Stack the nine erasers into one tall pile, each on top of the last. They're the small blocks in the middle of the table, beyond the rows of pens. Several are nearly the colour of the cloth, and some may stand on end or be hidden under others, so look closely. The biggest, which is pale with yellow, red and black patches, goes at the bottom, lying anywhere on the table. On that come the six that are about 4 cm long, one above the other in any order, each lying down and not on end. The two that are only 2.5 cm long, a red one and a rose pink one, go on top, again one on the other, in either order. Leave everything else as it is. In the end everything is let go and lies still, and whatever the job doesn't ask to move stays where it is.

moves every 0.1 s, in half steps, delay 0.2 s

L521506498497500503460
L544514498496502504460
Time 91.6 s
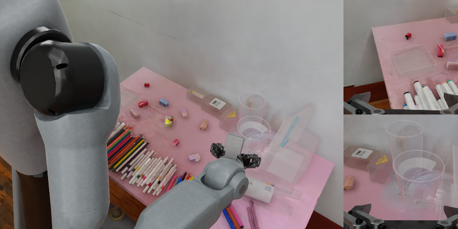C545 R553696407532559575592499461102e464639289 L404697483563562547559502419101e300601400

L586518495492506511468
L607528491485508521487
L630524491482512524500
L630530491480514528500
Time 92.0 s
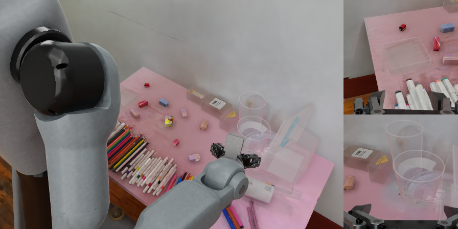C545 R553696407532559575592499461101e464639289 L414702482557570543558502419062e305609407

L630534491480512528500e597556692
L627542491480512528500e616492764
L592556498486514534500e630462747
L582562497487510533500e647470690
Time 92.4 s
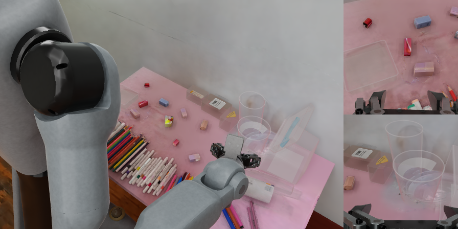C545 R553696407532559575592499461101e464639289 L442708480547584527552499414060e322626432

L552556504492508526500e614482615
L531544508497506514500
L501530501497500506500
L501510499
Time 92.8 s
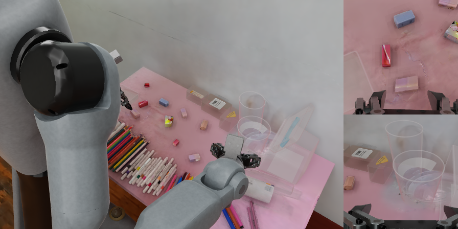C545 R553696407532559575592499461101e464639289 L457717480534592518546501411060e344621465

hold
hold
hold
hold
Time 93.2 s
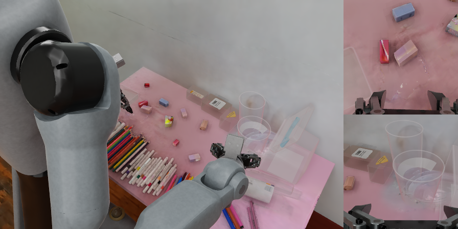C545 R553696407532559575592499461101e464639289 L458719479532593517546500411060e346622466

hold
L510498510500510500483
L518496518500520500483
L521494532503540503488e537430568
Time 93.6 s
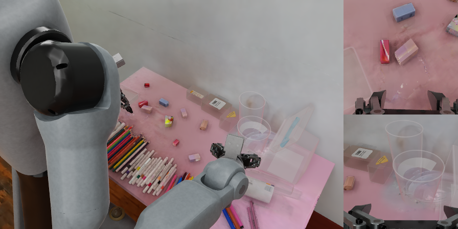C545 R553696407532559575592499461101e464639289 L458719479533593516545500411058e347621467

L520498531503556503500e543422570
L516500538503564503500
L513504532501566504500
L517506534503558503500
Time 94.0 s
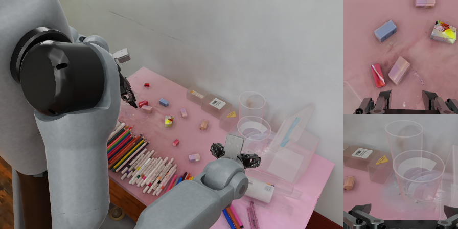C545 R553696407532559575592499461101e464639289 L464717484537593505513500401044e354610478

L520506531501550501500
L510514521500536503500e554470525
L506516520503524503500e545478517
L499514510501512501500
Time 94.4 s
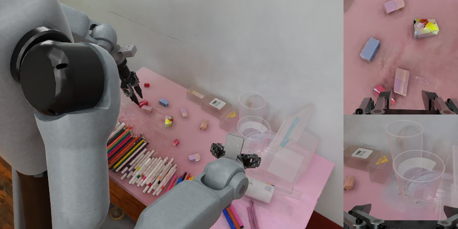C545 R553696407532559575592499461101e464639289 L469717488536593490473500404044e364602485

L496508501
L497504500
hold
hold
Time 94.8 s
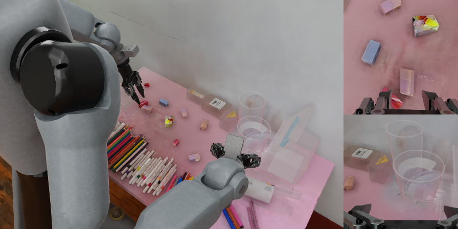C545 R553696407532559575592499461101e464639289 L469719490535593488466500406044e369600487

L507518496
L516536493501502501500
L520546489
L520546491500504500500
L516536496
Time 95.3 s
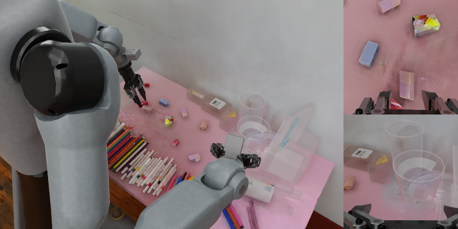C545 R553696407532559575592499461101e464639289 L472723489534593488465500406044e372602486

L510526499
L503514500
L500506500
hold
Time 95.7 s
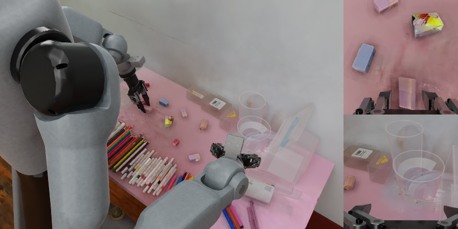C545 R553696407532559575592499461101e464639289 L475729488534593487464500407044e377606485

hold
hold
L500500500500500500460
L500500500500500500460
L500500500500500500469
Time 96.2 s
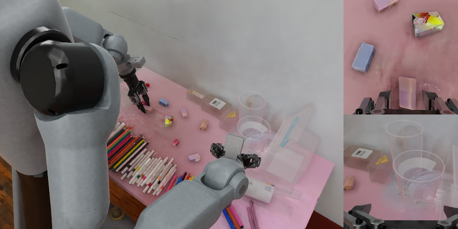C545 R553696407532559575592499461101e464639289 L475730488534593487464500407038e377606485

L500500500500500500480
L500500500500500500480
L500500500500500500480
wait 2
L500482500
L501462499
L524452487500518500490
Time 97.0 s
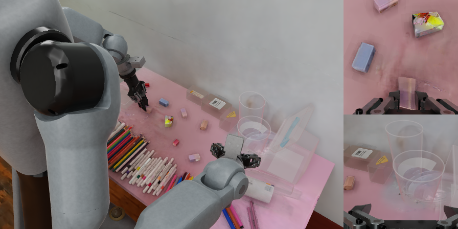C545 R553696407532559575592499461101e464639289 L474730488534593487464500407021e378606485

L548452474500536500490
L561464470500548500490
L555476473500552500490
L545490483501546501490
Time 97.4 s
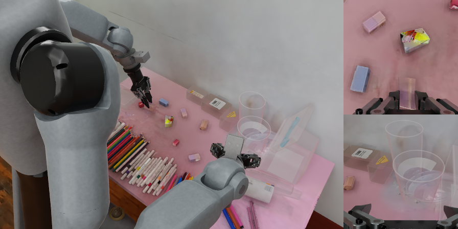C545 R553696407532559575592499461101e464639289 L480721483531593481448500415021e383601487

L542494486503538500490
L531502491501526499490
L520508494500516500490
L507508501501506501490
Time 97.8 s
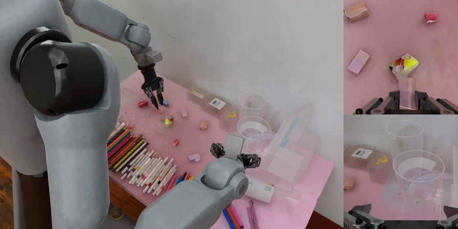C545 R553696407532559575592499461101e464639289 L489719478524593472424501435021e397599487

hold
hold
hold
hold
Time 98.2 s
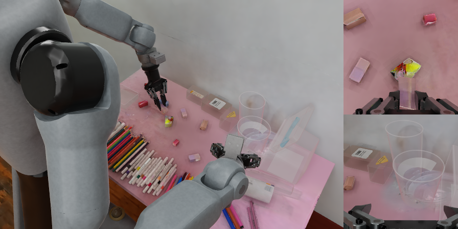C545 R553696407532559575592499461101e464639289 L491720478523593472421501439021e402600485

L511500486
L522502472
L529506462
L527508462
L521512473
L517516483
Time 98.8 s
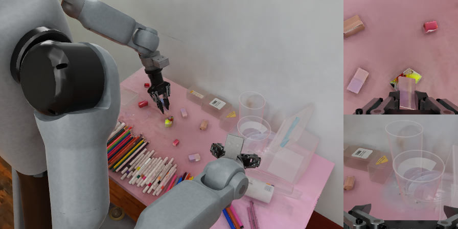C545 R553696407532559575592499461101e464639289 L495721473522593472421501439021e404601484

L510516493
L504512499
L501506501
hold
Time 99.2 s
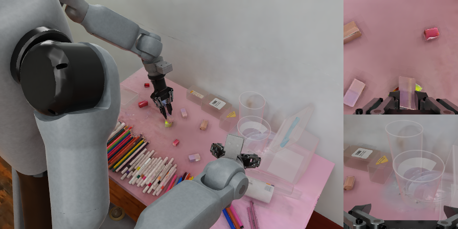C545 R553696407532559575592499461101e464639289 L497725470522593472421500439021e407603482

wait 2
L503500500499500499539
L503500500500500500539
L501500499500500500533
L501498499500500500514
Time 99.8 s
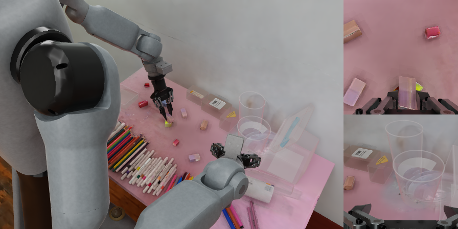C545 R553696407532559575592499461101e464639289 L497725470522593472421501439035e407604482

hold
hold
hold
hold
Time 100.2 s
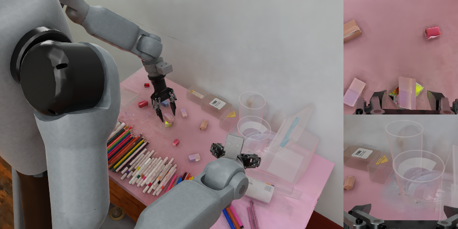C545 R553696407532559575592499461101e464639289 L497725470522593472421501439058e407604482

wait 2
L499478504
L497458506500498500500
L506456511499472499500
L510470507499450499500
L509484503499440499500
L514488500497438500500
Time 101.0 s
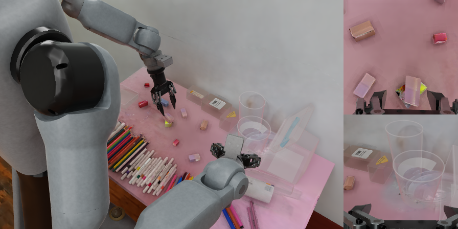C545 R553696407532559575592499461101e464639289 L498718473526593476431501428058e402602484

L517490503497438500500
L518492507499438499500
L517498506499438499500
L517500511500438500500e518492501
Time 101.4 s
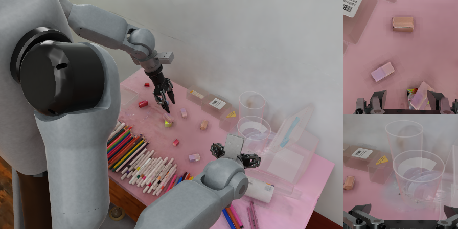C545 R553696407532559575592499461101e464639289 L501716476534593490471500404058e394607484

L517504514501446501500
L523506511500454500500
L524516510500474500500
L524524513500494500500e542486500
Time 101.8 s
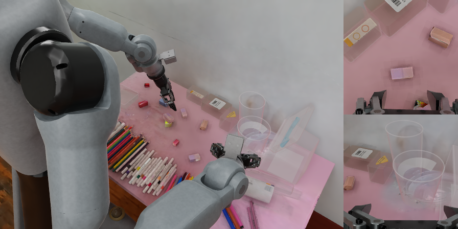C545 R553696407532559575592499461101e464639289 L504716480536593506514501401058e395608483

L513516515e533474507
L499508516
L497504503
hold
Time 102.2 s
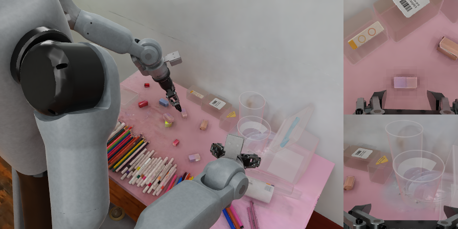C545 R553696407532559575592499461101e464639289 L508719481536593508521500402058e400609482

hold
L509520503
L517536503500498500500
L521546504
L521546507500498500500e549498484
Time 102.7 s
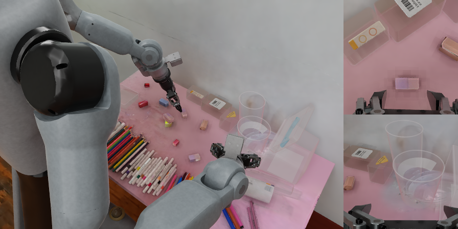C545 R553696407532559575592499461101e464639289 L509721482536593508521500402058e402610481

L516534510e545488491
L509522514
L506510508
L503504503
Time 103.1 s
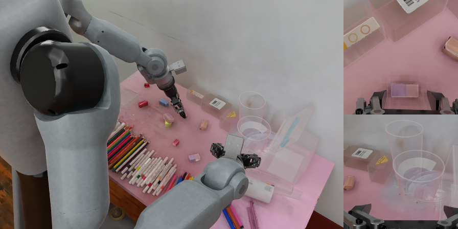C545 R553696407532559575592499461101e464639289 L513729482536593508522500402058e410611478

hold
hold
hold
L500500497501500501460
L500500500501500501460
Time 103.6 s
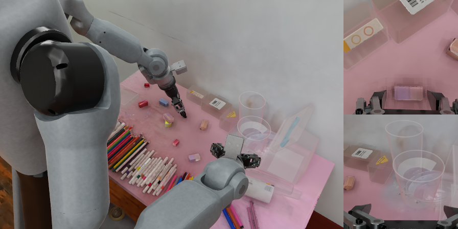C545 R553696407532559575592499461101e464639289 L514730483536593508522500402058e411611477

L500500497500500500460
L499500499500500500464
L500500500500500500464
L499500501500500500464
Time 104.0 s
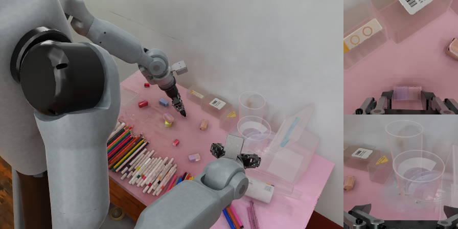C545 R553696407532559575592499461101e464639289 L514730483535593509522501402038e411611477

hold
hold
L500478500
L500458500
L480432480499494499490
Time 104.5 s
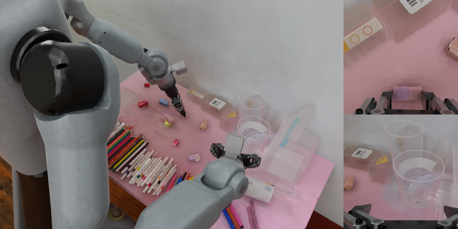C545 R553696407532559575592499461101e464639289 L513730482535593509522501402038e410610478

L456422459499490499490e445454539
L439436437499474499490e441474529
L436450431500458500490
L437474424496458499490
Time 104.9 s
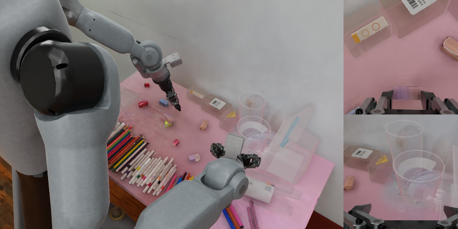C545 R553696407532559575592499461101e464639289 L506718480534593513531502405038e402606483

L446484435497464497490
L466500463499476499490
L483514475497486500490
L496510493500492500490
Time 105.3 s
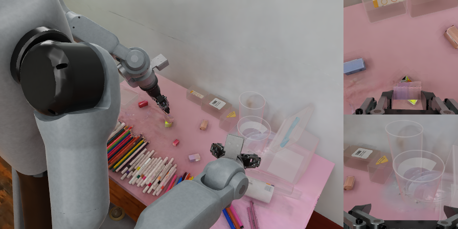C545 R553696407532559575592499461101e464639289 L494713469529593522556501417038e394609483

L501504496
L504498501
hold
hold
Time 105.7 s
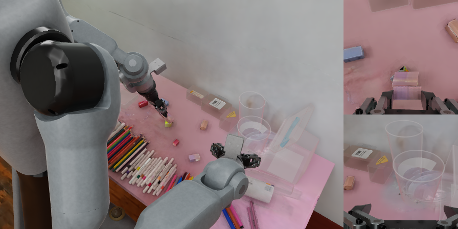C545 R553696407532559575592499461101e464639289 L493715467528593522560501420038e393611482

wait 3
L509502508
L518504515500504500490
L523508520
L521512521500504500490
L513518513
L504518510
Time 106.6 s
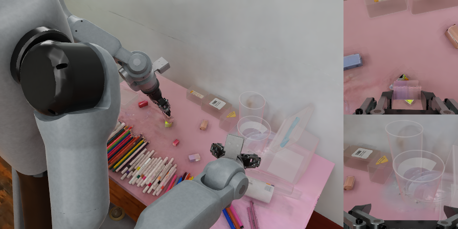C545 R553696407532559575592499461101e464639289 L496716469529593521559500419038e395611482

L499516504
L497516500
L499510499
L499504499
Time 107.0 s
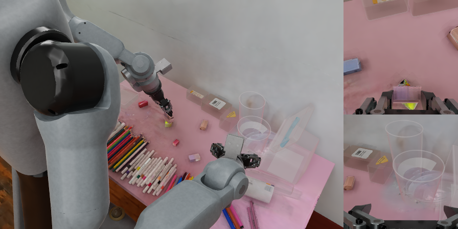C545 R553696407532559575592499461101e464639289 L498719471529593521558500419038e397612481

hold
hold
L499502499500500500516
L499502499500500500516
L499502499500500500514
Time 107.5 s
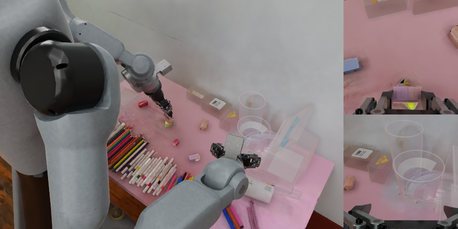C545 R553696407532559575592499461101e464639289 L497719471529593521558501419038e397612481

L499502499500500500505
hold
hold
hold
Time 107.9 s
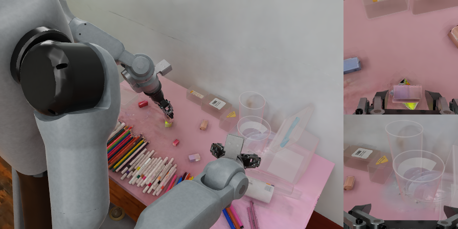C545 R553696407532559575592499461101e464639289 L497720471529593521558501419053e397612481

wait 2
L499478496
L497458492
L518454448
L536464406
L550484370499518499500
L549498371499532499500e546536464
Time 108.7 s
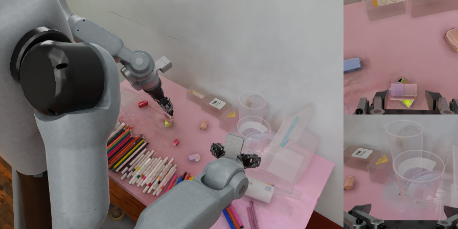C545 R553696407532559575592499461101e464639289 L498713466528593523559502419053e398612481

L546510382500540500500e544530464
L546516382497544500500
L545520404500540500500
L536526423501532501500
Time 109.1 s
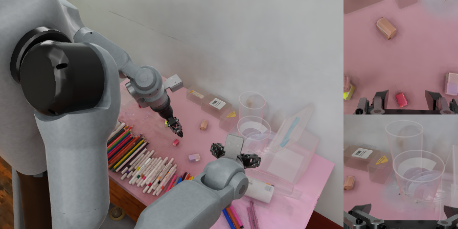C545 R553696407532559575592499461101e464639289 L508714439533593514538500408053e409617474

L525528452501520501500
L518528476500512500500
L506520497
L500508503
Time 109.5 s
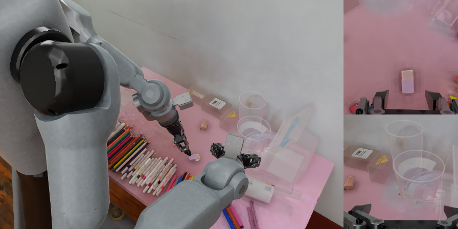C545 R553696407532559575592499461101e464639289 L515718424536593507519500402053e418618469

hold
hold
L510516501503496500480
L518534504503492500480
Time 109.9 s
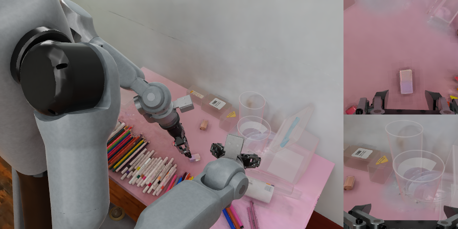C545 R553696407532559575592499461101e464639289 L516720424536593506517500402053e419619468

L521544504500492500485
L521546510500492500500
L517534511
L511524506
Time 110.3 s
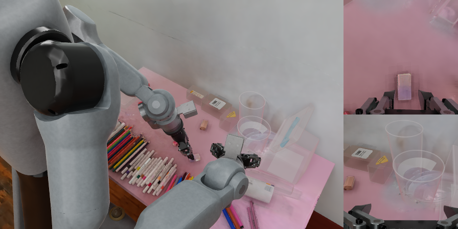C545 R553696407532559575592499461101e464639289 L519726424536593508521500402033e422622464

L507512507
L503506503
hold
hold
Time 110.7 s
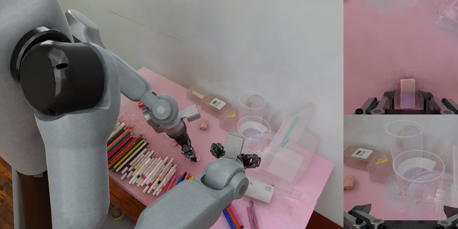C545 R553696407532559575592499461101e464639289 L521730425536593509523501403033e424623461

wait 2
L500500500500500500468
L500500500500500500468
L500500500500500500478
L500500500500500500481
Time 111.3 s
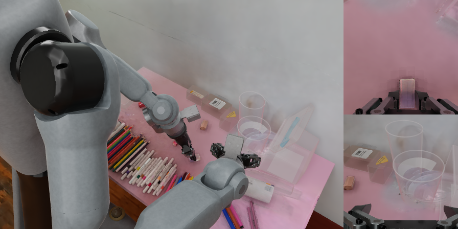C545 R553696407532559575592499461101e464639289 L521731425536593509523501403022e424623461

L500500500500500500481
L500500500500500500481
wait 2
L500478503
L500456503
L486440534500520500490
L468438564500538500490
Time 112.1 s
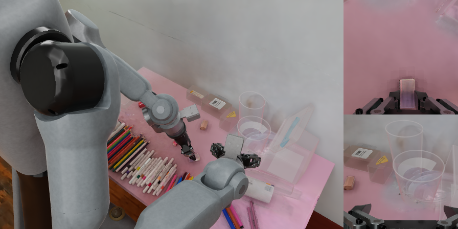C545 R553696407532559575592499461101e464639289 L521729425535593509523501403021e423621463

L452448596503546500490
L450458585500554500490
L451466581500558500490e479378564
L450472588501556501490e493378547
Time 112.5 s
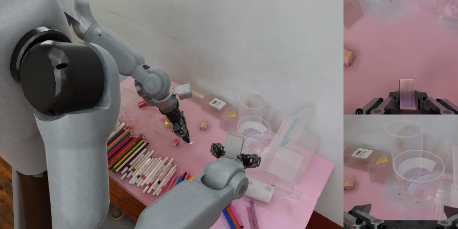C545 R553696407532559575592499461101e464639289 L515718437537593498495500400021e416607476

L452476591504556501490
L450482594503556503490
L448482598501556501490
L451480606503554500490
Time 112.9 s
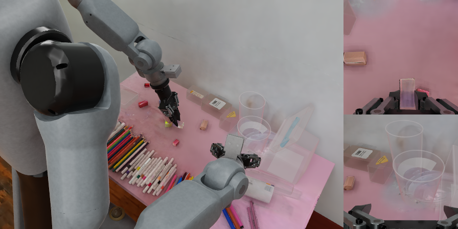C545 R553696407532559575592499461101e464639289 L505712452533593482453500412021e413586486

L454488601504544501490
L462494592504536501490e487496504
L475504565503524500490e489514503
L488514544501510499490
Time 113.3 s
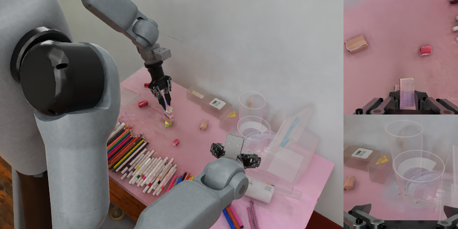C545 R553696407532559575592499461101e464639289 L495709469523593472424500435021e413577487

L494510517
L499504507
hold
hold
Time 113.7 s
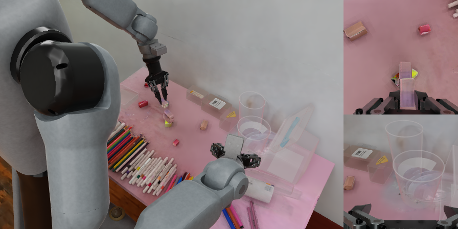C545 R553696407532559575592499461101e464639289 L492711477521593471419500442021e412580487

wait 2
L510500487
L520502474
L524506467
L522510466
L515516479
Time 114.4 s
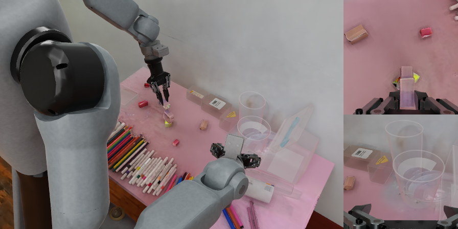C545 R553696407532559575592499461101e464639289 L494711474521594472419501442021e413580487

L511518486e500528494
L506516497e493528499
L503512500
L503506506
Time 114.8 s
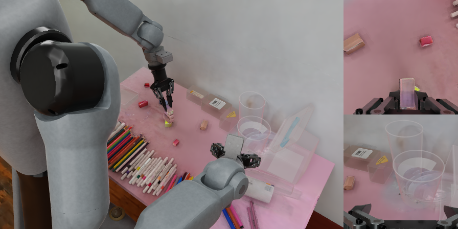C545 R553696407532559575592499461101e464639289 L497714470521593471418500443021e415584485

L501502504
hold
hold
hold
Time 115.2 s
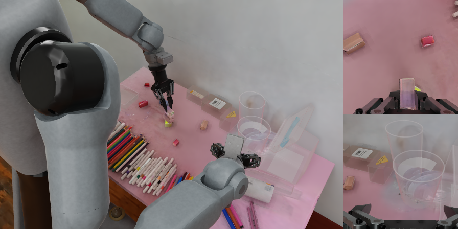C545 R553696407532559575592499461101e464639289 L498715470521593471419501442021e415586485

L499502501500500500521
L499500501500500500521
L499500501500500500518
L500498500500500500505
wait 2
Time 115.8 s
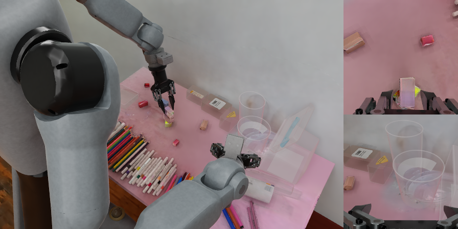C545 R553696407532559575592499461101e464639289 L497715470521593471419500442040e415585485

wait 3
L499480504
L496460507
L485462547499490499500
L472476579499482499500
L462506609500472500500
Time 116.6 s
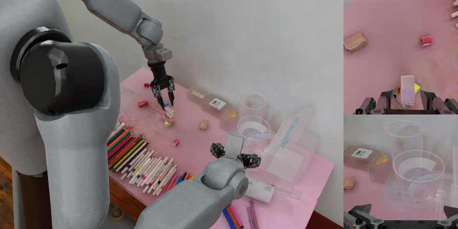C545 R553696407532559575592499461101e464639289 L497711472522593471419501441040e412583487

L468522615500468500500e456536507
L471538598500472500500e469550500
L476544584500476500500
L492536551500484500500
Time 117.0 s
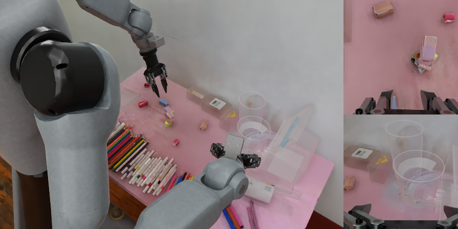C545 R553696407532559575592499461101e464639289 L490712492527593475431500427040e405585489

L497532528500490500500
L504518507
L503506503
L504500499
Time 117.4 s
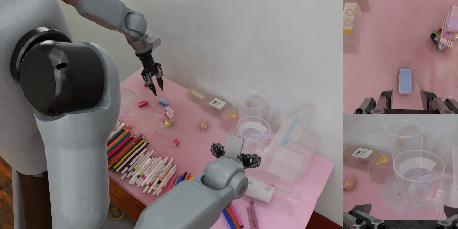C545 R553696407532559575592499461101e464639289 L487719501529593478439500421040e404592487

L506498497
L506498497
L504500499
hold
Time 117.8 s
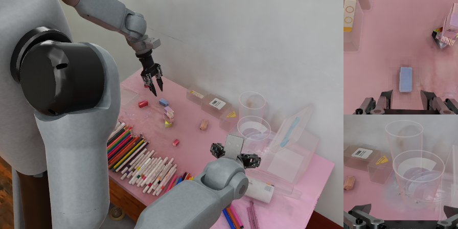C545 R553696407532559575592499461101e464639289 L487720502529593478439500421040e404593487

hold
hold
hold
L508516491
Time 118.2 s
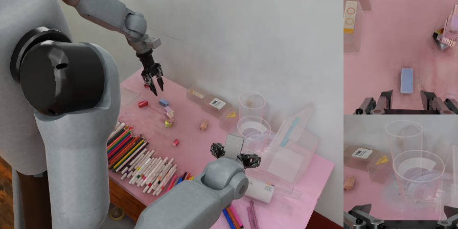C545 R553696407532559575592499461101e464639289 L488719502529593478439500421040e405593487

L515534487
L518544482
L518544487
L516532496
L510522499
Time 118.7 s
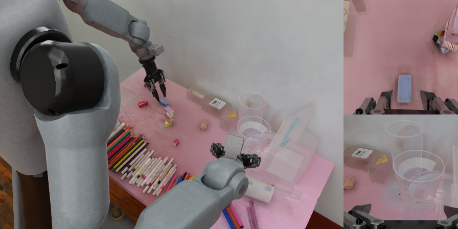C545 R553696407532559575592499461101e464639289 L491726498529593477439500421040e408598484

L504510504
L501504504
hold
hold
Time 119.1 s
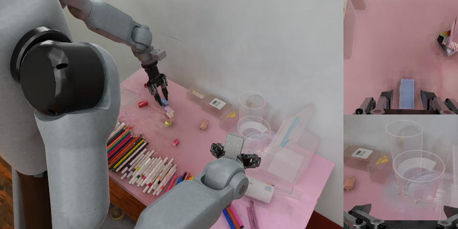C545 R553696407532559575592499461101e464639289 L493730498529593478439500421040e412601482

hold
hold
L499500499500502500461
L500500500500502500461
L499500501501500501472
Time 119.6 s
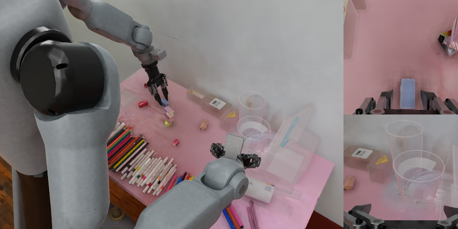C545 R553696407532559575592499461101e464639289 L493730498529593478439500421034e412602482

L499500501501500501482
L499500499500502500482
L497500500500502500482
hold
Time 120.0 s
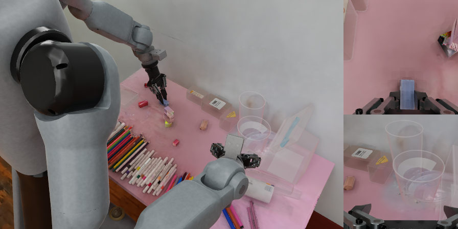C545 R553696407532559575592499461101e464639289 L493730497529593478439500421020e412601482

hold
L499482501
L499464501
L501434484501508499490
L501416462500516500490
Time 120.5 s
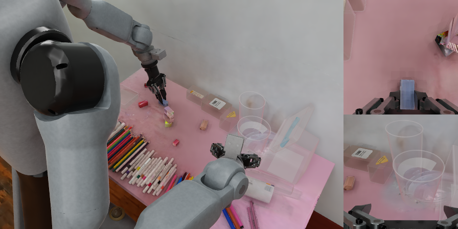C545 R553696407532559575592499461101e464639289 L492727498528593478438500421020e410597483

L501412431499524499490
L499416415499530499490e470442521
L494438412497528500490e476460513
L502452418496522499490
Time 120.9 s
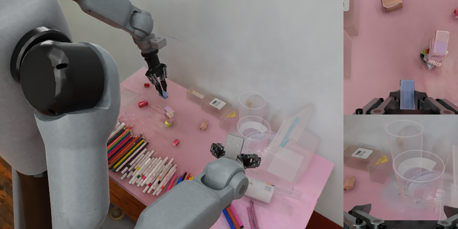C545 R553696407532559575592499461101e464639289 L492712491526594476430501429020e406587488

L502480443499514499490
L501502465500508500490
L501508484
L501504490
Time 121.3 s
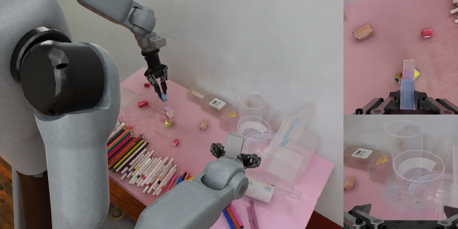C545 R553696407532559575592499461101e464639289 L492704478523593472421501439020e403581490

hold
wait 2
L511502486
L521504473
L527508462
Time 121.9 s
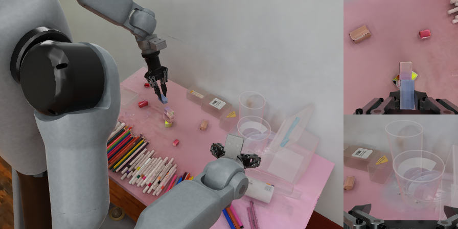C545 R553696407532559575592499461101e464639289 L492705477522593472420501439020e404582489

L525508463
L518514473
L514518483
L507518493
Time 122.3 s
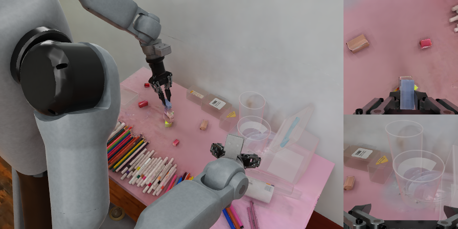C545 R553696407532559575592499461101e464639289 L496707471522593472420501440020e408583488

L506512500
L504506501
hold
hold
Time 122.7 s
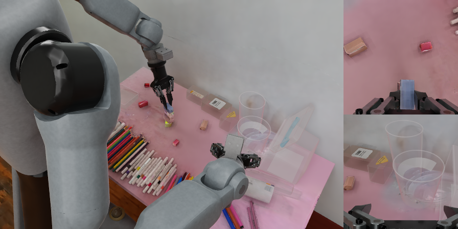C545 R553696407532559575592499461101e464639289 L498710469522593472420501440020e410586487

hold
L499502499500500500540
L499502499500500500540
L499502499499500501535
L500500503500500500515
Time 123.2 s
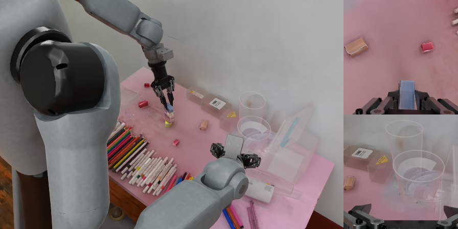C545 R553696407532559575592499461101e464639289 L498710469522593472420501440034e410586487

L501498501
hold
hold
hold
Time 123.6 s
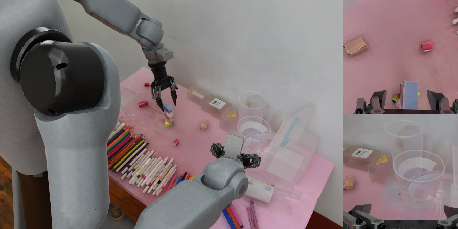C545 R553696407532559575592499461101e464639289 L498710469522593472420501440059e410586487

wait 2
L497482503
L496462504
L470464533510502507500
L445478553518506515500
L427504565528508522500
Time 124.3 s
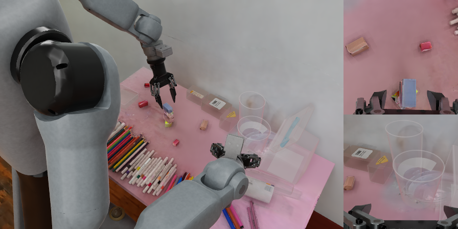C545 R553696407532559575592499461101e464639289 L496706471521594473420501440059e408583488

L424520568535510524500e501480501
L425532561535512524500e511494497
L430536557535510524500
L439540553530508521500
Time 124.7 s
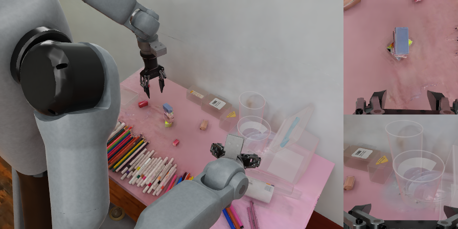C545 R553696407532559575592499461101e464639289 L482707485506600494417501444059e408576489

L454540541523508514500
L470536530516504510500
L480532514510502507500
L497516506
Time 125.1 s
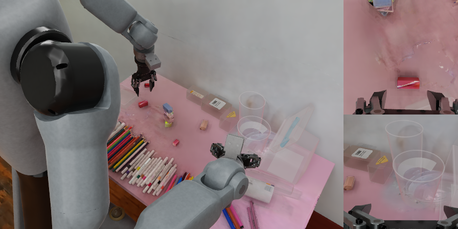C545 R553696407532559575592499461101e464639289 L471715495493599513414501449059e412577488

L499506504
hold
hold
hold
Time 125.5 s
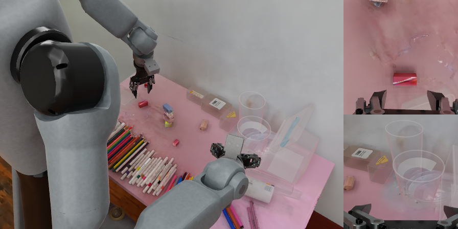C545 R553696407532559575592499461101e464639289 L469718496491598516414500450059e414579487

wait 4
L501520499
L501540499
L500550497
L500548503
L501536504
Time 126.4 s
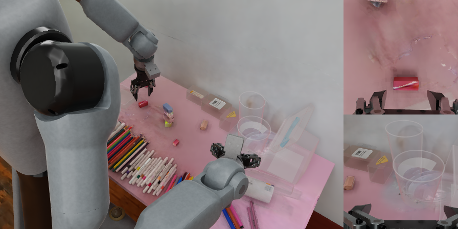C545 R553696407532559575592499461101e464639289 L470723496491598516413500450059e415583486

L500526503
L503512503
L501504501
hold
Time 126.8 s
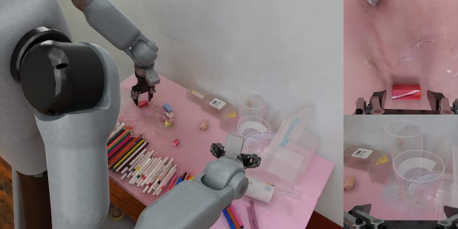C545 R553696407532559575592499461101e464639289 L470730496491598516414500450059e417588484

hold
hold
L500500500500500500460
L500500500500500500460
L500500500500500500460
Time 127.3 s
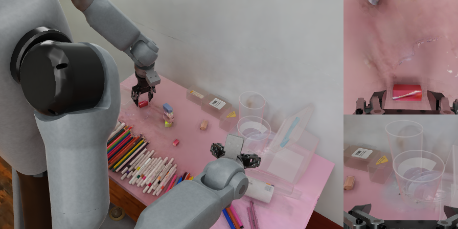C545 R553696407532559575592499461101e464639289 L470730496491598516414500450054e417589484

L500500500500500500463
L500500500500500500463
L500500500500500500463
hold
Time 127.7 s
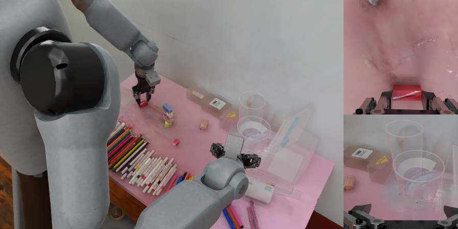C545 R553696407532559575592499461101e464639289 L470730496491598516414500450039e417588484

hold
L501478499
L501456499
L503448489486482489490
L504456476472464480490
L501464476467456476490
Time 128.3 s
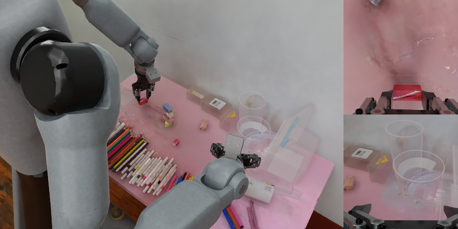C545 R553696407532559575592499461101e464639289 L470725495492599515415501448039e414586485

L510464470467454470490
L507470467470454468490
L503476466472454466490
L507476465476454462490
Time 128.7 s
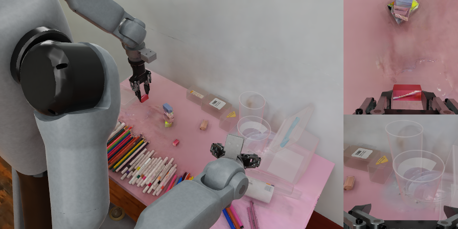C545 R553696407532559575592499461101e464639289 L471718491510599493435501424039e396585490

L507476467479454462490
L504476465481456459490
L508474466484456456490
L505476466488456458490
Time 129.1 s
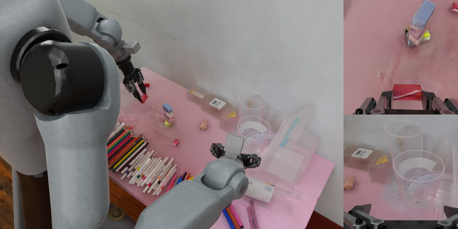C545 R553696407532559575592499461101e464639289 L472713487540591486464502407039e372590490

L507476465491456458490
L508474463494456458490
L505478466497456458490
L508476463503456458490e463562458
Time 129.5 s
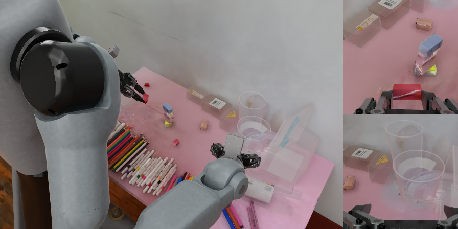C545 R553696407532559575592499461101e464639289 L474708482572570503502502400039e353599483

L507478465505454458490e480576455
L510478462508456458490
L514478460511458460490
L514486466514460466490
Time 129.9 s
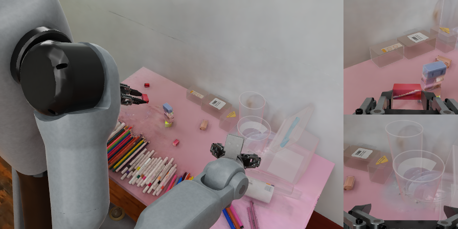C545 R553696407532559575592499461101e464639289 L474704477584547528531502405039e348610475

L514492469514466472490
L514500486511476480490e524578436
L513510499507484487490e512560442
L504508513506490494490
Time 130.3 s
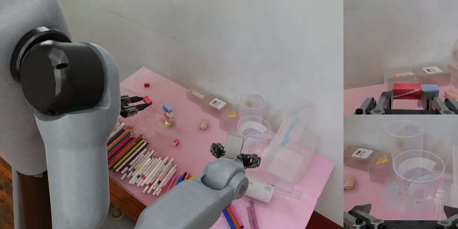C545 R553696407532559575592499461101e464639289 L477701469582523553555500416039e355628465

L503502508
L500500506
hold
hold
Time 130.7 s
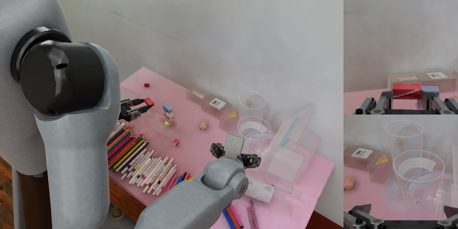C545 R553696407532559575592499461101e464639289 L478702469579518558559500419039e356634459

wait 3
L523500500
L544500501
L559498502
L558500507e527522481
L552504504e522522477
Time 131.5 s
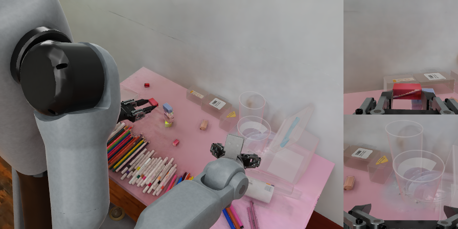C545 R553696407532559575592499461101e464639289 L484702469579518558559500419039e360636458

L544508504
L533514504499502501490
L527516504
L513516507e506512483
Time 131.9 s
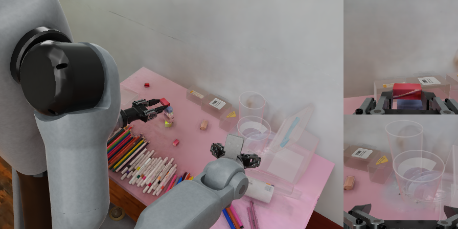C545 R553696407532559575592499461101e464639289 L494703469580518558559500419039e365640455

L504514501e498514479
L496512501
L499506501
hold
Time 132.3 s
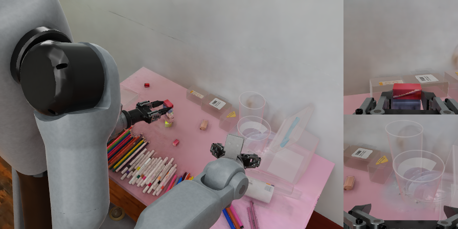C545 R553696407532559575592499461101e464639289 L496706470580519557558500419039e367642452

hold
hold
R493506518499500501460 L499502501500500500516
R485514535494500503460 L499502501500500500516
R471524567489498506460 L500502500500500500514
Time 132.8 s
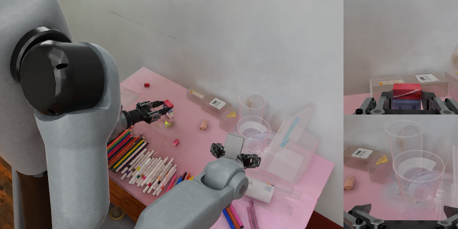C545 R553696407532559574592499461097e464640290 L497706470580518557558500419039e367642452

R462530589482498507469 L500500497500500500505
R455530611476498510481 L490480493
R454532615473496513490 L480462489e462492496
R457542603466492512500e790402562 L446450506e428476505
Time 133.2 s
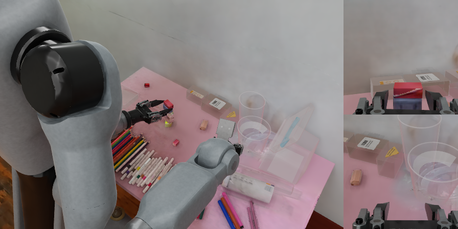C545 R547702420529568567592500461049e473643298 L496706470580519558559500419053e365642452

R454558601460494512500e762398630 L414448525
R457566601456494510500e710412680 L394452544496506507500
R468564601455496509500e658422710 L397456542489512514500
R485556592465496504500e596442693 L404460543483522526500e387370549
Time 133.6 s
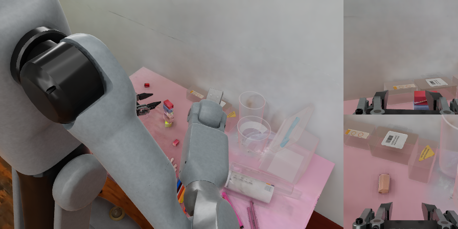C545 R535709441519581555593504463043e513632311 L483698473580521557558500418054e351634455

R495542585477496500500e546462658 L415464537479530535500e397354542
R500538548486498500500 L421462543480530540500
R504532527490500499500 L428464539482532541500
R506520508 L424472537485532544500
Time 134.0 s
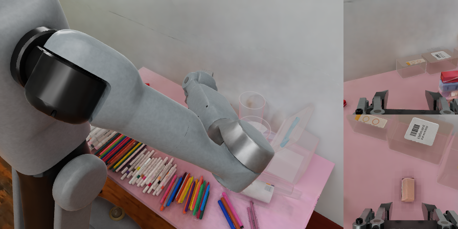C545 R529719458513592538594501465043e531622343 L462694482580546539543500410054e331609464

R501508501e519472521 L420476544489530545500
Re527460515 L428482544493526538500
R510498499 L434490544495522531500
R504500499 L449506537497514523500
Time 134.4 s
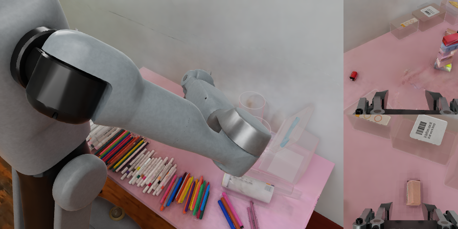C545 R529722460513593535593501464043e532621350 L446690488567573514521500402054e322587467

Re516474513 L470512533500508514500
Re517472514 L487510513501504507500
R508496500 L497500509
hold
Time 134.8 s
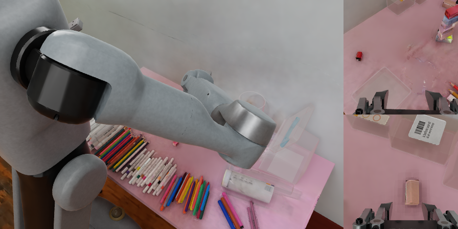C545 R529722460513593535593500465043e534617352 L438691494556582506512500401054e321583467

hold
hold
hold
hold
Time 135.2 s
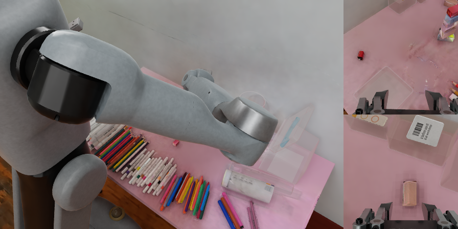C545 R530722460514593535594500465043e535615353 L438691495556583507512500401054e321583467

hold
hold
hold
R506516508
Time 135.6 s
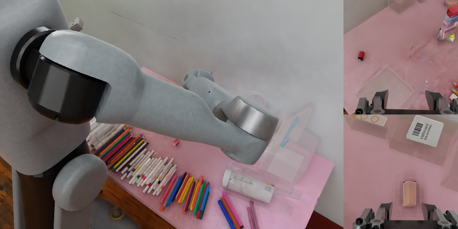C545 R530722460514593535594500465043e535615353 L438691495556583507512501401054e321583467

R514532517
R516542521
R516544521e493494547
R511536517e499486544
R511524511
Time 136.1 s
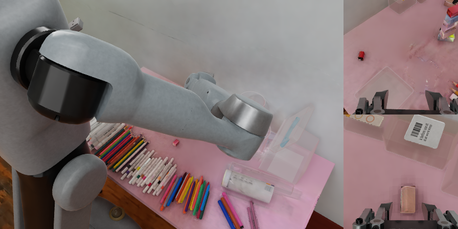C545 R532728463513593535593500464043e534616357 L438691495556583507512501401054e321583467

R506510506
R500504503
hold
R497500503
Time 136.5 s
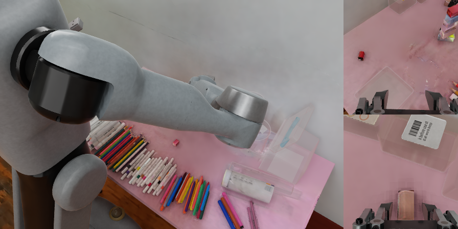C545 R534732465514593535593500464043e534615362 L438691495556583507512501401054e321583467

R496500501
R496500501
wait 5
R499500501501502501460
R499500501500502500460
R500500500500500500468
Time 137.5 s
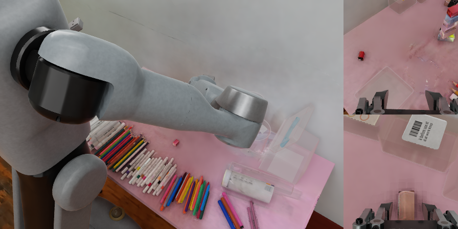C545 R534732465514593535593500464038e533615362 L438691495556583507512501401054e321583467

R499500501500500503479
R500500500500500500480
R504500499500502500480
hold
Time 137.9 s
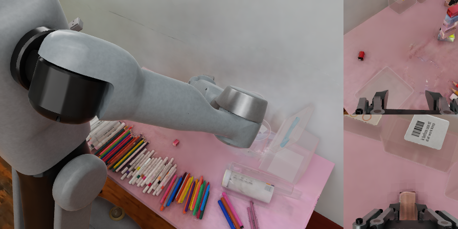C545 R533732466513593535593500464021e533615363 L438691495556583507512501401054e321583467

hold
R500480500
R500458500
R482432502501480499490
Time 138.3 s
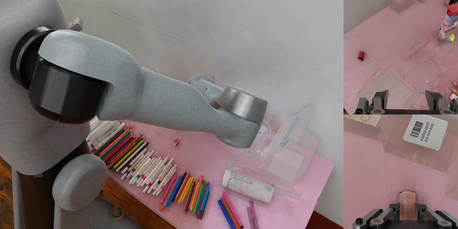C545 R533732465513593535593500464021e534614362 L438691495556583507512501401054e321583467

R462418502501458499490e542426491
R449422497500446500490e542412500
R449428497501440499490
R448436493501440499490
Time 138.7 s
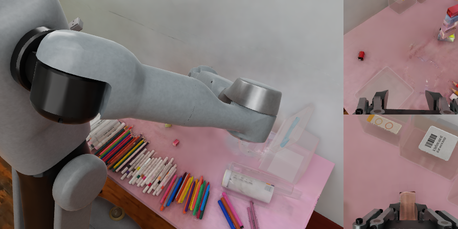C545 R528719465506593537598501482021e539606360 L438691495556583507512501401054e321583467

R448442490499440499490
R445442493499440499490e516412532
R443442495500442500490e510406541
R445450496500448497490
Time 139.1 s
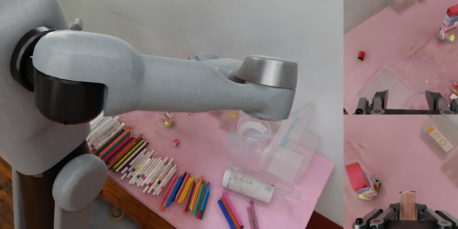C545 R517707463490593536597501525021e544591361 L438691495556583507512501401054e321583467

R446460495500456497490
R455482497500470500490
R470500502500482500490e490470535
R486506500500492500490e493478527
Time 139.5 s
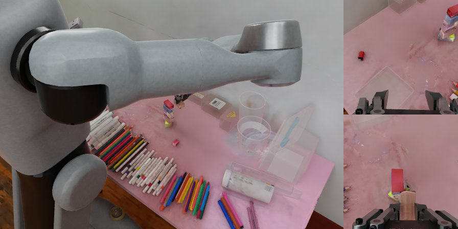C545 R506698463479593531583500556021e545578368 L438691495556583507512501401054e321583467

hold
R506500500
R504500499
R506500500
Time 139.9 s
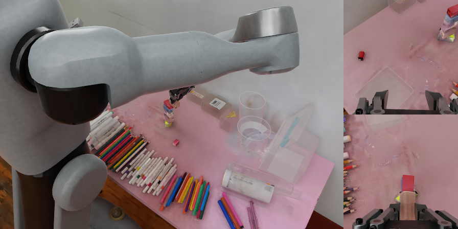C545 R503698463476593530579501561021e544575372 L438691495556583507512501401054e321583467

hold
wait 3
R490502513
R479504527
R472508534500502500490
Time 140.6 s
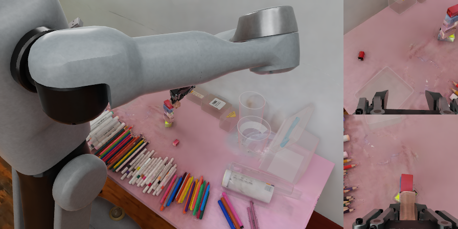C545 R504699463477593530580500560021e544575372 L438691495556583507512501401054e321583467

R472510531e482498544
R482516521e482492541
R492520514500500497490
R499520507
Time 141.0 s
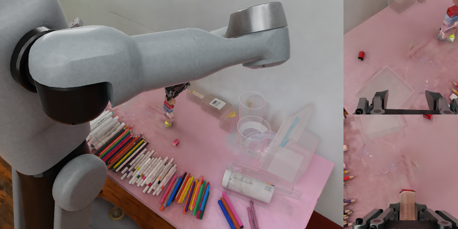C545 R499700469477592530580501559021e541576378 L438691495556583507512501401054e321583467

R494518500
R494510497e494492514
R499506499e494490511
hold
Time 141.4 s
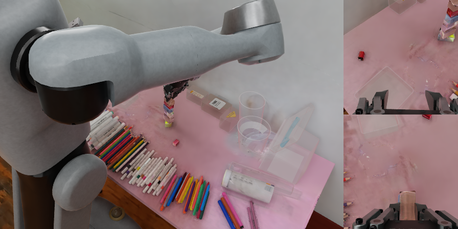C545 R498703470478593530581500559021e540576382 L438691495556583507512501401054e321583467

hold
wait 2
R497500500500500500516
R497500500500500500516
R497500500500500500513
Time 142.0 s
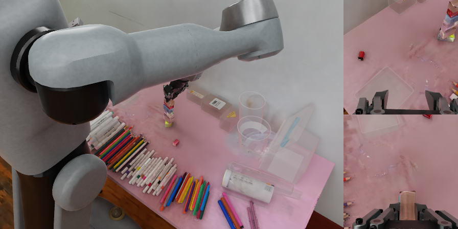C545 R498703470478593530581500559021e539575383 L438691495556583507512501401054e321583467

R499500499500500500505
hold
hold
hold
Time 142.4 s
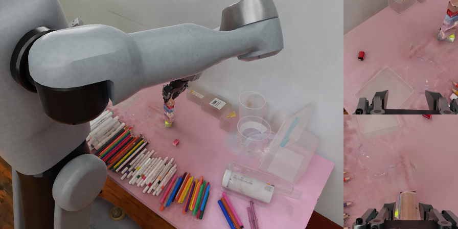C545 R498703470478593530581500559035e539575382 L438691495556583507512501401054e321583467

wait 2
R503480497
R504460493
R505466469500522500500
R502484443500542500500e527492439
R492512422500552503500e525512438
R488524424500554503500
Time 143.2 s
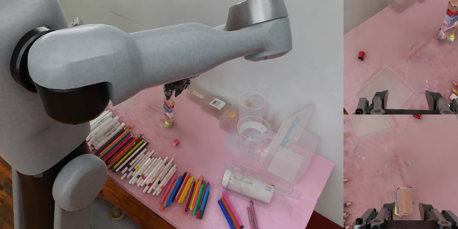C545 R501698467483593533587499549035e542573377 L438691495556583507512501401054e321583467

R490530431499558504500
R487530439499558504500
R490534445500558503500
R491540446500560503500
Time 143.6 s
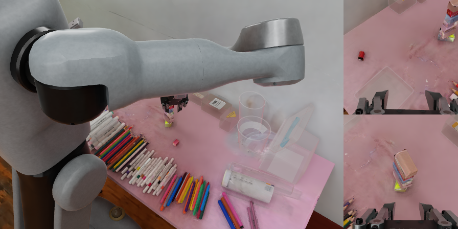C545 R501703453498593538600499509035e545579366 L438691495556583507512501401054e321583467

R493546448500558503500
R494550452499558501500
R497554463499550501500
R496556476500542503500e476572493
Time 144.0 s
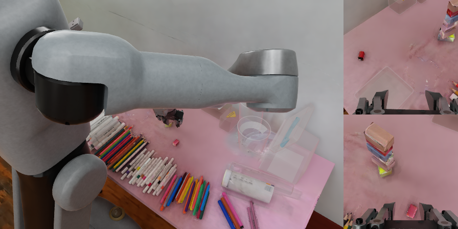C545 R502711443514592536594499466035e544591361 L438691495556583507512501401054e321583467

R504546487499530501500e480558492
R501536496499520501500
R503516506501510501500
R501506501
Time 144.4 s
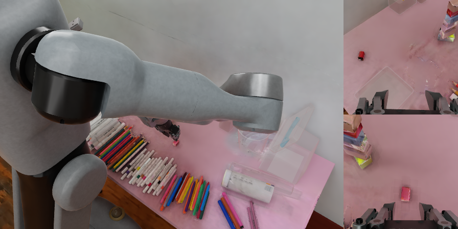C545 R501720438522593530582500442035e540603360 L438691495556583507512501401054e321583467

hold
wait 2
R506518508500504500500
R509536514
R513544518500504500500
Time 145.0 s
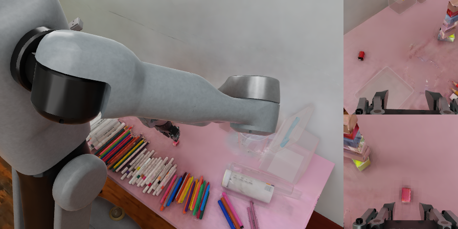C545 R501722439522593530580500440035e539605361 L438691495556583507512501401054e321583467

R516544518
R513534515
R510526510
R506512506e493514499
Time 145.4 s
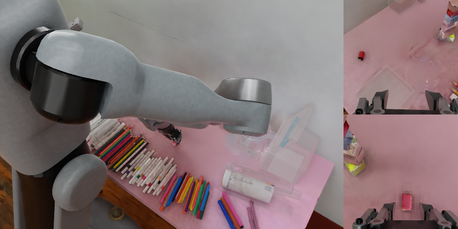C545 R503730442523593530579501438035e537608363 L438691495556583507512501401054e321583467

R501504501e494510497
hold
hold
hold
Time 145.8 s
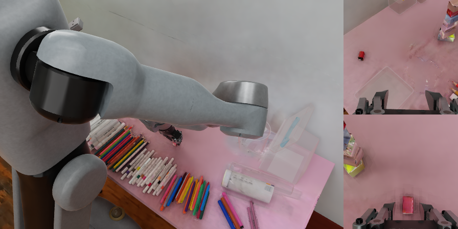C545 R504732443522593530579501438035e536610364 L438691495556583507512501401054e321583467

R503500500499502499464
R501500501499502499464
R499500501500500500475
R497500500500500500486
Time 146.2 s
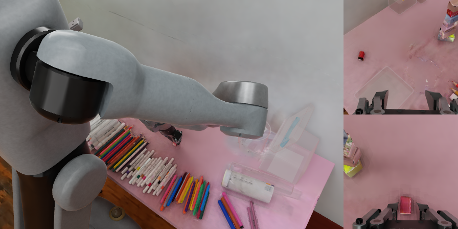C545 R504732443523593529578500438020e536610364 L438691495556583507512501401054e321583467

R497500500500500500486
R500502500500500500486
R500500500
hold
R500480500
R500458500
R500444508501478501490
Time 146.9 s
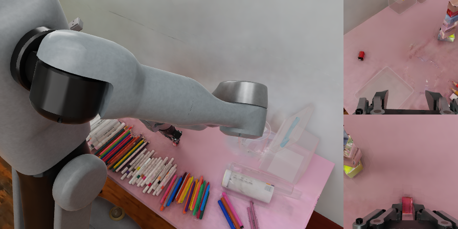C545 R504732443523593529578500438015e536610364 L438691495556583507512501401054e321583467

R499440516501456501490
R504444516501444499490
R502450518501440499490e527448476
R502454518501440499490e521452479
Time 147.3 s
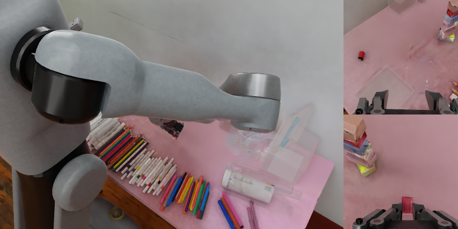C545 R503722444516593533590501455015e540602361 L438691495556583507512501401054e321583467

R503458520500442500490
R504458521500440500490
R510460521500440497490
R513460521500442497490
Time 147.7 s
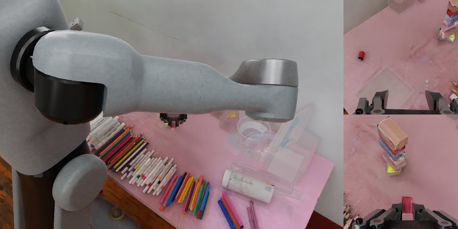C545 R502713448499593537600502499015e545591359 L438691495556583507512501401054e321583467

R510460524500440497490
R510454532500440497490e495422554
R510448538500444497490e489420562
R513440555501468496490
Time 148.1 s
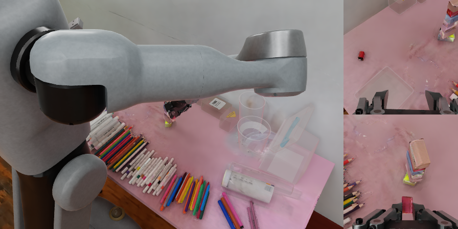C545 R501706452482593533590502543015e546579364 L438691495556583507512501401054e321583467

R510438564501492496490
R500462551
R497486542
R502502518e490488524
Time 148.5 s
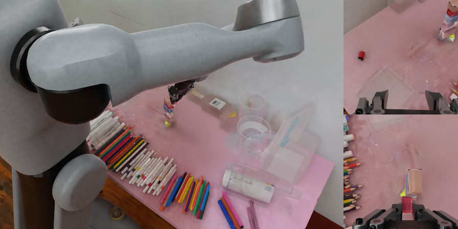C545 R502695461478593530580500560015e544569373 L438691495556583507512501401054e321583467

R500502506e494486514
R507500499
R506498500
R504498501
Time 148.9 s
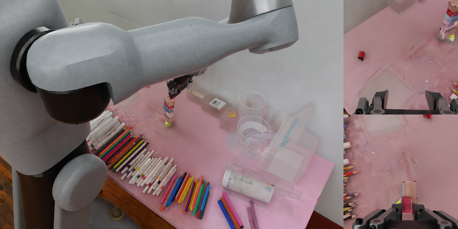C545 R501695465478593530580500560015e542567377 L438691495556583507512501401054e321583467

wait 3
R494502511
R487504521
R483510523500502500490
R483514520
R489518511e485496530
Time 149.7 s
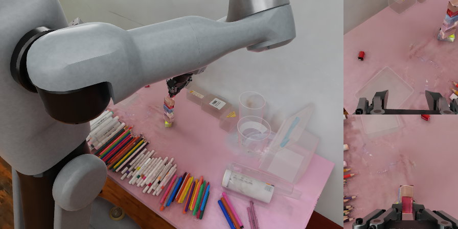C545 R501695468478593530581500559015e541567380 L438691495556583507512501401054e321583467

R493518507e485492527
R504516501
R504514501
R500508500
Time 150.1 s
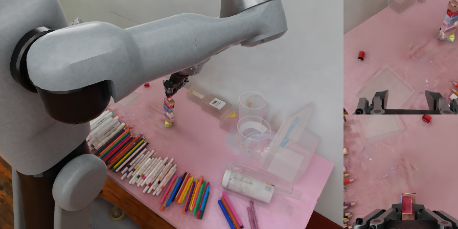C545 R499698470478593530581500559015e539568384 L438691495556583507512501401054e321583467

R497506497
hold
hold
hold
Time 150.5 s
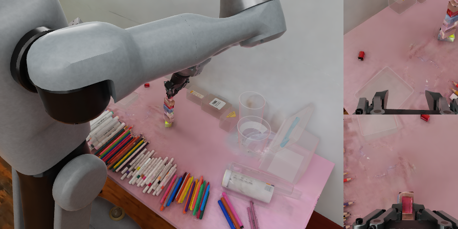C545 R499699470478593530581500559015e538568385 L438691495556583507512501401054e321584467

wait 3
R499500499500500500516 L513510513499500501479
R500500500500500500516 L524520527500502503479
R500500500500500500514 L546534553500504506485
R499500499500500500505 L556546575499504510500
R501478496e499470501 L568554590500504514500
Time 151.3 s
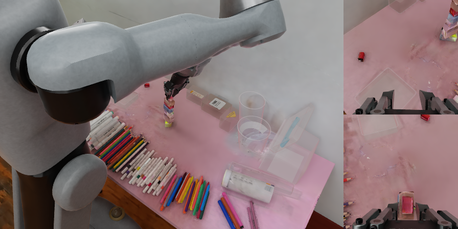C545 R499699470478593530581500559027e538568385 L441694497554584506510500400035e326588470

R506458491e503454491 L567560594500506517500
R532450459504510501500 L568564590500506517500
R553458420507518504500 L561568592500504520500
R567476392509526508500 L551566576499504516500
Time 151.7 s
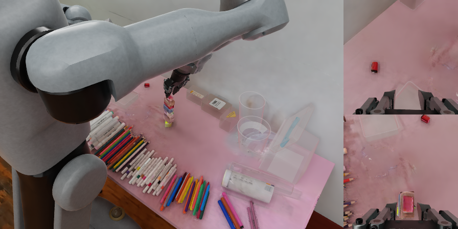C545 R500694468479593531582499558029e539564381 L455704513546589502504500400033e345600478

R560482391511528508500 L541560566500502511500
R566490388513532507500 L517550548501500510500
R563492388513532507500 L511538528
R564496389511532506500e499526327 L503518514
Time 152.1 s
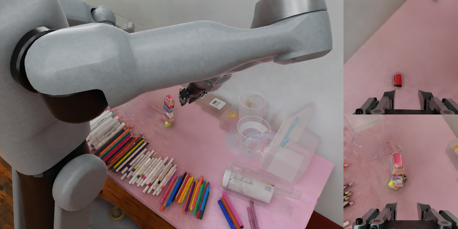C545 R514690449482589542591499541029e547560355 L466716526538593500500500400033e367607483

R566500391513530504500e483534326 L497508506
R557508405511526506500 Le504488507
R550514418509522503500 Le506486508
R532518447504514501500
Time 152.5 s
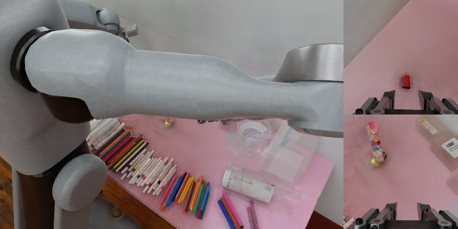C545 R529689427490584553598499521029e547564323 L467720528536593500501500400033e373608484

R520524469503508503500
R510514490
R508508491
hold
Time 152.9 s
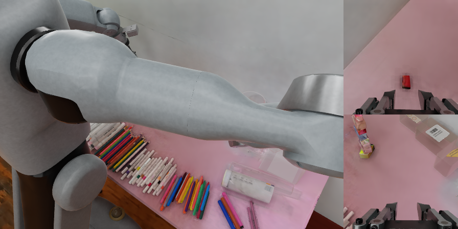C545 R534693418493582557599500512029e544566312 L467720528536593501500501400033e374607484

hold
hold
hold
hold
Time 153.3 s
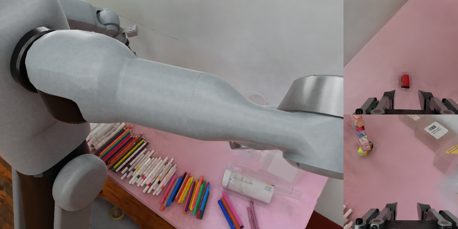C545 R534693418493582557599500512029e544566312 L467720528536593500500500400033e374607484

hold
L510516501
L518534501500496500500
L525546497
L523548494499496501500
L517534500
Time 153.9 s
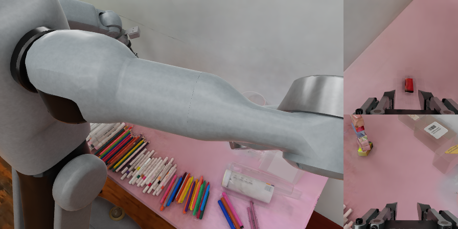C545 R535693418493582557599500512029e544566312 L470724529537593501502501400033e377609484

L510526499
L504514499
L500508497
L499504496
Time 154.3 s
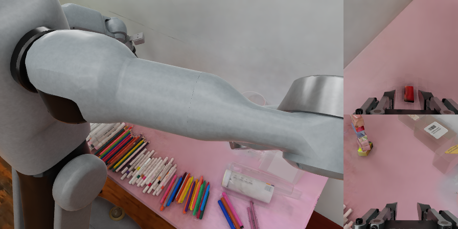C545 R535693418493582557599500512029e544566312 L473729529536593502504501400033e384612482

L500504494
L501504493
L501504493
L501502496
hold
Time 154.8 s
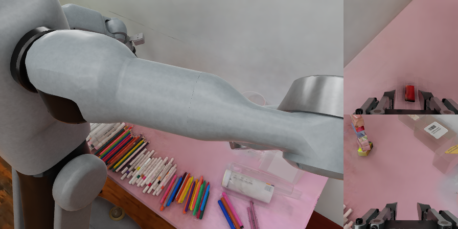C545 R535693418493582557599500512029e544566312 L473730529536593502504501400033e384613482

hold
hold
L500500500500500500467
L500500500500500500467
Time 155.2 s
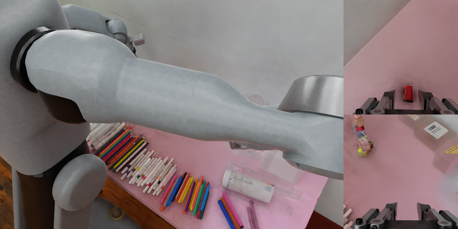C545 R535693418493582557599500512029e544566312 L473730529536593502504500400033e384613482

L500500500500500500478
L500500500500500500489
L500500500500500500489
L500500500500500500489
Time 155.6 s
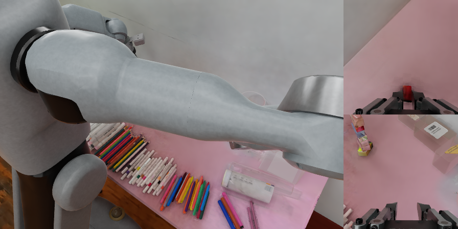C545 R535693418493582557599500512029e544566312 L473730529536593502503500400013e384612482

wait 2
L500480500
L500460500
L514432474501514499490
L529416445500526497490
L539416418500538497490
L539422409499544499490
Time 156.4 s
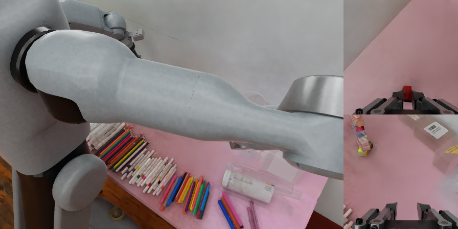C545 R535693418493582557599500512029e544566312 L473722526535594500498501400013e380608484

L536426406499548499490
L538430411501550499490
L535436408500552500490
L535436408500552500490
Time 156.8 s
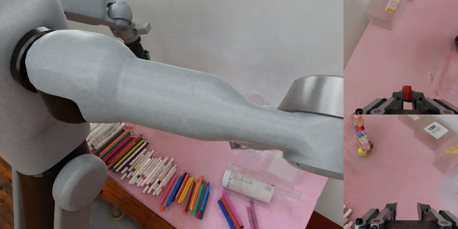C545 R535693418493582557599500512029e544566312 L481706508534593488467500406013e378599488

L539438406500548497490
L539440404499546499490
L535454411500538500490
L536462421501532499490
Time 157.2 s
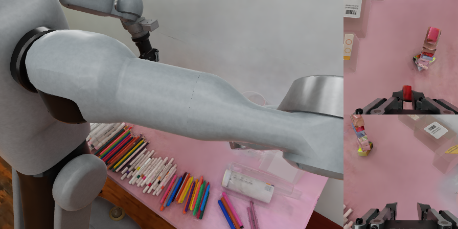C545 R535693418493582557599500512029e544566312 L487694490528593477436500423013e384592490

L521484442500520500490
L515498462500512500490
L506502483
L503500494
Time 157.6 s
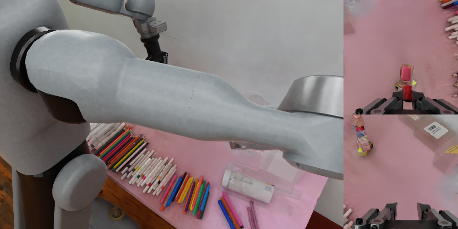C545 R535693418493582557599500512029e544566312 L493689476524593472423501436013e390589491

hold
hold
L510500490
L521502481
L525508477500498500490
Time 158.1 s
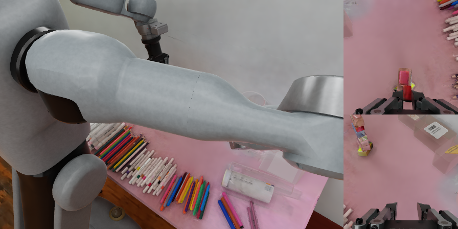C545 R535693418493582557599500512029e544566312 L494689474523593472422501438013e392589490

L523512480
L515516487499496499490
L511516491
L503516497
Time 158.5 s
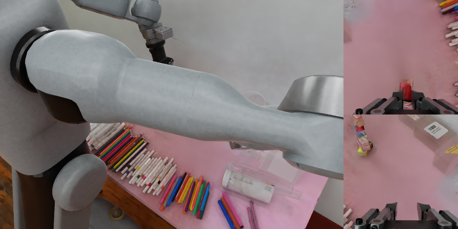C545 R535693418493582557599500512029e544566312 L498691470523593472422501437013e395591489

L503512500
L501506501
hold
hold
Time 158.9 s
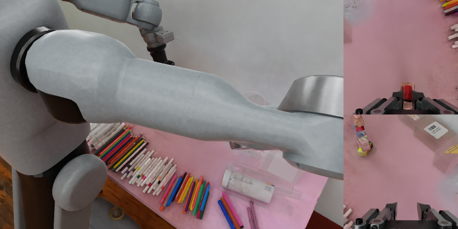C545 R535693418493582557599500512029e544566312 L499693470524593472423501436013e396593489

hold
L500500500500500500539
L500500500500500500539
L500500500500500500532
L500500500500500500512
hold
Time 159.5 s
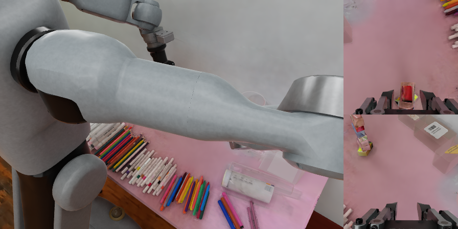C545 R535693418493582557599500512029e544566312 L499694470524593472423501436043e396593489

hold
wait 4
L499480501
L496460504
L493424513
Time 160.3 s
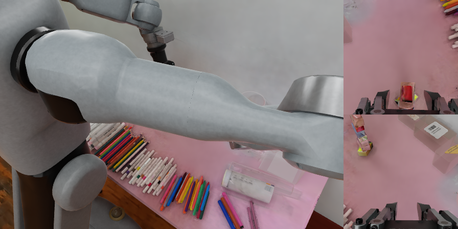C545 R535693418493582557599500512029e544566312 L499693470524593472423501436050e396592489

L490400518
L489396520
L486410517
L487442510
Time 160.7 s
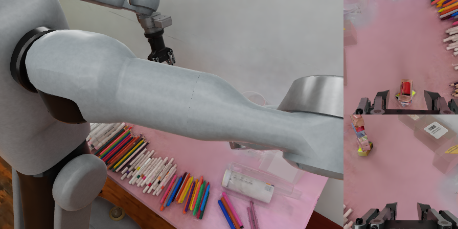C545 R535693418493582557599500512029e544566312 L496679473524593472423500436050e392585491

L493464507
L496484501
L499492501
L500496500
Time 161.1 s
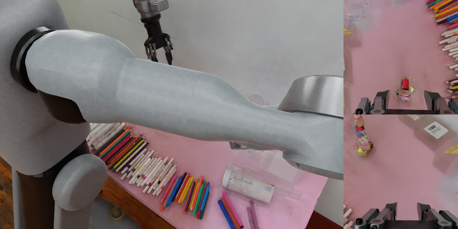C545 R535693418493582557599500512029e544566312 L494669475524593472423501436050e388580492

L500496500
L500496500
hold
hold
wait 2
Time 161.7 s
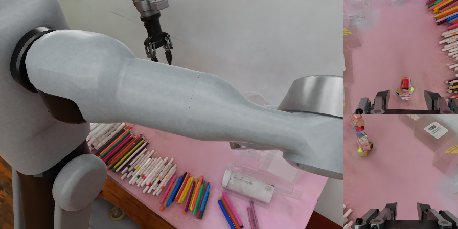C545 R535693418493582557599500512029e544566312 L494668475524593472423501436050e388580492

hold
hold
hold
hold
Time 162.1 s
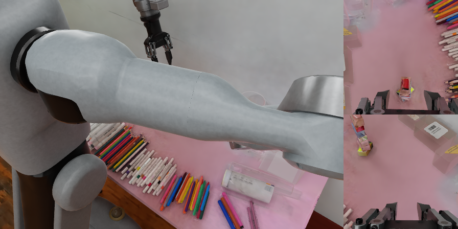C545 R535693418493582557599500512029e544566312 L494668475524593472423501436050e388579492

hold
hold
hold
hold
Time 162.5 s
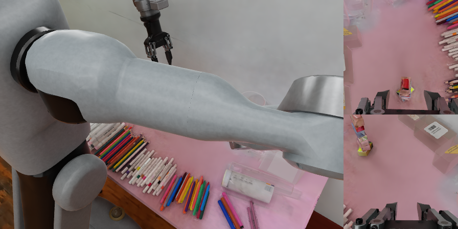C545 R535693418493582557599500512029e544566312 L494668475524593472423501436050e388579492

hold
hold
hold
hold
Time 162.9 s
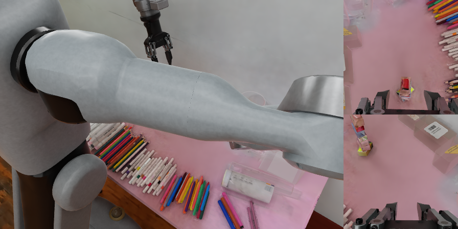C545 R535693418493582557599500512029e544566312 L494668475524593472423501436050e388579492

done
